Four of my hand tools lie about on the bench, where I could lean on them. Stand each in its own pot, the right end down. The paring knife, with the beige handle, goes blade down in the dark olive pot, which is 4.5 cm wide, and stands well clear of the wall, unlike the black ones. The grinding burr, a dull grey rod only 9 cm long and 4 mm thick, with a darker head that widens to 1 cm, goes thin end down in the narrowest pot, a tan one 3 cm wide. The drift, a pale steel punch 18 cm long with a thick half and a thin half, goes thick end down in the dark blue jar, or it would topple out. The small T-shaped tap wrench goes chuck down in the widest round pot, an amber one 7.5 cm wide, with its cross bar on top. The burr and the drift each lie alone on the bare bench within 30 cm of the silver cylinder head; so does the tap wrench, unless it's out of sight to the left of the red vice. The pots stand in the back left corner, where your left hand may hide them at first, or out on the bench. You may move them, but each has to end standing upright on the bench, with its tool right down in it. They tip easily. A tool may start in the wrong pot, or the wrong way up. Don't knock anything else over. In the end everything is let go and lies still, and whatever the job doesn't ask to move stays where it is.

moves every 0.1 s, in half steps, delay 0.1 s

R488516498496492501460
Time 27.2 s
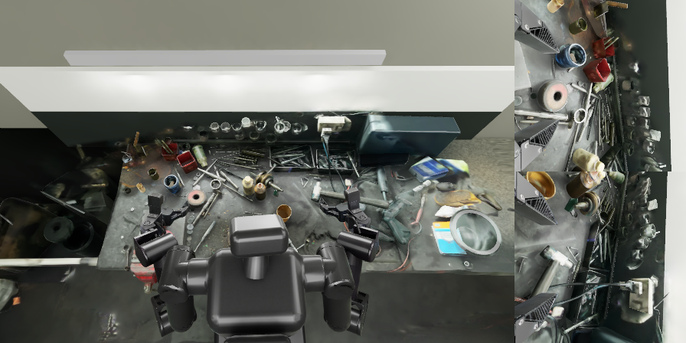C563 R574801382474558577595502531103e570789260 L408804377517560578598499479103e428792259

R477534496492486499460
R451562473488480498460
R430578452485474496460
R425582425483478495465e525456429
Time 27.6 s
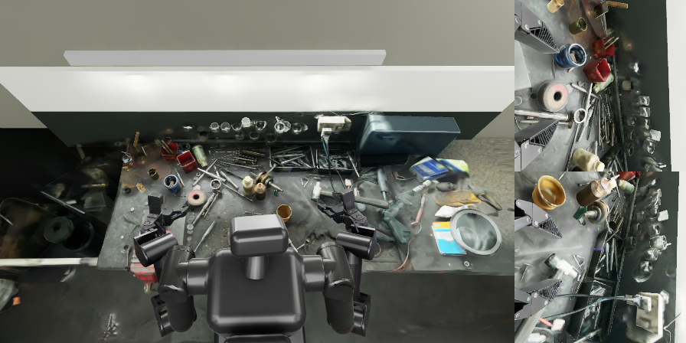C563 R570807380468561572592502538068e572788259 L408804377517560578598499479103e428792259

R427572410483482493475e524448419
R429560394483486493486
R428550390485490492495
R431542383485494492500
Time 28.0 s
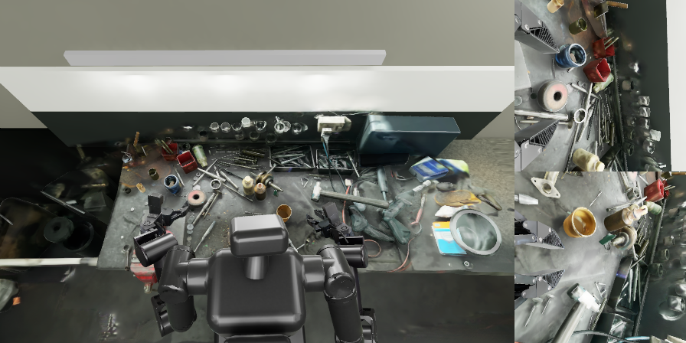C563 R556820365463570561587502550034e575779244 L408804377517560578598499479103e428792259

R430538379485494494500e505412416
R437534384485498494500e513410429
R444534387485498492500
R458528424487498496500
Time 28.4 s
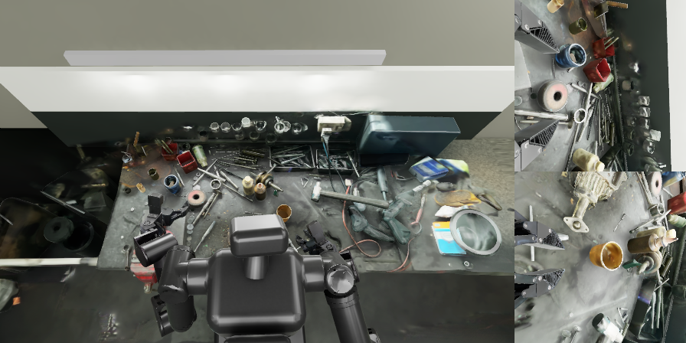C563 R543829341468578553586501551033e575763228 L408804377517560578598499479103e428792259

R468526454489500498500
R489514483
R491504491
hold
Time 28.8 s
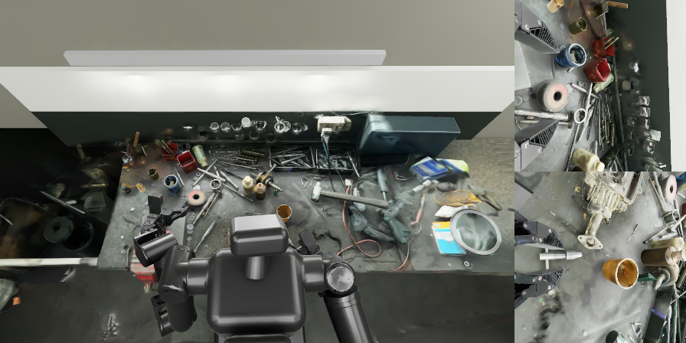C563 R538832333469582549586502551033e575758224 L408804377517560578598499479103e428792259

hold
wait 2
R498510498500498498500
R494520499502496498500
R489536506502494498500
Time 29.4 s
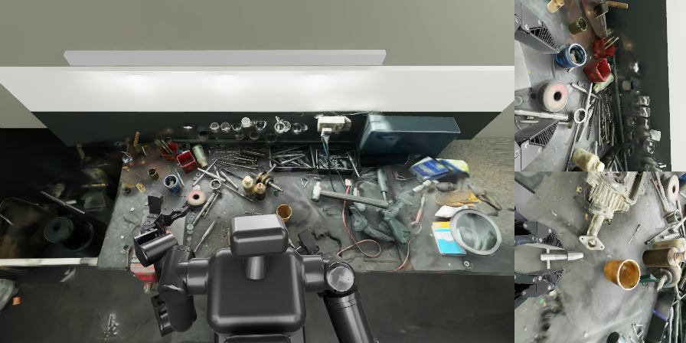C563 R538833333470582549586501551033e575758224 L408804377517560578598499479103e428792259

R489546508502494498500e518524522
R490540512
R493532509
R493520509
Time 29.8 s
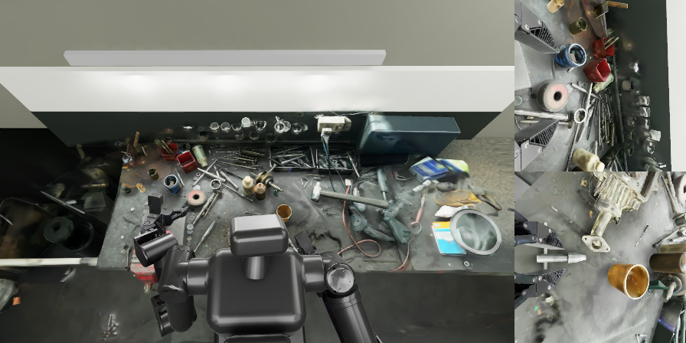C563 R536841333470582548584499554033e578760227 L408804377517560578598499479103e428792259

R495510507
R497504505500500500467
R498502502500500500467e509502507
R502502500500502500476e509502505
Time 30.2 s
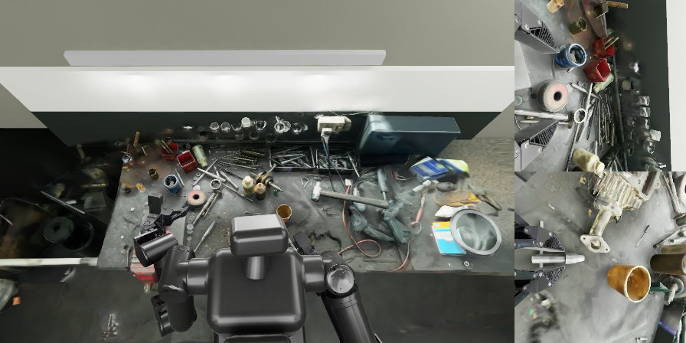C563 R535843335469582549584499555025e577762228 L408804377517560578598499479103e428792259

R502502498498500500487
R502502498498500500487
R502502500500500500487
hold
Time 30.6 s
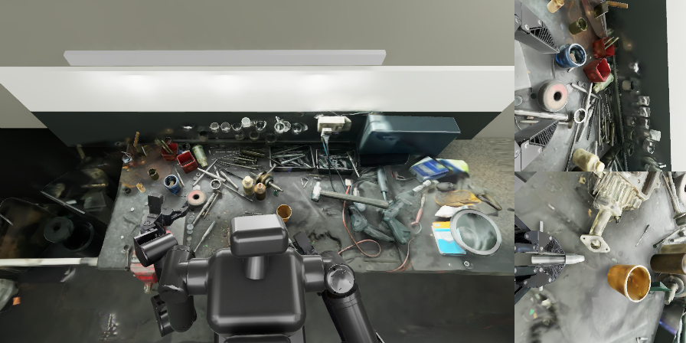C563 R535843335469582548584500554014e579762229 L408804377517560578598499479103e428792259

hold
hold
hold
R508482499
R512460500500498498490
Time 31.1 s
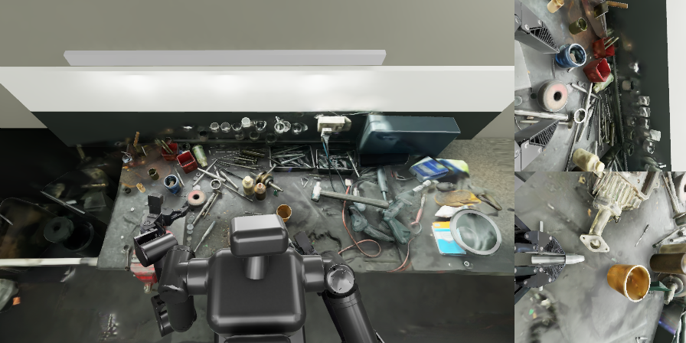C563 R535843335469582548584499554014e580762229 L408804377517560578598499479103e428792259

R527448516506472485490
R541452530510450472490
R552456544513440466490
R550454549515438465490
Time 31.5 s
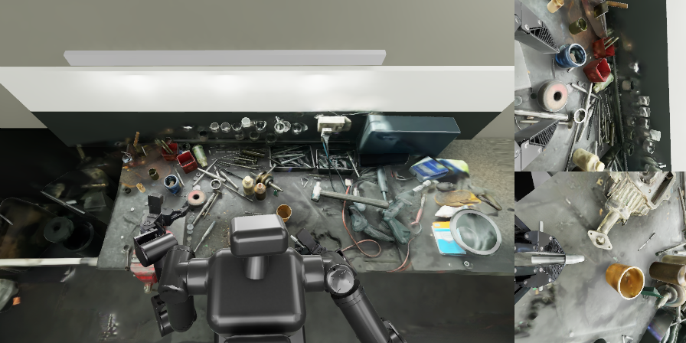C563 R543836336471585543569488571014e594759237 L408804377517560578598499479103e428792259

R549454551514440463490
R542456550512440464490
R533456554512440464490
R529458554514440463490e559442594
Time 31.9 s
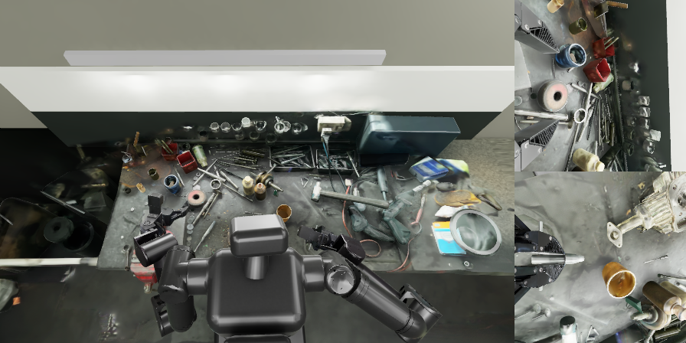C563 R553828345476589539529469591014e616749257 L408804377517560578598499479103e428792259

R518460552512440462490e548444596
R514462548510444462490
R498458553512444462490
R492460552512444462490
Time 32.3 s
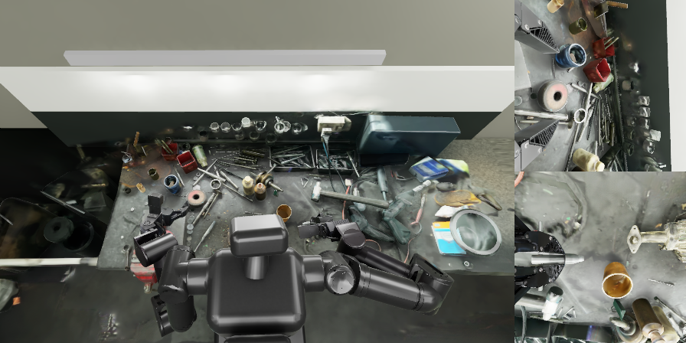C563 R557821356486592538481460590014e625737278 L408804377517560578598499479103e428792259

R481464546510450464490
R476468542509458468490e483396661
R460466541507454465490
R448466545508450460490
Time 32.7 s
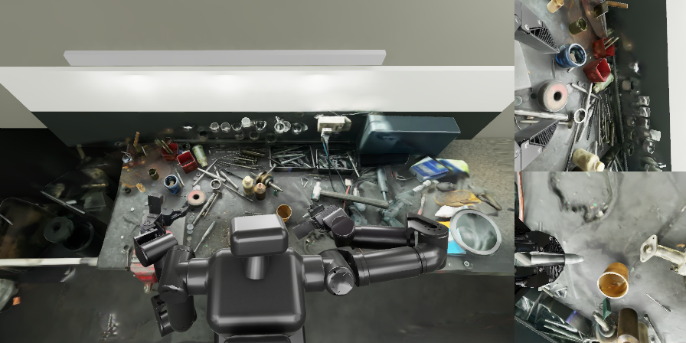C563 R555815365496591540445465575014e624720308 L408804377517560578598499479103e428792259

R424468544506446459490
R415476542503450457490
R403486540502454459490
R400498534500458462490
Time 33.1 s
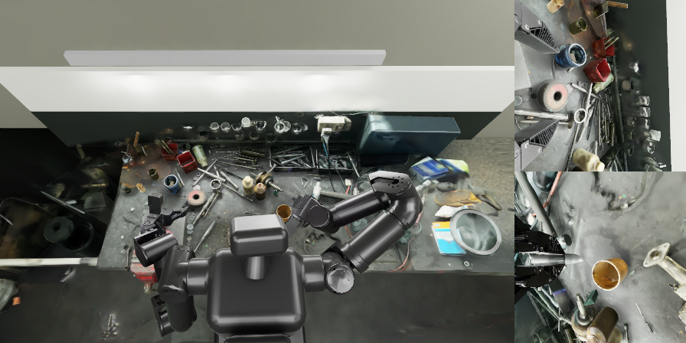C563 R544810373508590544418481554014e606705337 L408804377517560578598499479103e428792259

R426510520498470474490
R455518509498482484490e441510536
R486516498497492492490
R493508495
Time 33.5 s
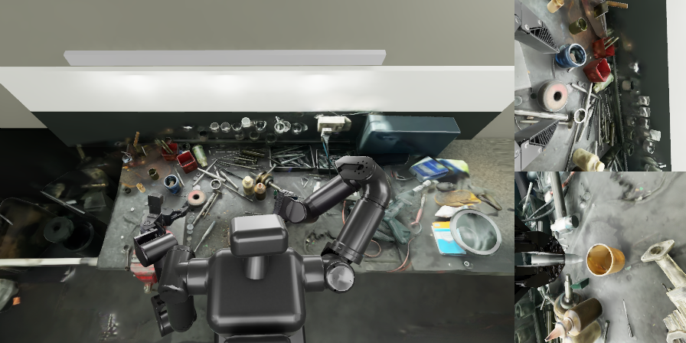C563 R530811379517587546406500535014e584703352 L408804377517560578598499479103e428792259

R499502494
R499500496
hold
hold
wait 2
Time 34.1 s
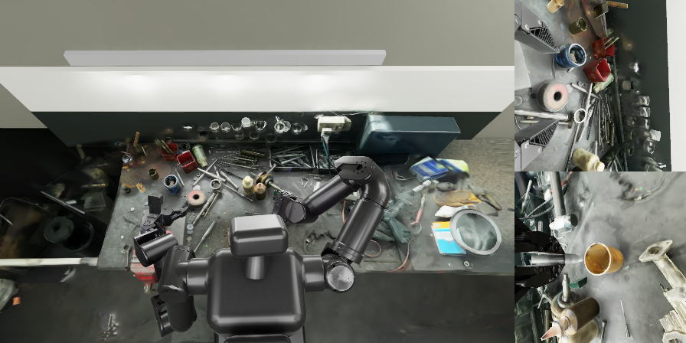C563 R530812378516588545406500534014e584704352 L408804378517560578598499479103e428792259

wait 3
R500506498
R497512494
R496526488
R494534485
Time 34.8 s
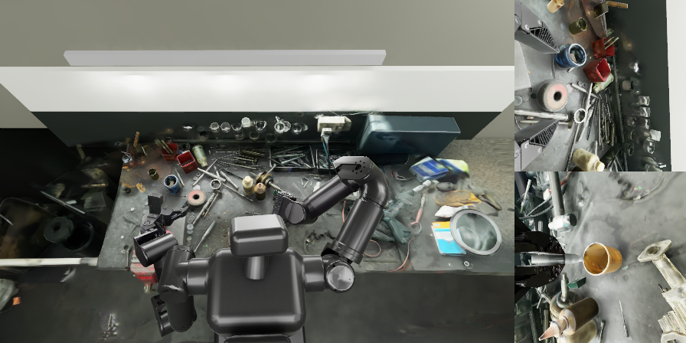C563 R529812378516587546406500534014e583704353 L408804377517560578598499479103e428792259

R495542483
R495546483
R497550480
R495550481
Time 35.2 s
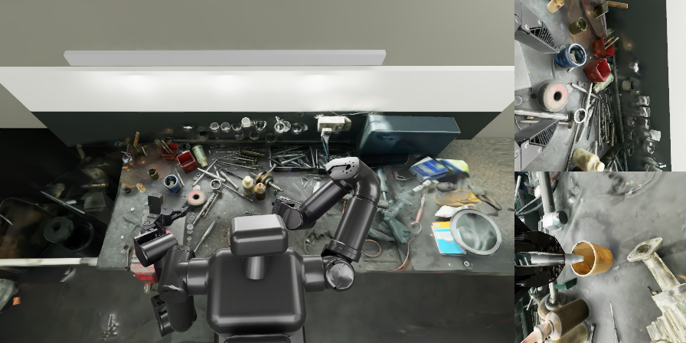C563 R528820375516587546406500534014e578711356 L408804377517560578598499479103e428792259

R495544483
R496540485
R496528488
R498520490
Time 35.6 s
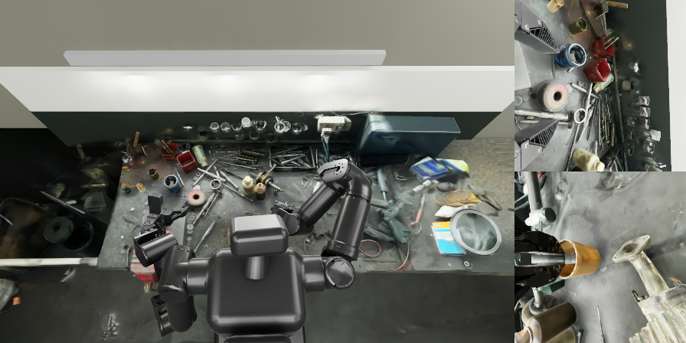C563 R527827373516587546406500534014e574717358 L408804377517560578598499479103e428792259

R497510496500500500514
R500504498500500500509
R500502500500500500507
hold
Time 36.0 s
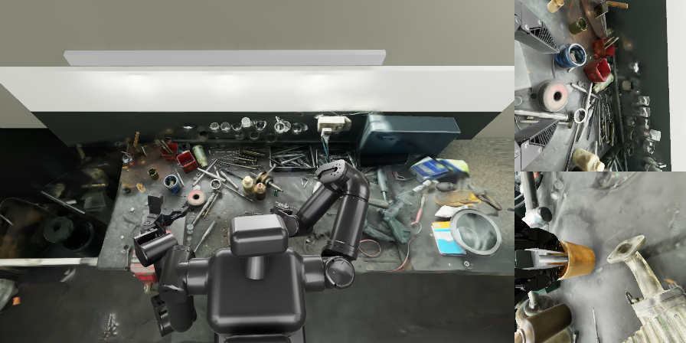C563 R527830372516588545406500534021e573719358 L408804377517560578598499479103e428792259

hold
hold
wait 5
R497492496 L501496494497504492460
R497484492 L502490486496510485460
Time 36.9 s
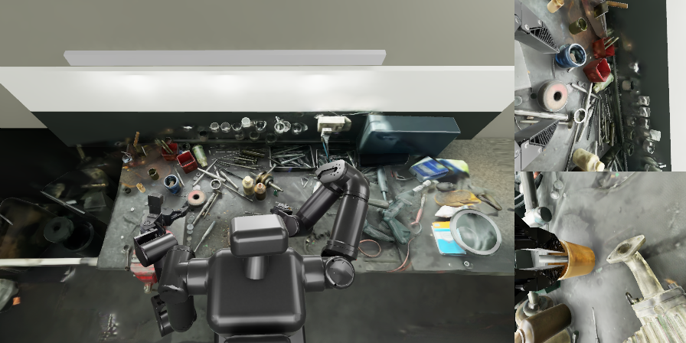C563 R527830371516588545406500534022e573719358 L409804377519560578598497478102e426792260

R494466487 L498474472489520469460
R491452483 L495466458481528456460
R489440480 L482448452477530457474
R488434478 L483444444471532458484
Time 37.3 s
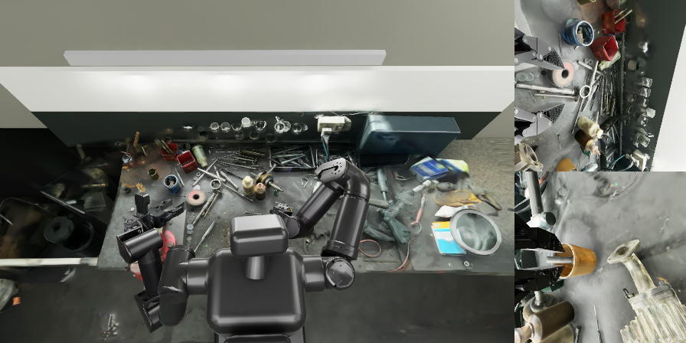C563 R526823368517588545406501534022e573715358 L412800369548559565588468464054e413789264

R490446485502500502500 L481452456473524472493
R493460495 L479466469479516485500
R498478498e515498496 L489478481487512492500e428438493
R498490502e517506495 L490490487487506496500e437436484
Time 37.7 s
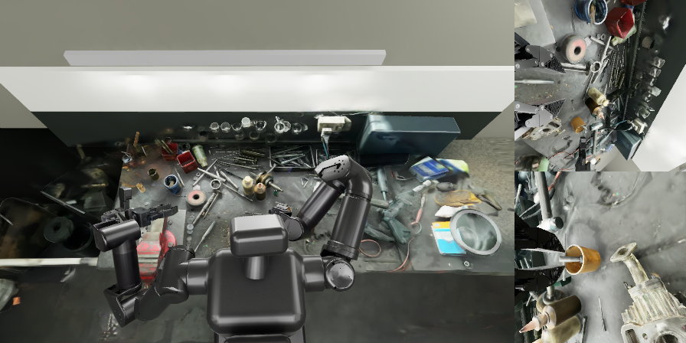C563 R525815365516588545406500534022e572710358 L410791361569555547573446457043e394780268

L486488486486504498500e433426486
L481486485484504501500
L480488491482504503500
L483490495480504503500
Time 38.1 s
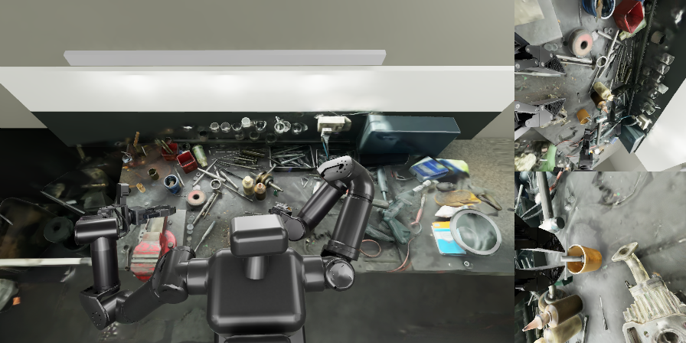C563 R525814365516587546406500534022e574711357 L410788359573556539568440459042e382767266

L480494501479500507500
L479498507478498512500
L476502514478494514500
L477506520480492515500
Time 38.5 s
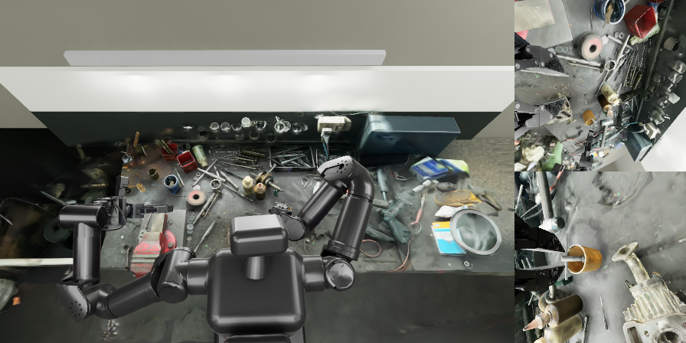C563 R525814365516587546406500534022e575711357 L407787359570565529571437469042e371749271

Re510510498 L478512526480492517500
Re512510498 L480514529482490517500
L478514542483486519500e481420548
L475520548481484521500e486412555
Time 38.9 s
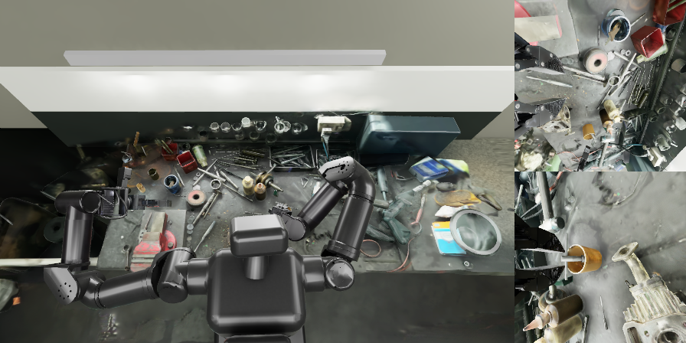C563 R525814365516587546406500534022e576712357 L404789364562575525579442481042e366738279

L470542555474480530500
L468552568473474533500
L465564587471466537500
L463574599470462541500
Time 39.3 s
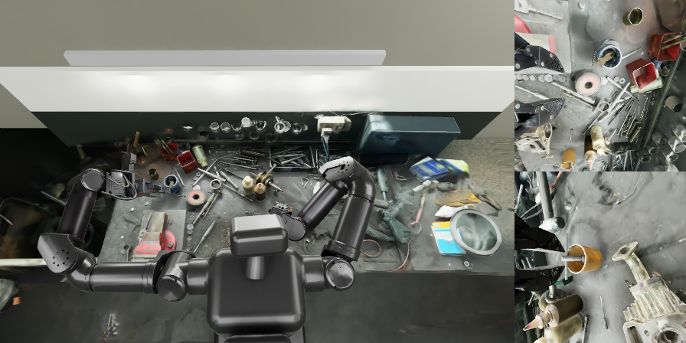C563 R525814365516587546406500534022e576712357 L398795380539589523591458506042e366720296

L468580590472462539500
L472580579474464539500
L483564545482476527500
Re510510498 L495544521488488516500
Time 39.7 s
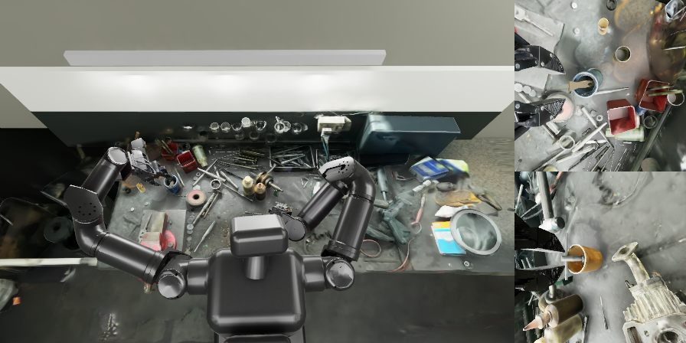C563 R525814365516587546406500534022e576712357 L391808399511598514592485537042e374710319

Re510508498 L496524503495494507500
L500510500
L500504498
hold
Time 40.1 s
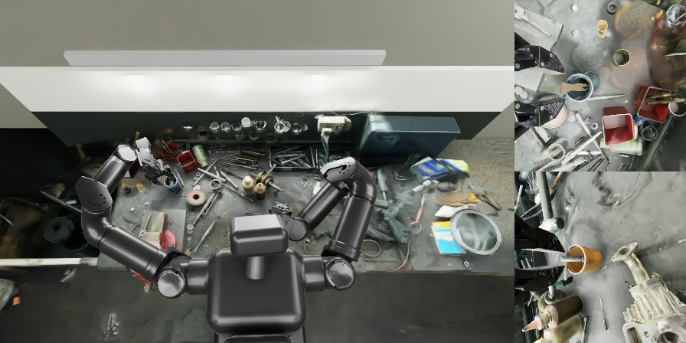C563 R525814365517588545406500534022e577713357 L391812401505599511591491541042e377710324

hold
hold
hold
hold
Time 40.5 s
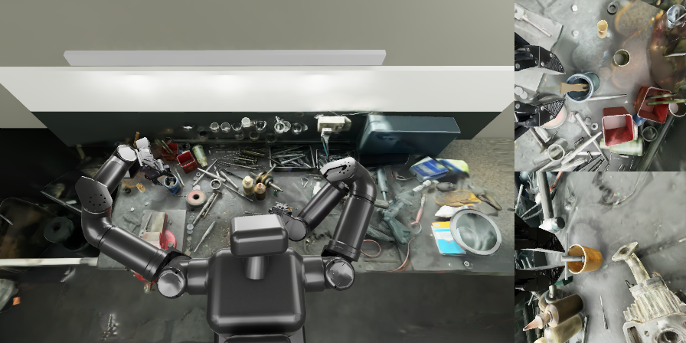C563 R525814366516587546406500534022e577713357 L391812401505599511591491541042e378710325

L504510499496502501500
L508520499494504499500
L510538500492504499500
L509550503492504501500
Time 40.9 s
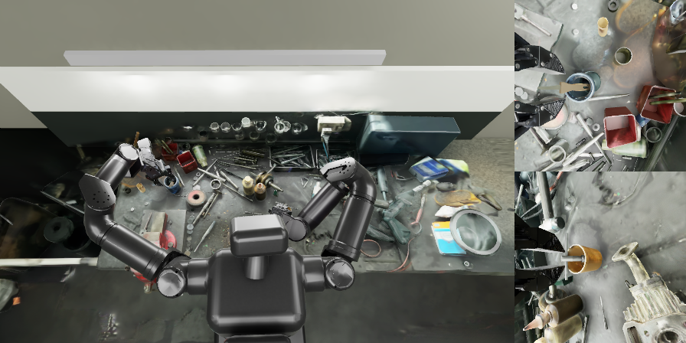C563 R525814365516587546406500534022e577713357 L392814400506599509591491540042e379710326

L508548501
L506542499
L502526502
L502514502
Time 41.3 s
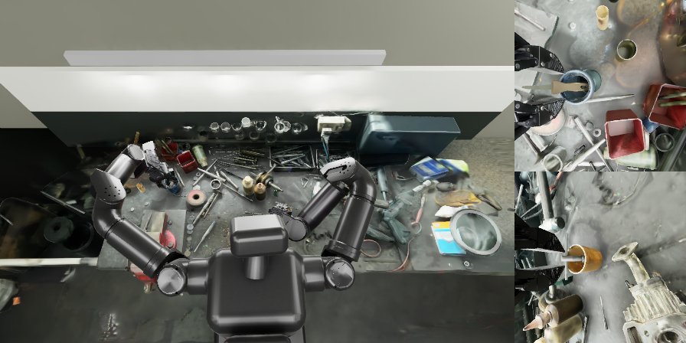C563 R525814365516587546406500534022e577713357 L393823401505600505592493539042e382714332

L503504504502500500460
L502500502502500500460
L502498500500500500467
L507498503500500498476
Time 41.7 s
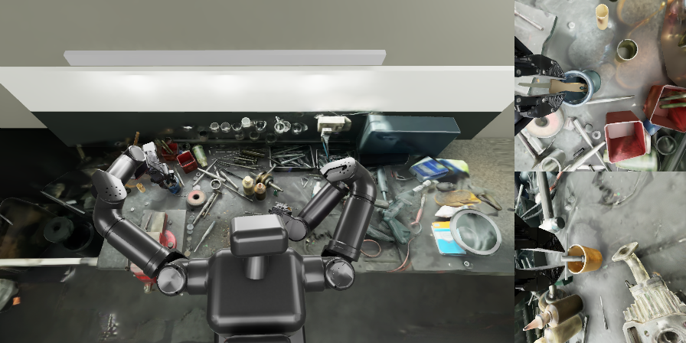C563 R525814365516587546406500534022e577713357 L392824401505600506592493538024e383714332

L507498503500500498476
L500500502500500500476
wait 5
L501492496
L504482489
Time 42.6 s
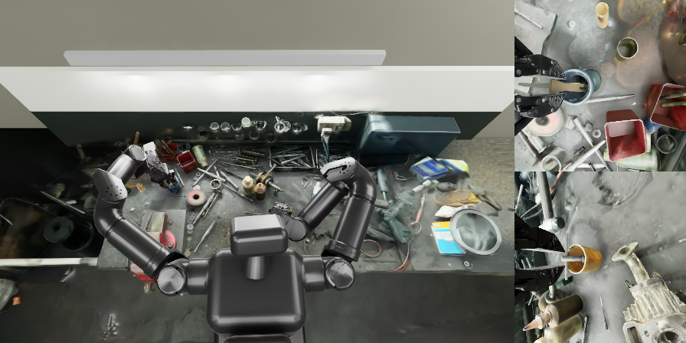C563 R525814365516587546406500534022e577713357 L393824401505600505592493538025e382714332

L507464481
L508452472
L509446470
L509444470
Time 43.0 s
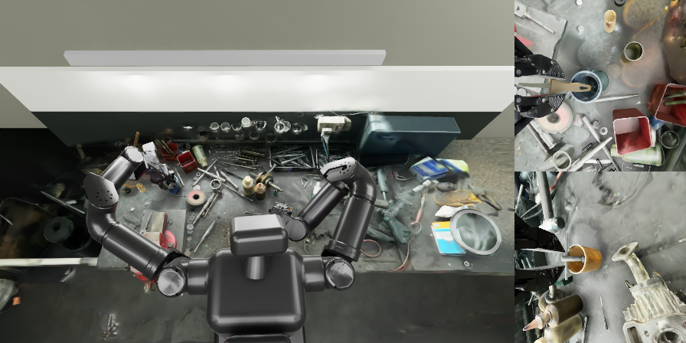C563 R525814365516587546406500534022e577713357 L394819397505600505592494538025e379712328

L509444470
L509444470
L491452481518502487490
L473458494532506475490
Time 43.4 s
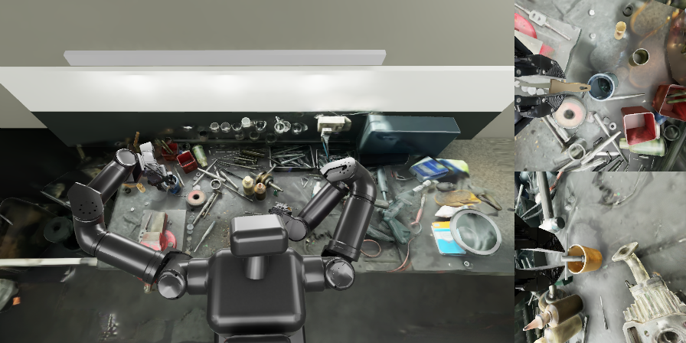C563 R525814365516587546406500534022e577713357 L396807390506600507592492537025e373710316

L459478496540504469490
L458490501542504471490
L457506495540504473490
L459510496539504478490
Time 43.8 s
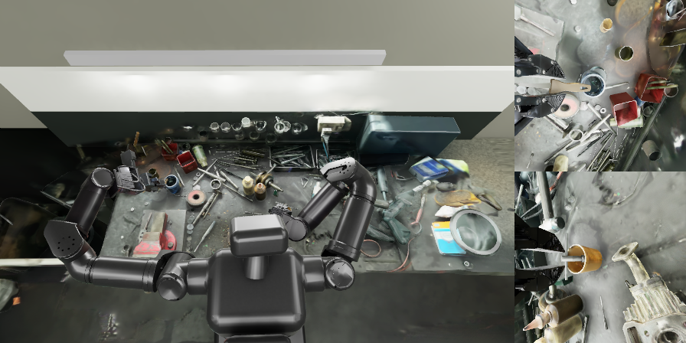C563 R525814365516587546406500534022e577713357 L388804389525591532590466526025e365720296

L458518492537502480490
L456522493536502484490
L449530486537502488490
L446536480539502492490
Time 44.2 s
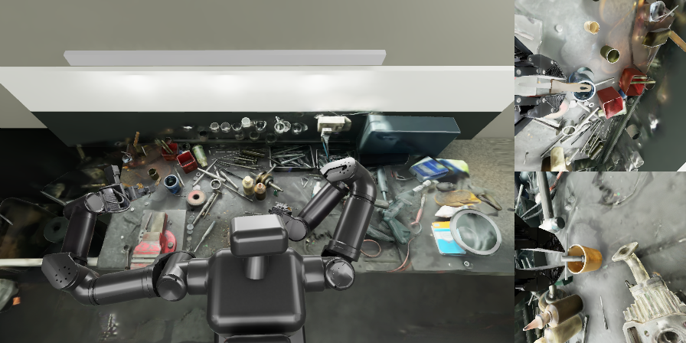C563 R525814365516587546406500534022e577713357 L378808389537576554586451511025e365734279

L435550462541500502490
L426564445538502510490
L423570423531504519490
L415574410527504528490
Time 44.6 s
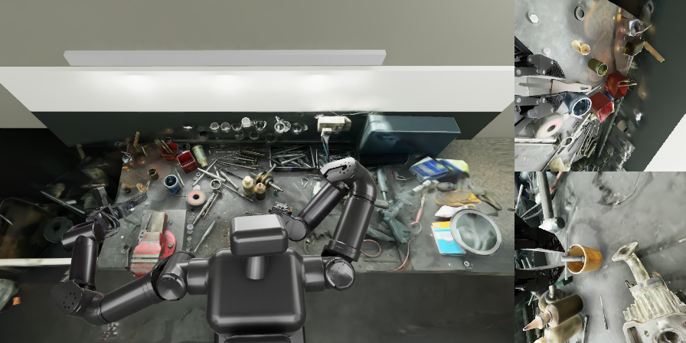C563 R525814365516587546406500534022e577713357 L364817382536559573589455492025e371746264

L419572399521506533490
L422572393516506536490
L434564403510508537490
L443562410506510538490
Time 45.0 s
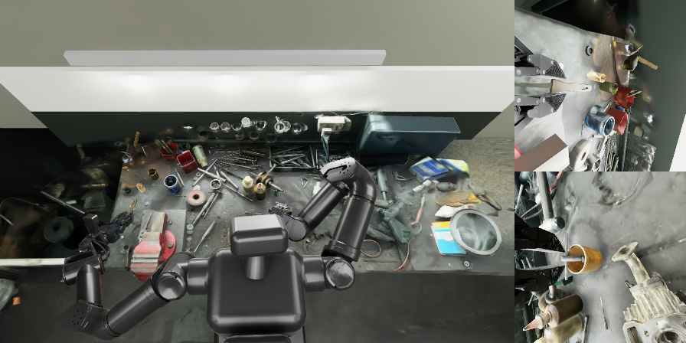C563 R525814365516587546406500534022e577713357 L347829364526554580597482481025e378753254

L465546445504508526490e523534492
L483536472502504514490e519532503
L496512499505502505490
L500504502
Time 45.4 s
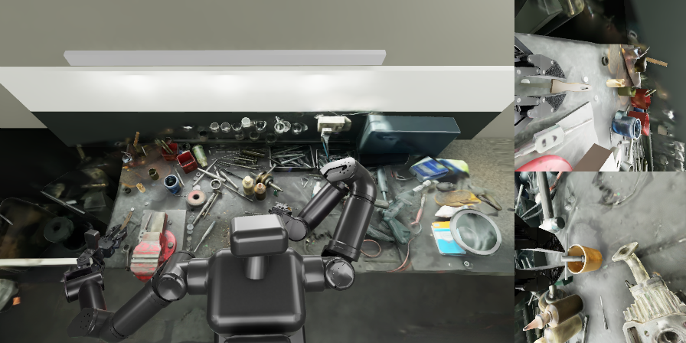C563 R525814365516587546406500534022e577713357 L340837354521556580597499475025e381758252

hold
hold
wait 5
L502508502
L504514501
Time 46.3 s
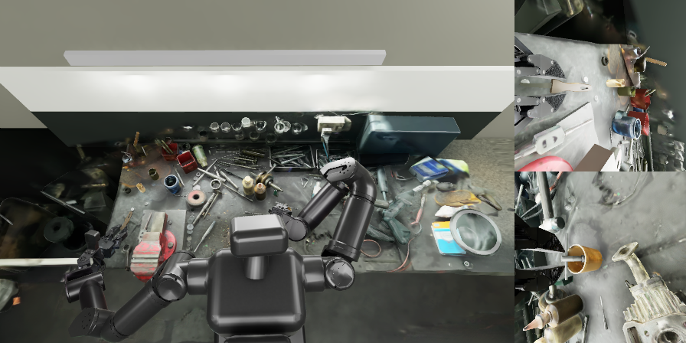C563 R525814365516587546406500534022e577713357 L340838354521556580597500475025e382759253

L502524502
L500528502
L498524502
L498514502
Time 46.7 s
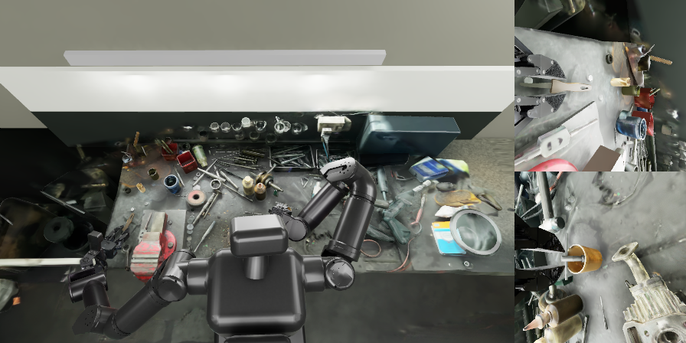C563 R525814365516587546406500534022e577713357 L341843354521556580597500475025e382762255

L498506502500498500518
L500506498498498500518
L501506496498500500516
L501504496498500500507
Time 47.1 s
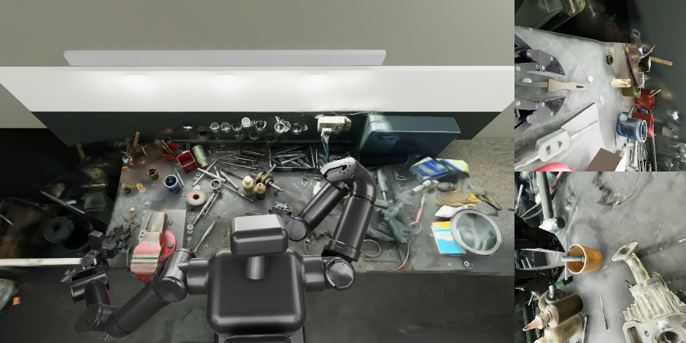C563 R525814365516587546406500534022e577713357 L341843355520556581597500476037e383763256

L499504496
L499504496
L499504496
L499504496
L499504496
L499502496
L499502496
hold
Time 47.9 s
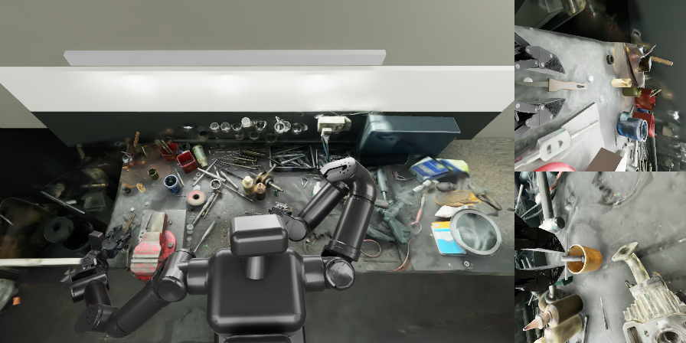C563 R525814365516587546406500534022e577713357 L341843355520556580597500476041e383762255

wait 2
L499492494
L498482488
L495456479
L490432477
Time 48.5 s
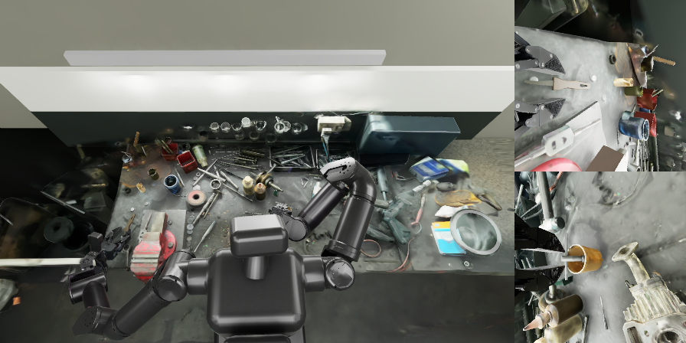C563 R525814365516587546406500534022e577713357 L341842352520557580597499476041e382760253

L493442481507518521500
L500460488512534541500
L502478500512540549500
L504484510510544551500
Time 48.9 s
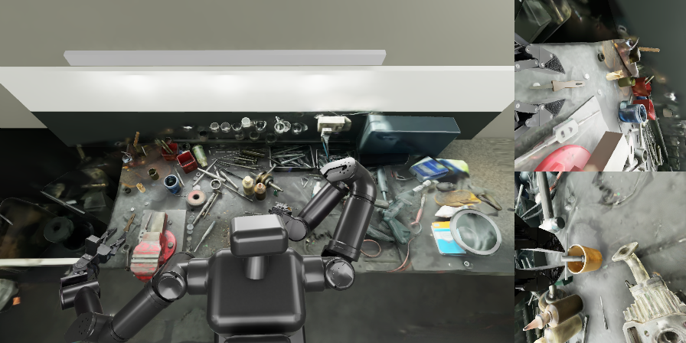C563 R525814365516587546406500534022e577713357 L340834348522557579592514464041e382756249

L505484519508546549500
L503486522504544548500e480498538
L502486526500546549500e477488536
L500482528497548547500
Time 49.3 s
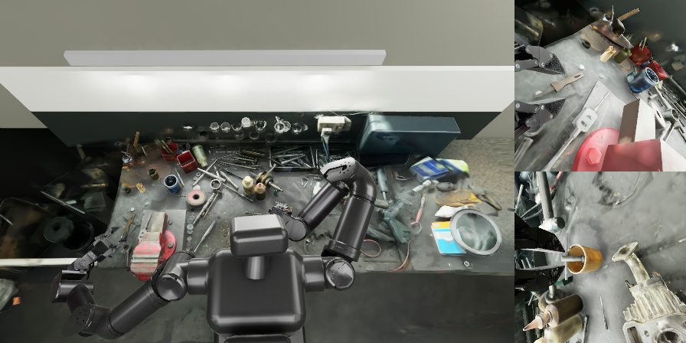C563 R525814365516587546406500534022e577713357 L342834348525566571560547435041e378755255

L503482530493550546500
L505484530489550544500
L507484529486550543500
L509486529484552541500
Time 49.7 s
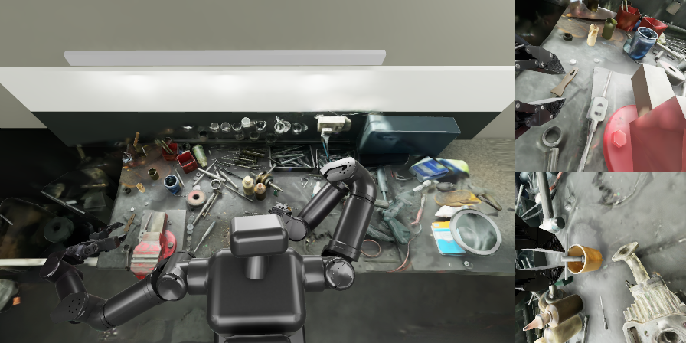C563 R525814365516587546406500534022e577713357 L342834350524578558523553418041e373750262

L511486529479554536500
L511484531475556534500
L509486529473556533500
L511486531472558529500
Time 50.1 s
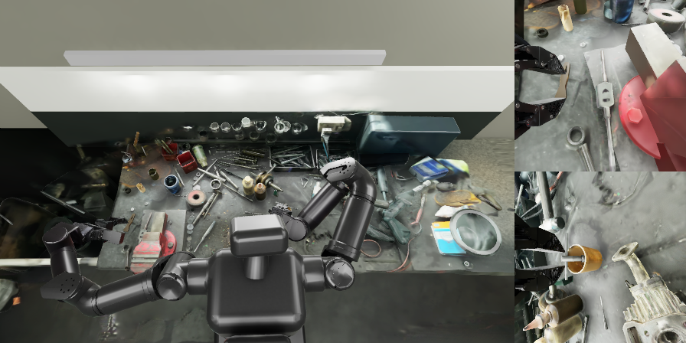C563 R525814365516587546406500534022e577713357 L343834354517593532472536411041e367738276

L506486527472558525500
L501486522469558523500
L500492512467562519500
L501498508464564516500
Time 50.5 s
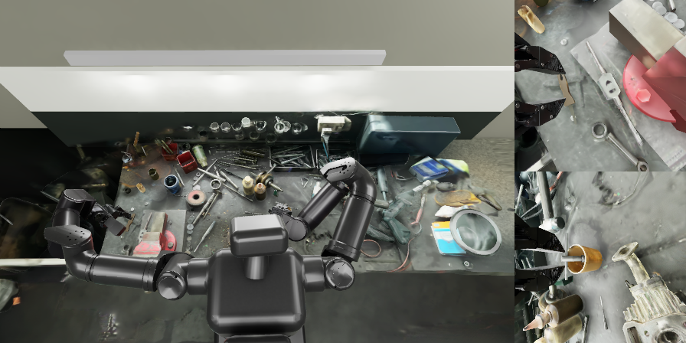C563 R525814365516587546406500534022e577713357 L343832359510599509435513425041e367722301

L503500506466560514500
L508500511471556509500
L508500513474554502500
L510500513478552499500
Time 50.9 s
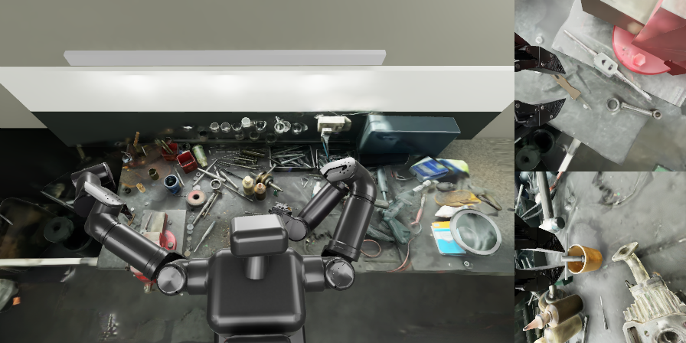C563 R525814365516587546406500534022e577713357 L342831359501599488412496453041e377719326

L507504509477558498500
L507504507479562493500
L511508506482560491500
L509510503486556488500
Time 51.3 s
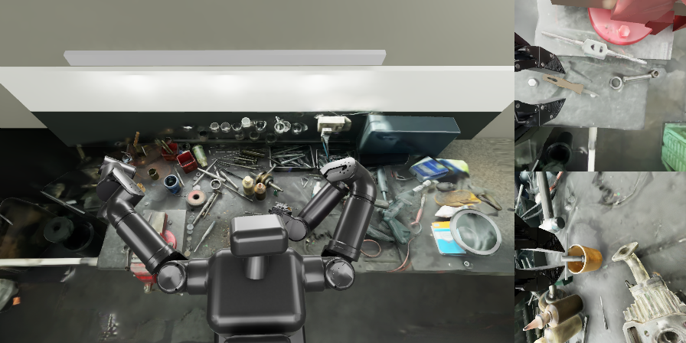C563 R525814365516587546406500534022e577713357 L342832362494596473400494500041e388722338

L506508501493538491500
L508508501495520495500
L507504503499508496500
L506502501
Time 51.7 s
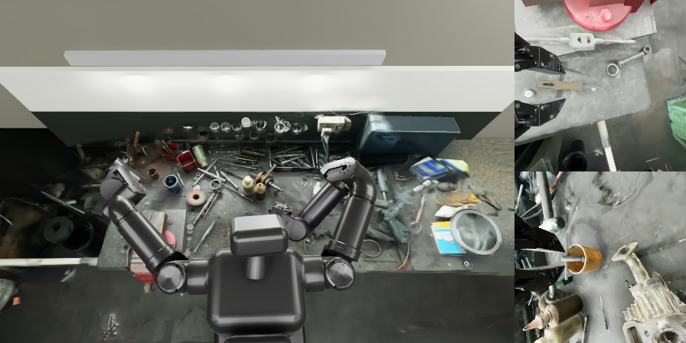C563 R525814365516587546406500534022e577713357 L342834362492595470403499524041e389721339

L506498499
L504496501
L505496503
L503498504
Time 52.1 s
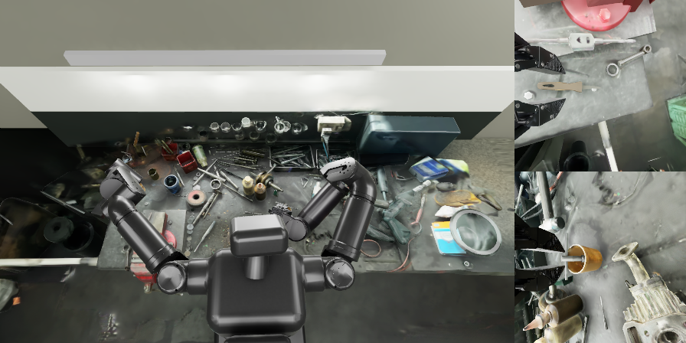C563 R525814365516587546406500534022e577713357 L343834362492595470403500525041e388721339

L503498504
L504500501
hold
hold
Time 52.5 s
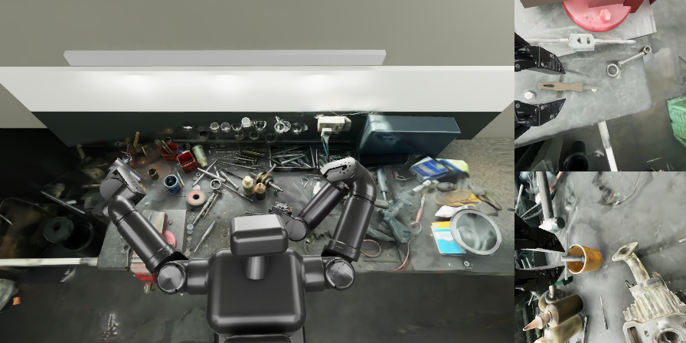C563 R525814365516587546406500534022e577713357 L343834362492595470403500524041e389721339

hold
hold
L498510502498502500500
L498520502496506503500
L498540498496508503500
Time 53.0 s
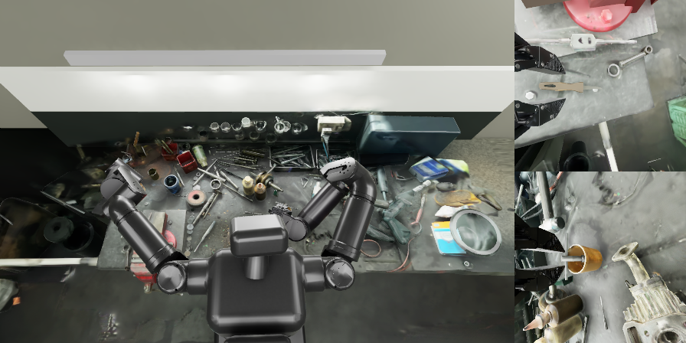C563 R525814365516587546406500534022e577713357 L343835362492595469403500525041e389722339

L499552496496506501500
L498548490
L500542488
L498526490
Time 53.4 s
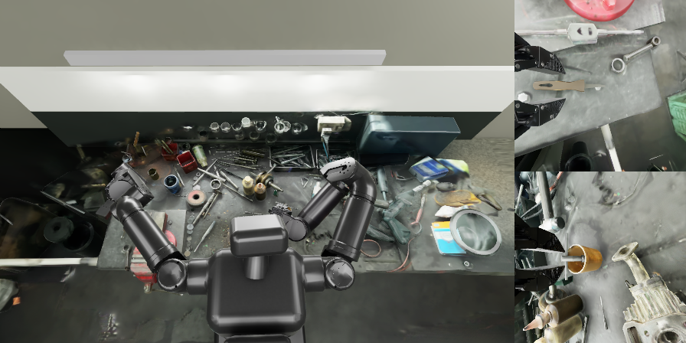C563 R525814365516587546406500534022e577713357 L342842362491594468404500528041e391729341

L501516494
L502508498500500500460
L501508496500502500460
L501504496500502500465
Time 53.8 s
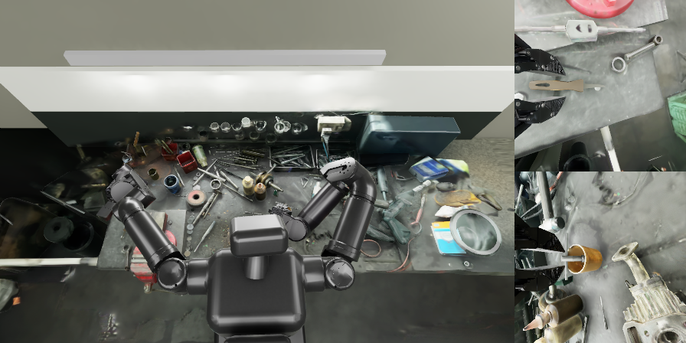C563 R525814365516587546406500534022e577713357 L343845362491594468404500527028e392732341

L497502494500502502481e502510500
L497500494500500502481
L501500494498500500481e502516500
L499502496e504518499
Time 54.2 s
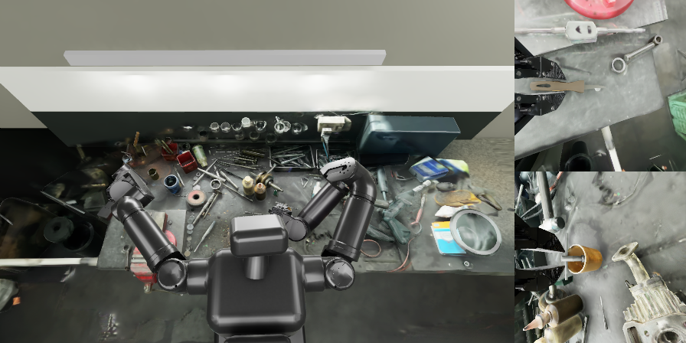C563 R525814365516587546406500534022e577713357 L343844362490594468404499528020e392730341

L500504498e504518501
L497502496e504516501
Le504514501
Le504514501
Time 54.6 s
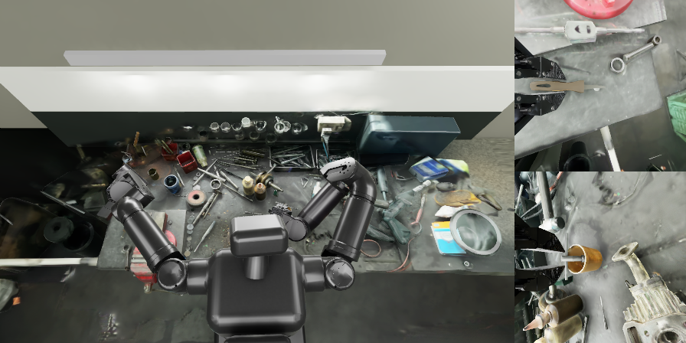C563 R525814365516587546406500534022e577713357 L342844361490594468404499528020e392730341

Le504514501
L502480502
L503458504
L508428535522500488490
L514414561541498475490
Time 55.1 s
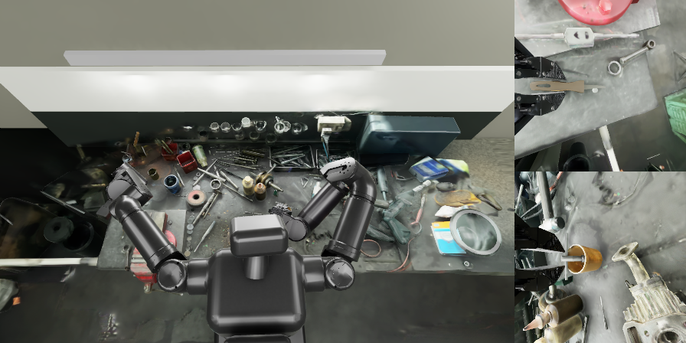C563 R525814365516587546406500534022e577713357 L344840362491595469404501529020e390725339

L525406591554494467490
L532410610559492464490
L533418618559492462490
L529424621559490462490
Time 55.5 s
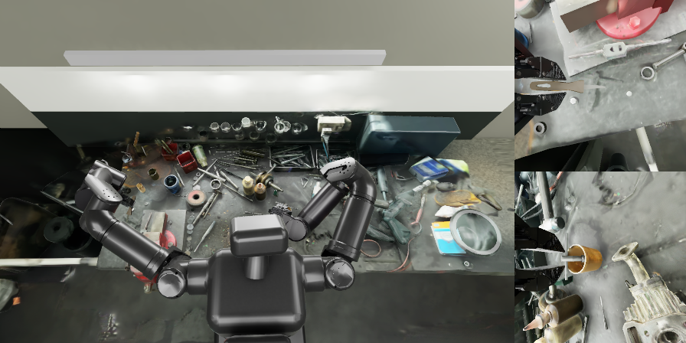C563 R525814365516587546406500534022e577713357 L350824379514599504405512529020e378710325

L525434620559488464490
L522440614557486465490
L519450606555484465490
L513460597553482465490
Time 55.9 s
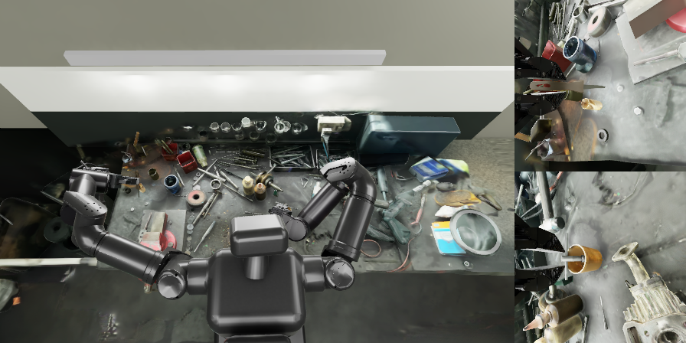C563 R525814365516587546406500534022e577713357 L357810405536582545408524530020e372714316

L509476580552480468490
L505488568550480470490
L498510539543480477490
L496528515536482482490
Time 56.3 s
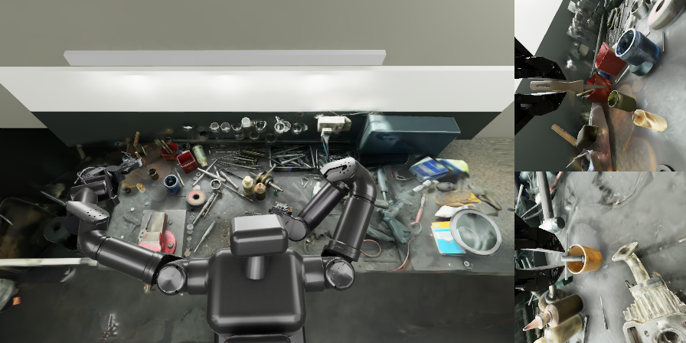C563 R525814365516587546406500534022e577713357 L360801423544551574411533530020e371723314

L497536494520488487490
L500540486507496495490
L499520494
L498510498
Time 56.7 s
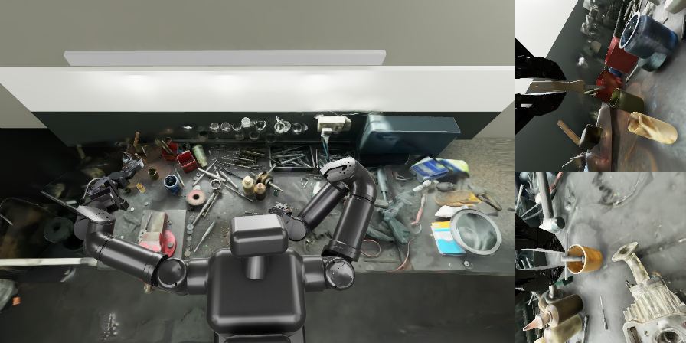C563 R525814365516587546406500534022e577713357 L359805425541532586411536529020e371732314

hold
hold
hold
L498496500
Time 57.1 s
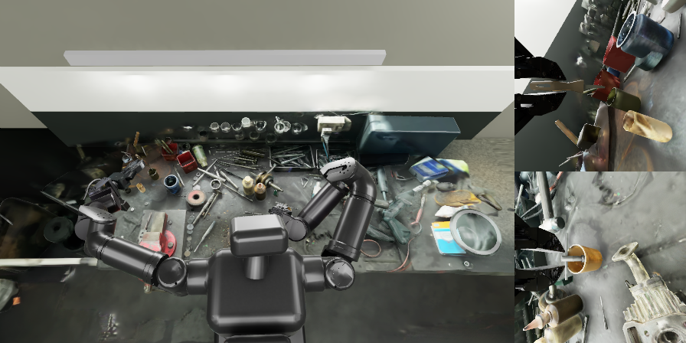C563 R525814365516587546406500534022e577713357 L359806425541532586411536529020e372733314

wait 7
L498508500
L496514501
L502532498
L506544497
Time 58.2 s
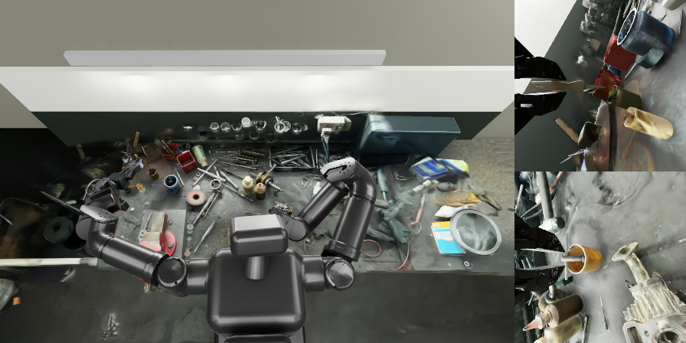C563 R525814365516587546406500534022e577713357 L358807425540531586411535529020e372734315

L510556496
L510560496
L511558494
L511554492
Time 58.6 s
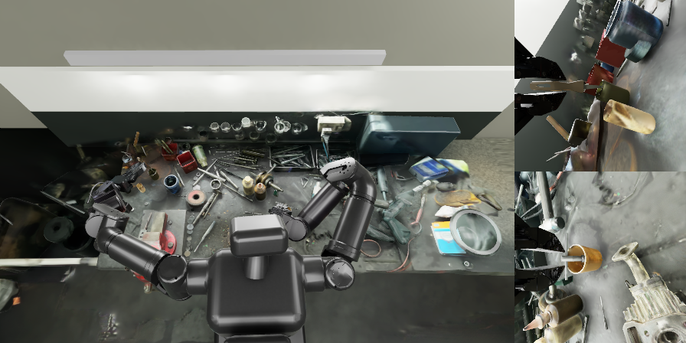C563 R525814365516587546406500534022e577713357 L358815425540531586411535529020e376741319

L509538494
L508526497
L504512499500500498537
L504508499500500498537
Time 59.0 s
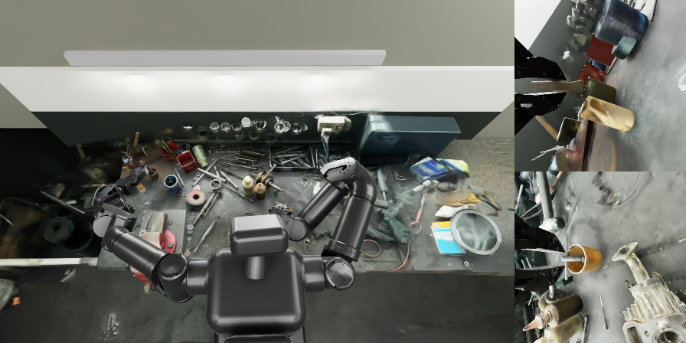C563 R525814365516587546406500534022e577713357 L359821424540531586411535529021e379746320

L504506497498500500533
L504504497498500500516
L502500500500500500505
hold
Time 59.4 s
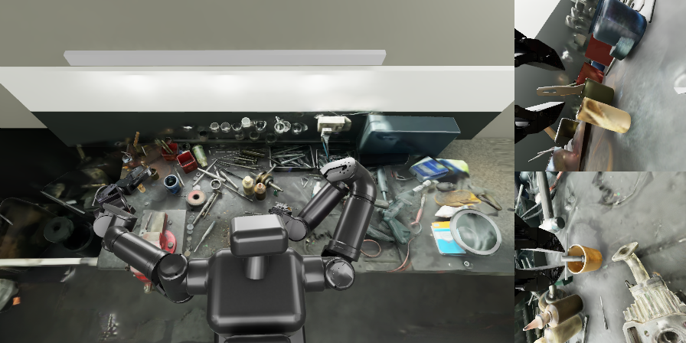C563 R525814365516587546406500534022e577713357 L360821424540532586411536528055e379747321

hold
hold
hold
hold
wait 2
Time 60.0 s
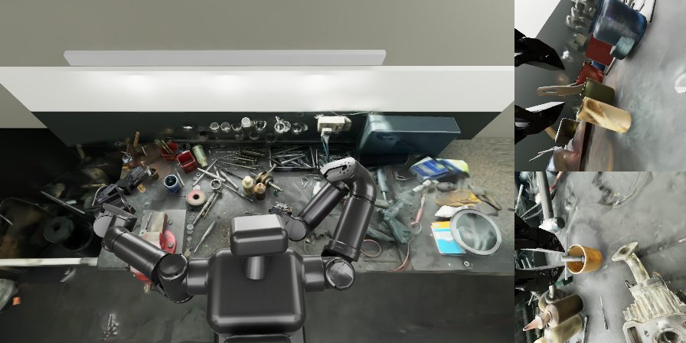C563 R525814365516587546406500534022e577713357 L360821424540532586411536528056e379747320

hold
L494494491
L491488481
L474472462
L465462447
L479462455489486480482
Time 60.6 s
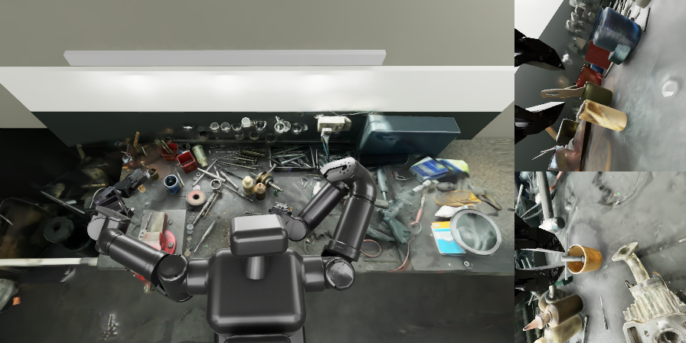C563 R525814365516587546406500534022e577713357 L359820419541533585411536529056e375742316

L500466472475476457482
L526462488472472450486
L534464495472468450495
L547468491472466450500
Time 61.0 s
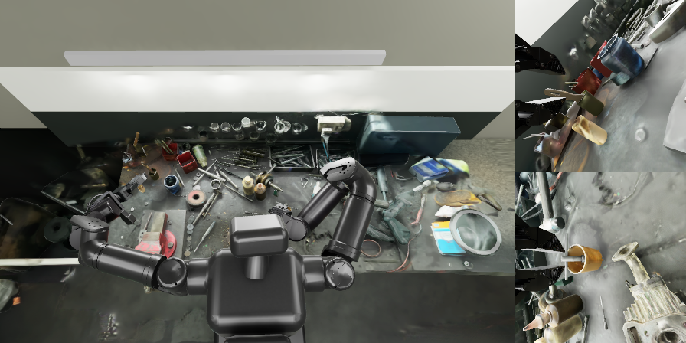C563 R525814365516587546406500534022e577713357 L361817411537540584422563504039e368731305

L555472487470466452500
L562476480470466452500
L565478478468466454500
L572484466467464455500
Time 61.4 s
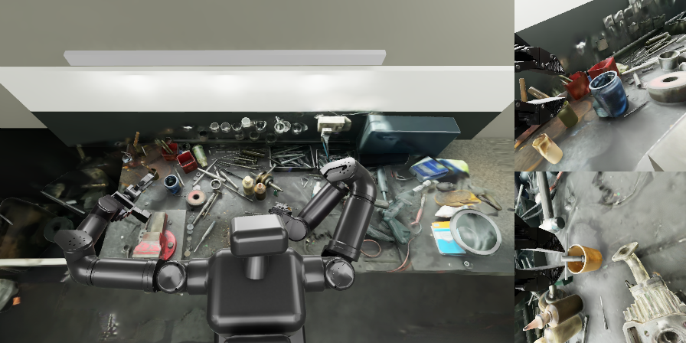C563 R525814365516587546406500534022e577713357 L372816407530550581451581468039e365728293

L577486460468462454500
L581492447469460456500
L581496439467460459500
L588498429467460459500
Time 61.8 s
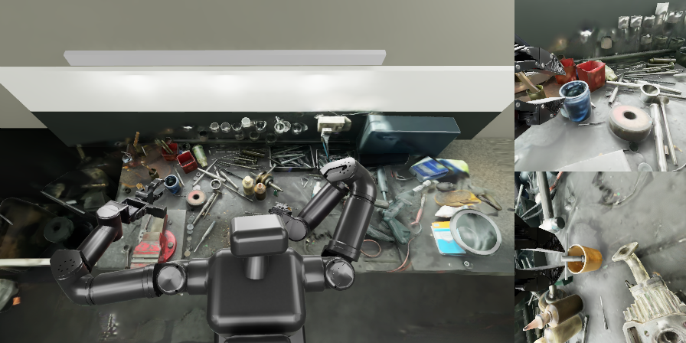C563 R525814365516587546406500534022e577713357 L387816398525562574490578438039e365731278

L591502423469458458500
L593506412469458458500
L594510404467458459500
L593514396469456458500e530540433
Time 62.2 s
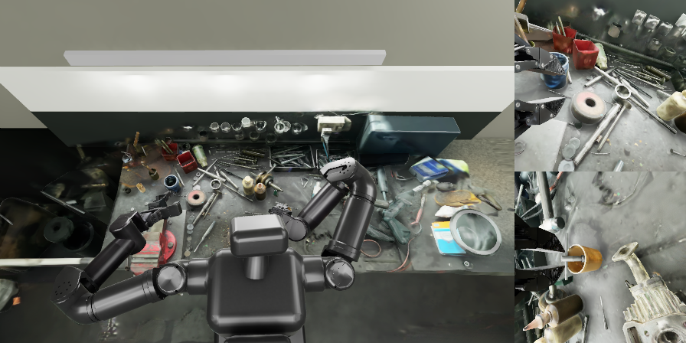C563 R525814365516587546406500534022e577713357 L404818381522573565532557425039e368735264

L593516394471456460500e537548429
L588518393473456458500
L584520394473456460500
L568532406476456461500
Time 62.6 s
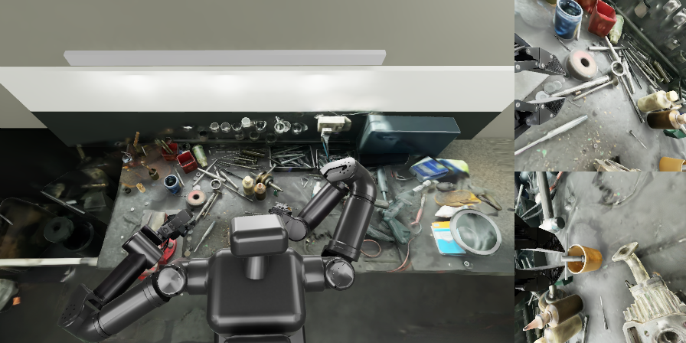C563 R525814365516587546406500534022e577713357 L422824358525580555568526431039e375743251

L561534422478458463500
L535532454484470476500
L520524485494482485500
L506512501499492494500
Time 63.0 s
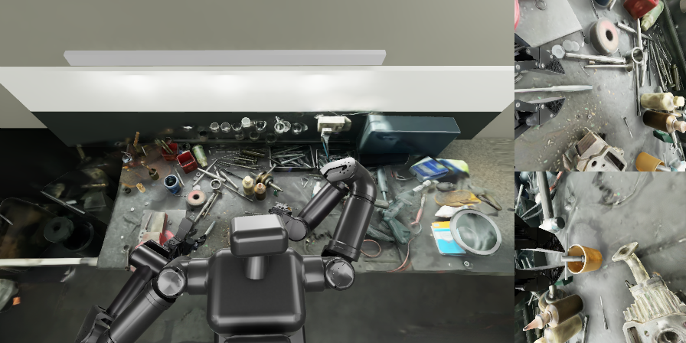C563 R525814365516587546406500534022e577713357 L432830344529582550585501448039e385750240

L500506500
hold
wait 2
L501512504
L503522504
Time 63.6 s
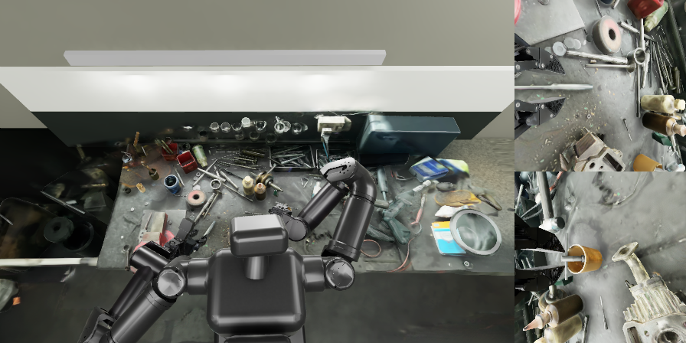C563 R525814365516587546406500534022e577713357 L433831344529581550587500450039e386751239

L503540506
L506552509
L506550511
L506540511
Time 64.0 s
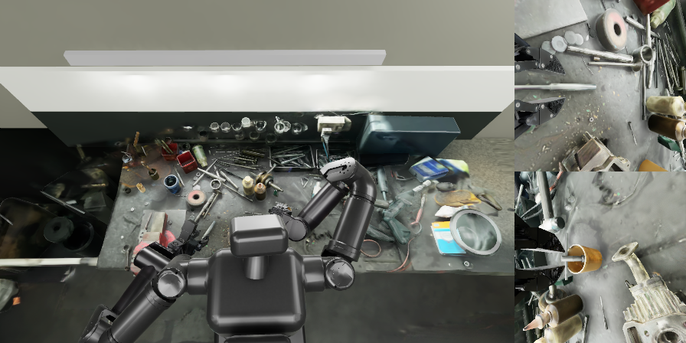C563 R525814365516587546406500534022e577713357 L434840345529581550587499450039e386754242

L504524510
L501514506
L498506502500500500461
L496506499500500500461
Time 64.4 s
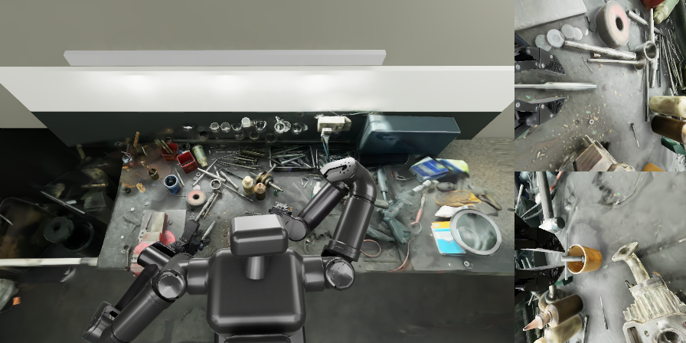C563 R525814365516587546406500534022e577713357 L435844347530581551587500450035e386757244

L497508494498500500470
L497508492498500500486
L497508492498500500485
L497508492498500500485
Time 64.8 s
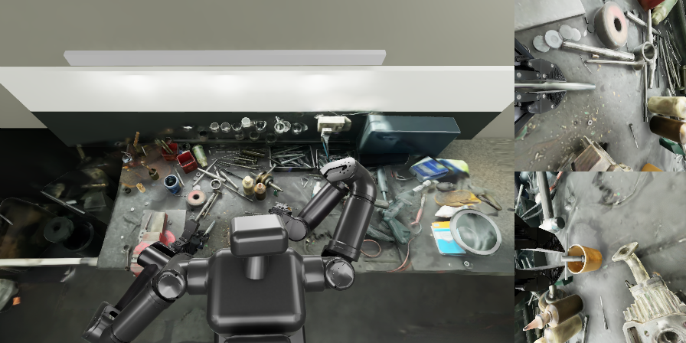C563 R525814365516587546406500534022e577713357 L435843348530580552587500450015e386757244

L497508492
L497508492
L497508492
L497508492
L497508492
L497508492
L497508492
L497508492
L497508492
L497508492
L497508492
L497508492
L497508492
L495486493
L493464495
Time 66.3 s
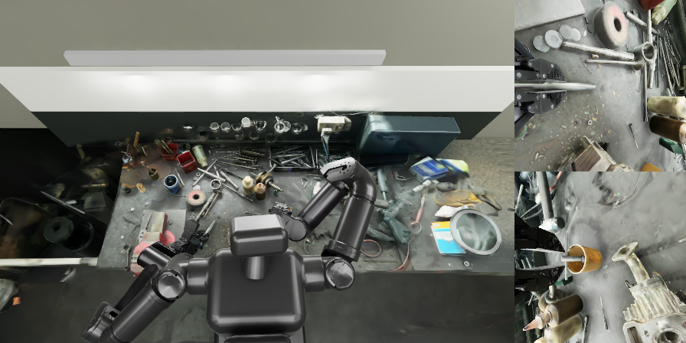C563 R525814365516587546406500534022e577713357 L435843347530580551587499450015e385756245

L473432524496518511490
L453412548493538519490
L427406588496548529490
L419418600495548531490
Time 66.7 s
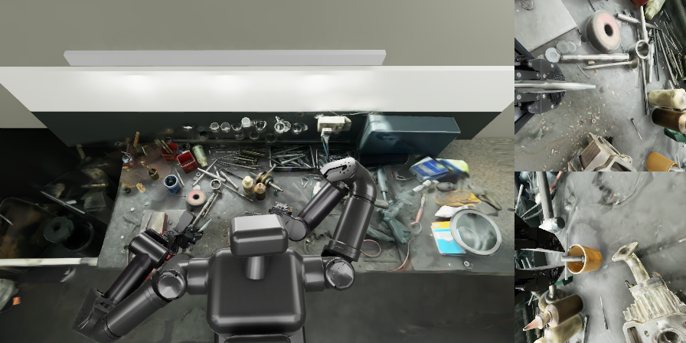C563 R525814365516587546406500534022e577713357 L428832350531586539577501436015e377750255

L410426609493544535490
L412432609494542537490
L412436607490538540490
L411440603488534542490
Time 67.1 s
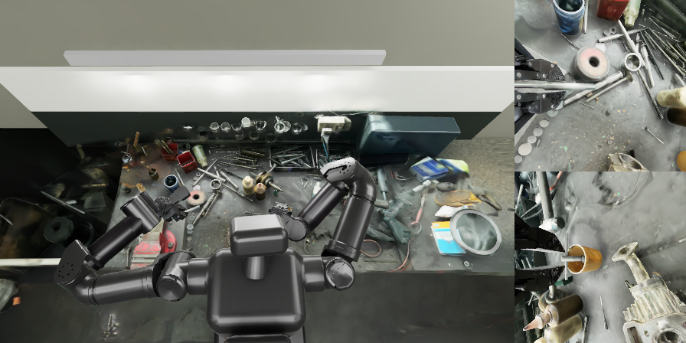C563 R525814365516587546406500534022e577713357 L414821366523594526556509417015e365734281

L411442603487528545490
L412444599485524545490
L414448597479522548490e578392637
L414452597476520550490e598416636
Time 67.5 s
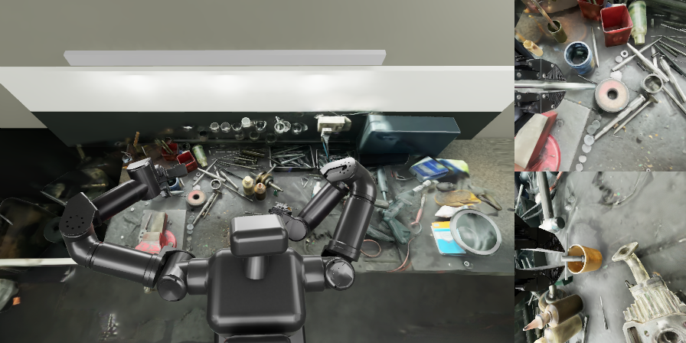C563 R525814365516587546406500534022e577713357 L393808388494599511533512406015e372707312

L425462587473516549490
L441478572473512545490
L468500543479510532490
L492512524487506520490
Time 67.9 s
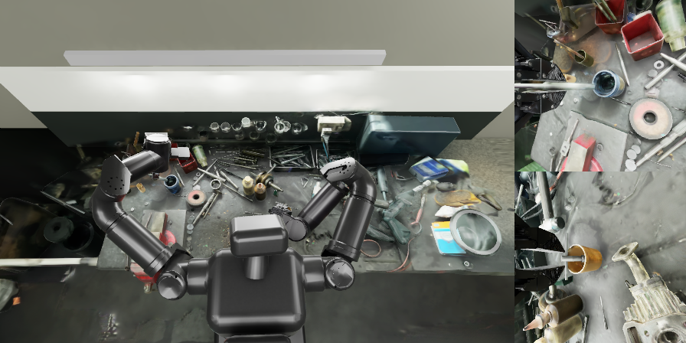C563 R525814365516587546406500534022e577713357 L379801403464593496521503402015e390697335

L499512506491502509490
L503506504
hold
hold
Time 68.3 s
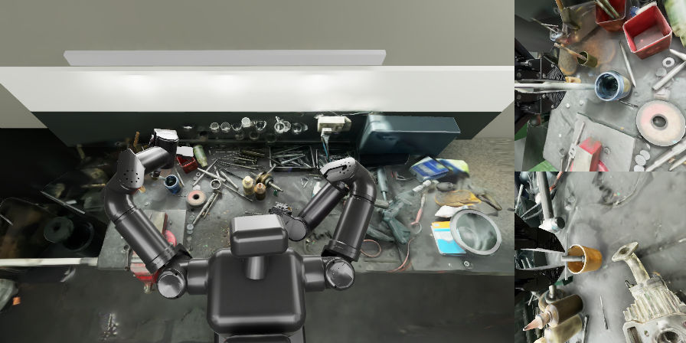C563 R525814365516587546406500534022e577713357 L378803405458590491520500402015e396699341

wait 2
L508504501
L512506502
L517516503
L519526503
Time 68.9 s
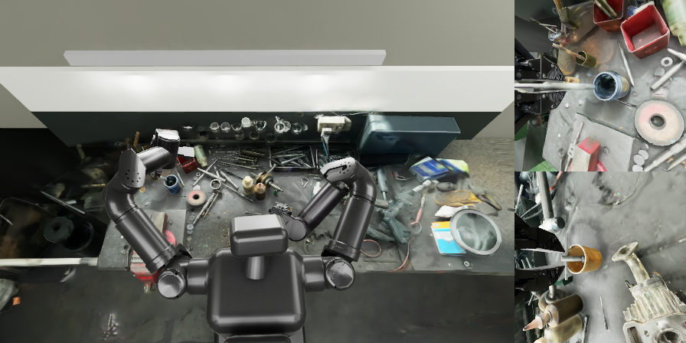C563 R525814365516587546406500534022e577713357 L379803405458590491519500402015e397699341

L518536501
L518542501
L518544501
L518546501
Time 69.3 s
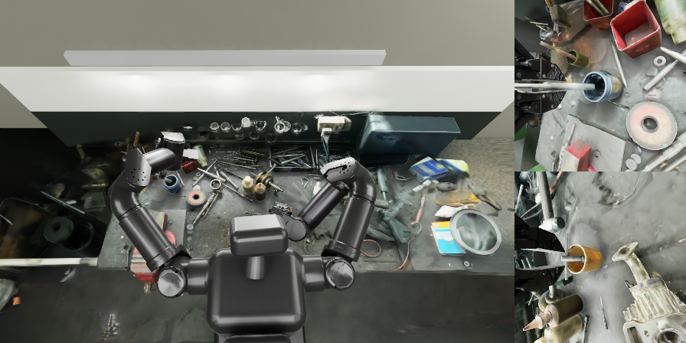C563 R525814365516587546406500534022e577713357 L383810406458590492519500402015e399703344

L516542499
L514538500
L510526500
L508516499
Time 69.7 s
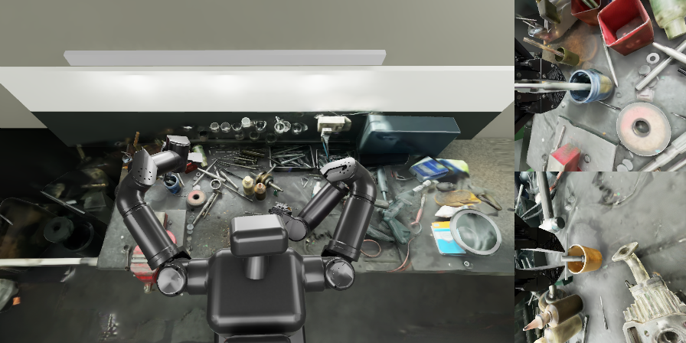C563 R525814365516587546406500534022e577713357 L385817407458590492519500402015e401708347

L504506499502500500523
L502502502502500500523
L502502500500500498521
L500500498500500498509
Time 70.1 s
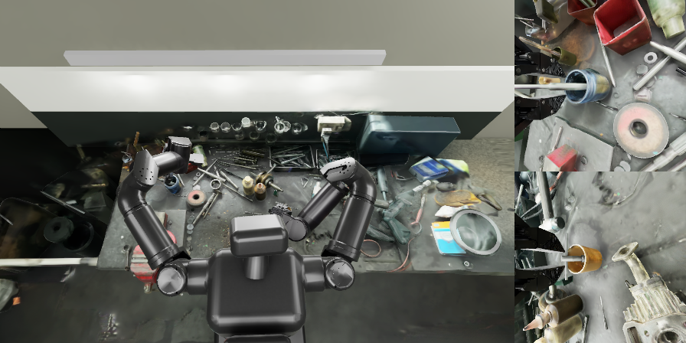C563 R525814365516587546406500534022e577713357 L386819407458590492519500402032e402709347

hold
hold
hold
hold
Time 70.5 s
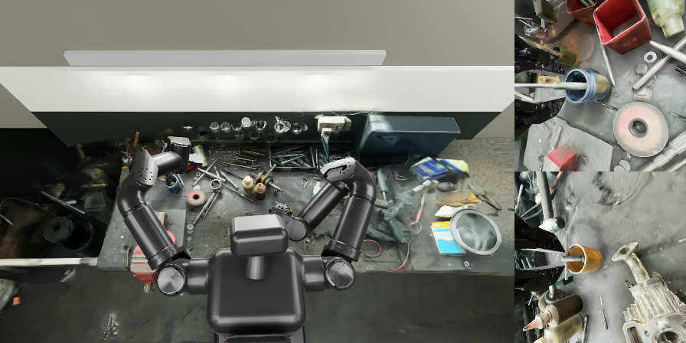C563 R525814365516587546406500534022e577713357 L386819406458591492519500402037e401709347

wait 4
L504490501
L509480503
L517456503
L523440506
L567456487499506484495
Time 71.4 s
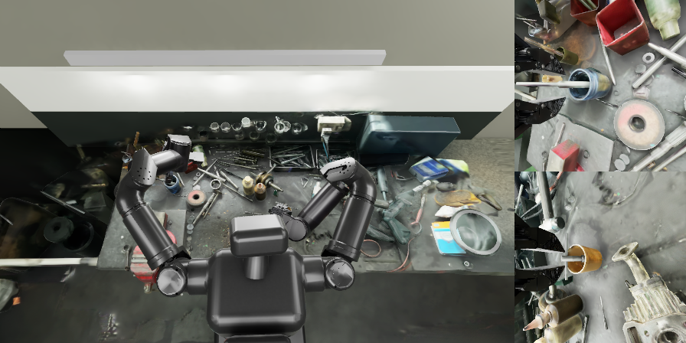C563 R525814365516587546406500534022e577713357 L388814406459591491519499402037e401706346

L604482463497510466495
L619508449496510460500
L619520449498510462500
L625530446500510464500e460526478
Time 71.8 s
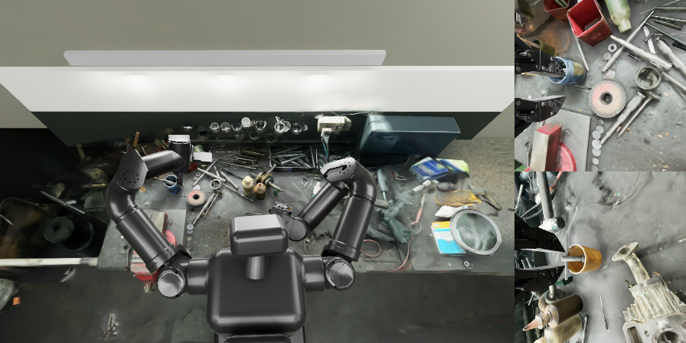C563 R525814365516587546406500534022e577713357 L408812399479597491512494401033e396702342

L623534446501510465500e465536483
L625538444499510466500
L627538446499510468500
L627538447501510469500
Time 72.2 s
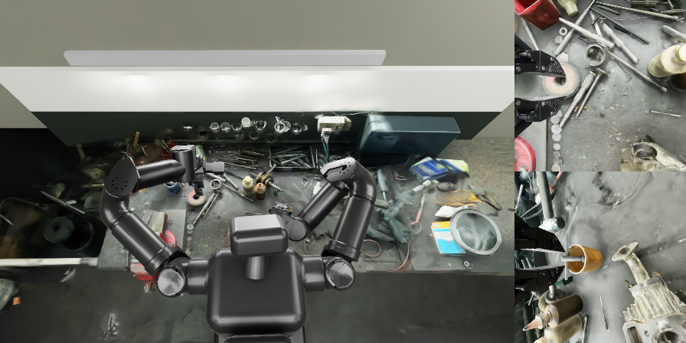C563 R525814365516587546406500534022e577713357 L434818389502600494504493400033e390707339

L628538449501510469500
L628536451501510469500
L628536453501510469500
L623538456502512471500
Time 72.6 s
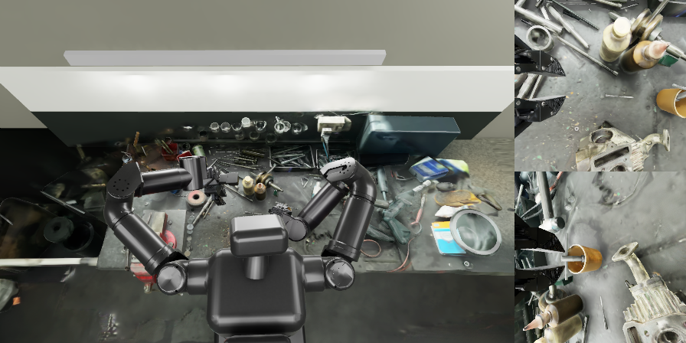C563 R525814365516587546406500534022e577713357 L460824381524597496496497400033e390715340

L615540460502512473500
L578536469501508480500
L544532481500506486500e504542501
L515520494
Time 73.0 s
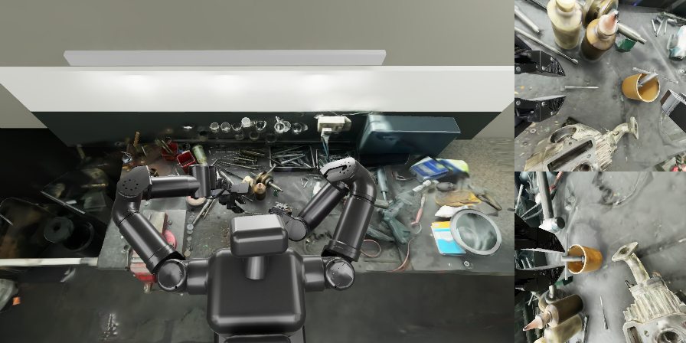C563 R525814365516587546406500534022e577713357 L478830376539592496490500401033e393723342

L505510493
hold
hold
hold
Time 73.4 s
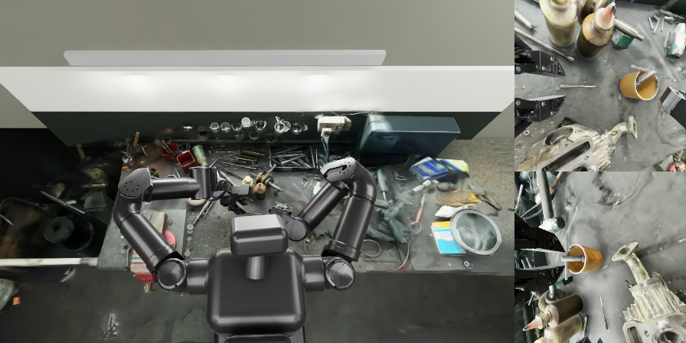C563 R525814365516587546406500534022e577713357 L480832375541591496488500401033e393726342

L504512499
L508522501498500502500
L514538498
L517548495
L513548492
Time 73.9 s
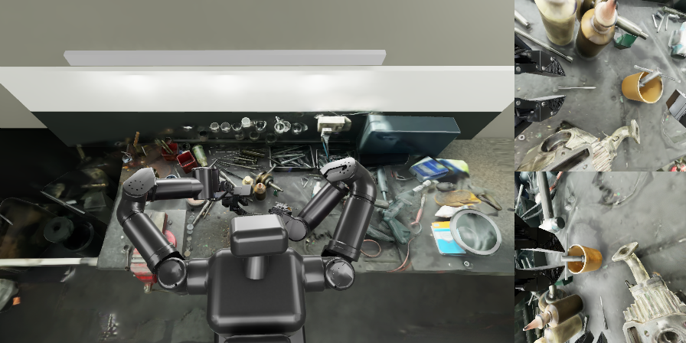C563 R525814365516587546406500534022e577713357 L482837375541591496489500401033e395728344

L509542493
L505526495
L505516495
L504508497500500502494
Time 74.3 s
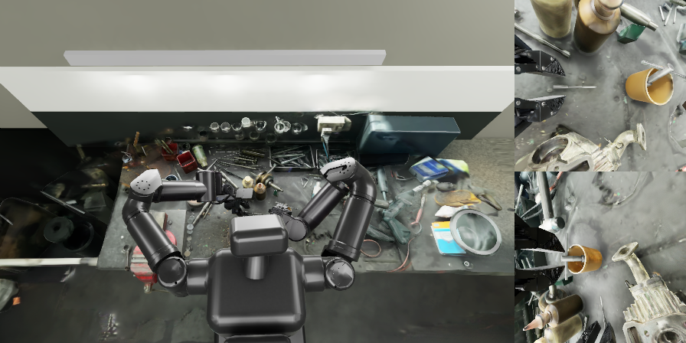C563 R525814365516587546406500534022e577713357 L483843375541591495489500401033e398732345

L502506498500500502494
L499504494498500500488
L499506492498500500488
L499506492498500500488
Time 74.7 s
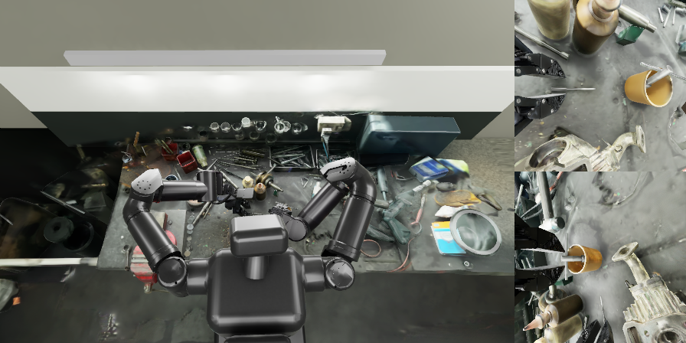C563 R525814365516587546406500534022e577713357 L484843376541591496489501401025e398733345

L496506490498500502488
L496508490496500503489
L496508488496500501491
L496508488496502501493
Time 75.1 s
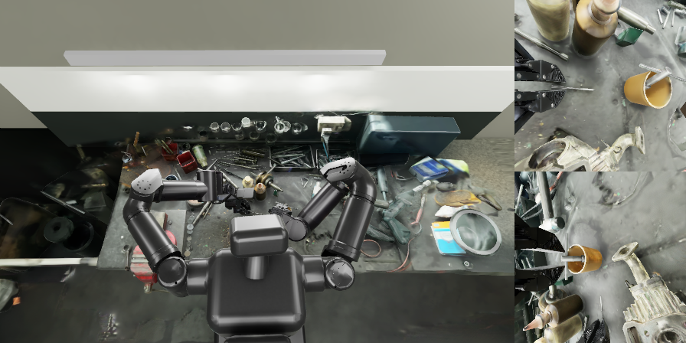C563 R525814365516587546406500534022e577713357 L484843376541591497489501401011e398733346

L496508488496502503494
L494508491498500502495
L494508491498500502495
L494508491498500500504
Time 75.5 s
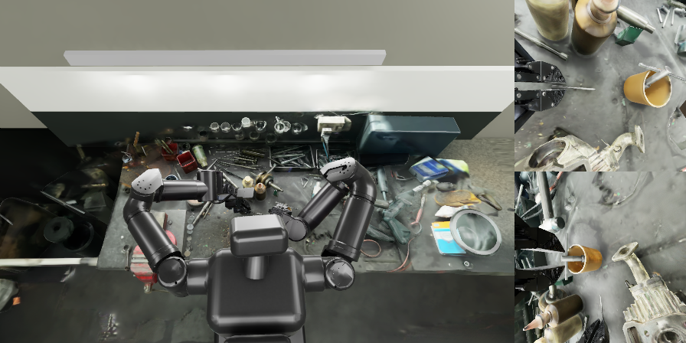C563 R525814365516587546406500534022e577713357 L484843376541591496489501401010e399733346

L494508491
L494508491
L494508491
L494508491
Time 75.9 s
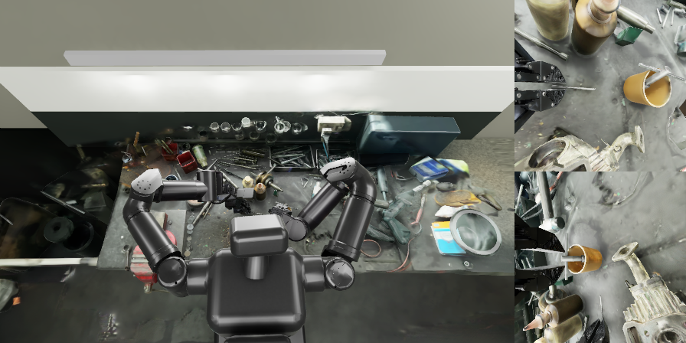C563 R525814365516587546406500534022e577713357 L484843376541591496489501401010e398732345

L494508491
L494508491
L494508491
L494508491
L494508491
L494508491
L494508491
L494508491
L490488489
L486468488
L449444498514520502500
L415430511530540499500
L384432510533538503500
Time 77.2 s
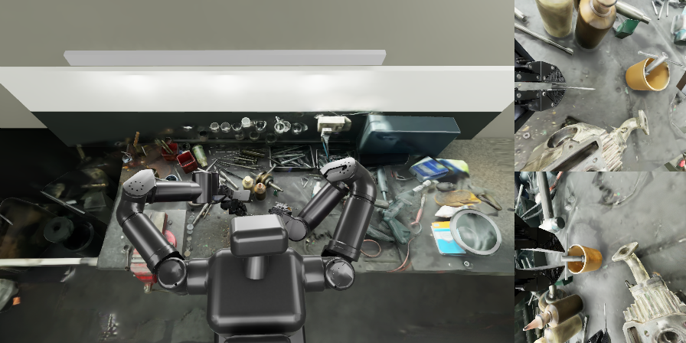C563 R525814365516587546406500534022e577713357 L480839372539592495482502402010e394729343

L376436508533530505500
L378436507533526505500
L376440509535522507500
L377442513536518509500
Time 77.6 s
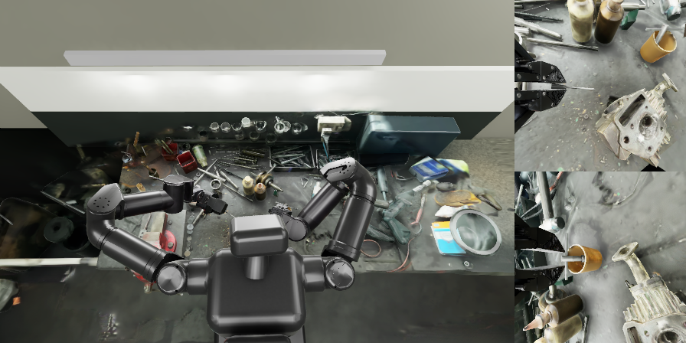C563 R525814365516587546406500534022e577713357 L456828372536593505456522413010e376719324

L379442513536514509500
L376444520538514510500
L374446520538512510500
L369448527539510514500
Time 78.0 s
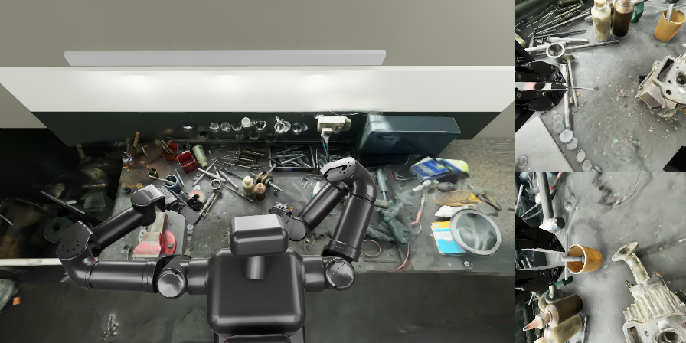C563 R525814365516587546406500534022e577713357 L428817372530592525438538431010e365727291

L367450531541508516500
L365454531539508518500
L363458532540508520500
L364464538538508524500
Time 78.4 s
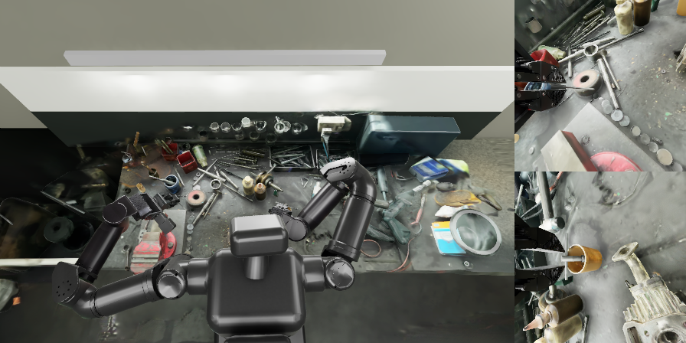C563 R525814365516587546406500534022e577713357 L402809377522586547427546450010e367737270

L366470537538508524500
L377474542536510525500e513526478
L383478543534508525500e510526488
L393482553534508525500
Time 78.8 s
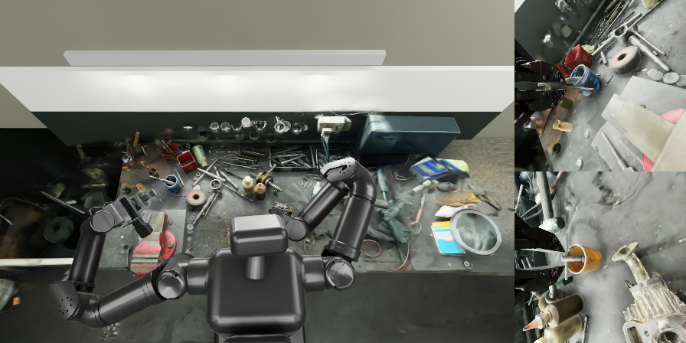C563 R525814365516587546406500534022e577713357 L377805385512574567415542468010e369741264

L396490557535508527500
L402504560535508529500
L409514563533510531500
L435526553527510528500
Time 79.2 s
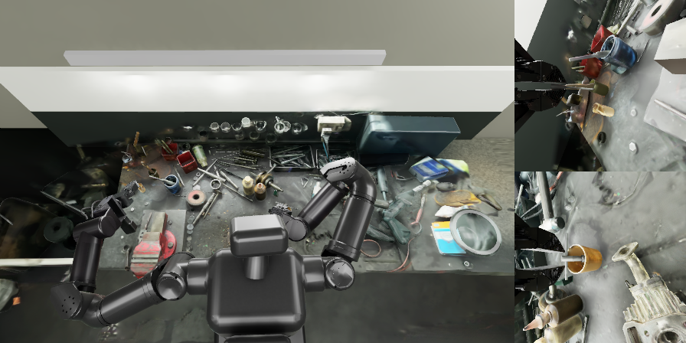C563 R525814365516587546406500534022e577713357 L356804397503555583406530484010e370744265

L456528541522508525500
L480524525515506516500
L492518513507502509500
L497502509
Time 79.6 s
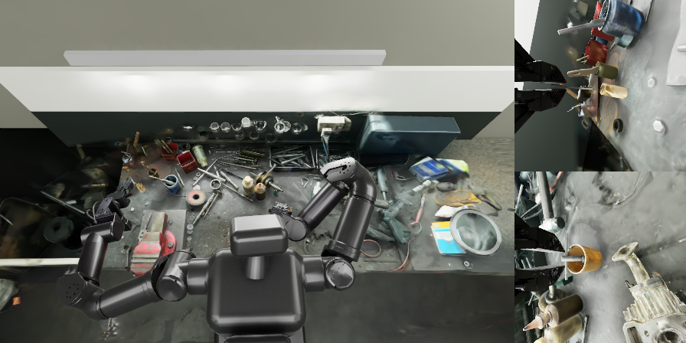C563 R525814365516587546406500534022e577713357 L348810403500544590402517492010e370746270

L497496507
L495492505
L497492505
L497492505
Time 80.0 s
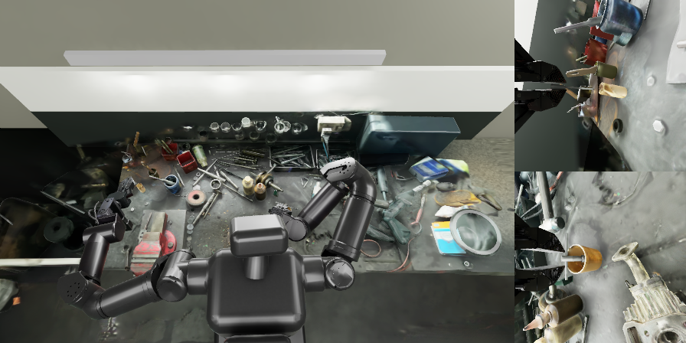C563 R525814365516587546406500534022e577713357 L348811403500543590402517492010e370747270

L497494505
L496494503
hold
hold
hold
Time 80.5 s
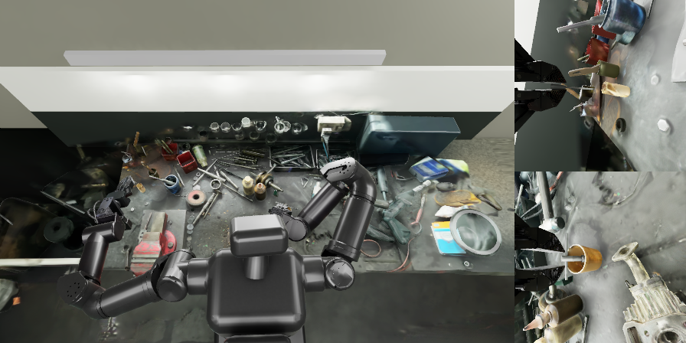C563 R525814365516587546406500534022e577713357 L348809404499542591402516492010e370747270

hold
L506508499
L512514500500500498500
L510528500499500496500
L504538501501500494500
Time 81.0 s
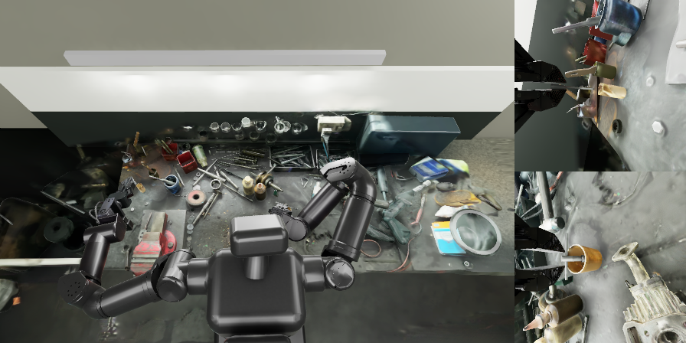C563 R525814365516587546406500534022e577713357 L349811404500543590402516492010e370747270

L500550502501500492500
L499550504502500489500
L499544504503498491500
L499538506503498493500
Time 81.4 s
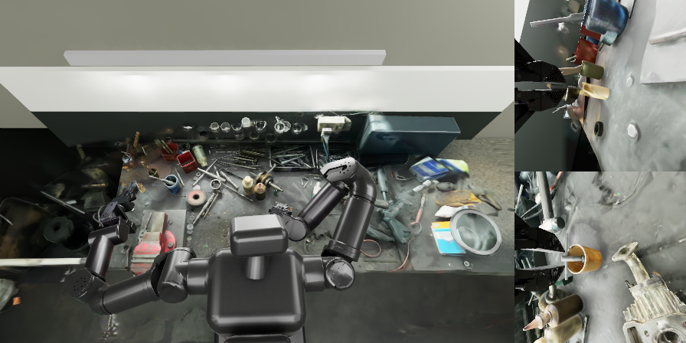C563 R525814365516587546406500534022e577713357 L349822403503543590403522493010e371752274

L503524506503500493500
L501514506
L499504504502498498525
L500500502500498498525
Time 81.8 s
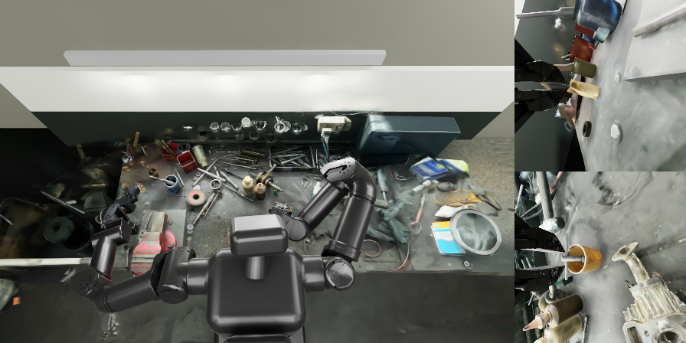C563 R525814365516587546406500534022e577713357 L349827404504542591403525493012e373756276

L500498502500500500520
L502498502500500500508
hold
hold
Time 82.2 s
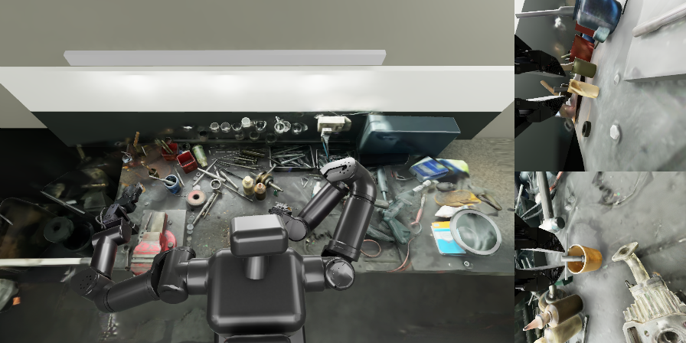C563 R525814365516587546406500534022e577713357 L349827404504542591403525492034e373756276

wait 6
L499494492
L499488484
L499478466
L500474451
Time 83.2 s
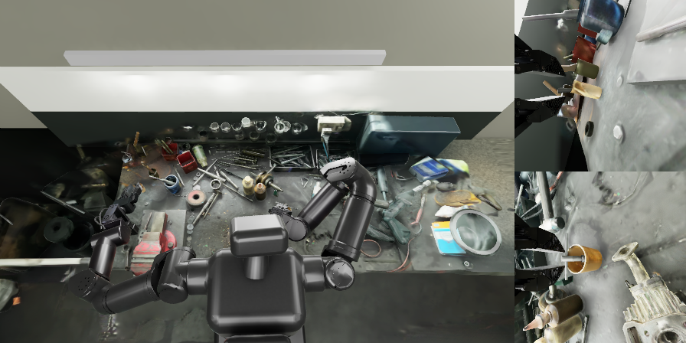C563 R525814365516587546406500534022e577713357 L349824402504542591404526492034e372754273

L500462447504502501500
L500452449508502501500
L498460464508502501500
L499470480506500501500
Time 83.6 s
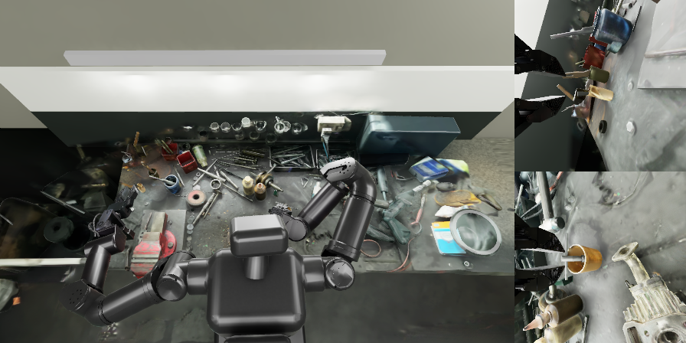C563 R525814365516587546406500534022e577713357 L349815394505537593403525495034e372749264

L501486492
L499496496
L499502496
hold
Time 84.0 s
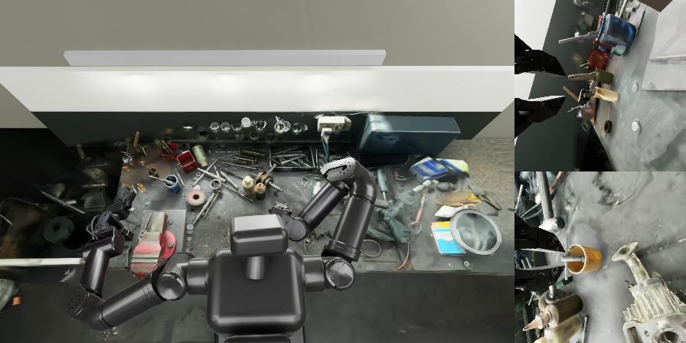C563 R525814365516587546406500534022e577713357 L350812393504535593403525495034e373749261

hold
hold
hold
hold
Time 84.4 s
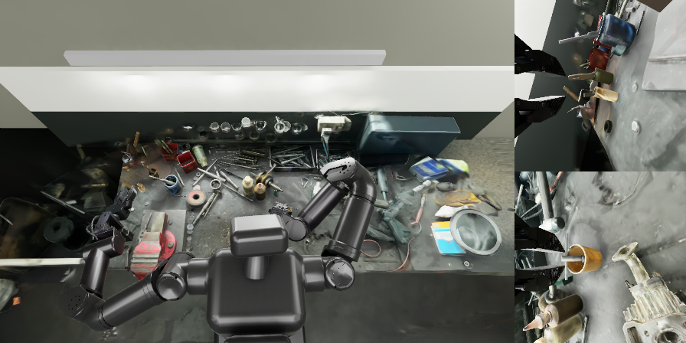C563 R525814365516587546406500534022e577713357 L349812393504535593403525495034e373749261

hold
hold
hold
hold
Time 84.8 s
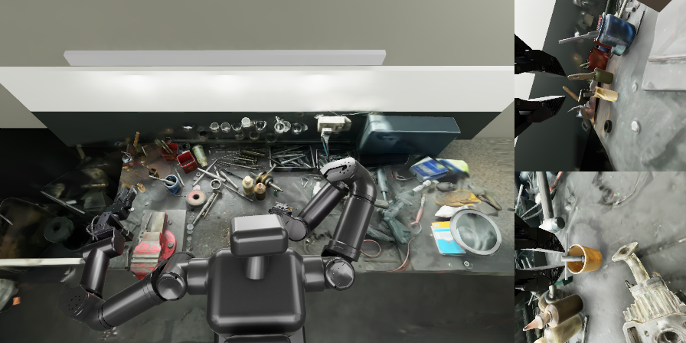C563 R525814365516587546406500534022e577713357 L349812393504535593403525495034e373749261

hold
hold
hold
hold
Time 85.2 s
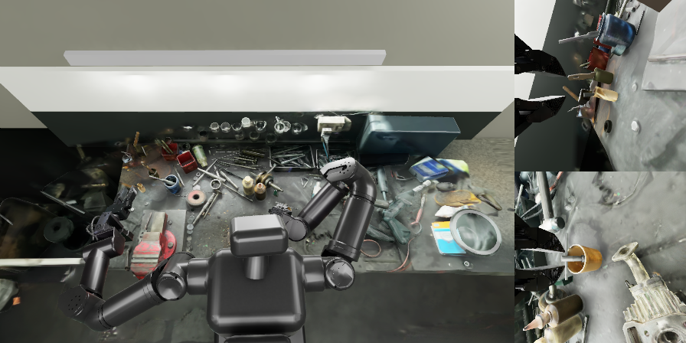C563 R525814365516587546406500534022e577713357 L349812393504535593403525495034e373749261

done
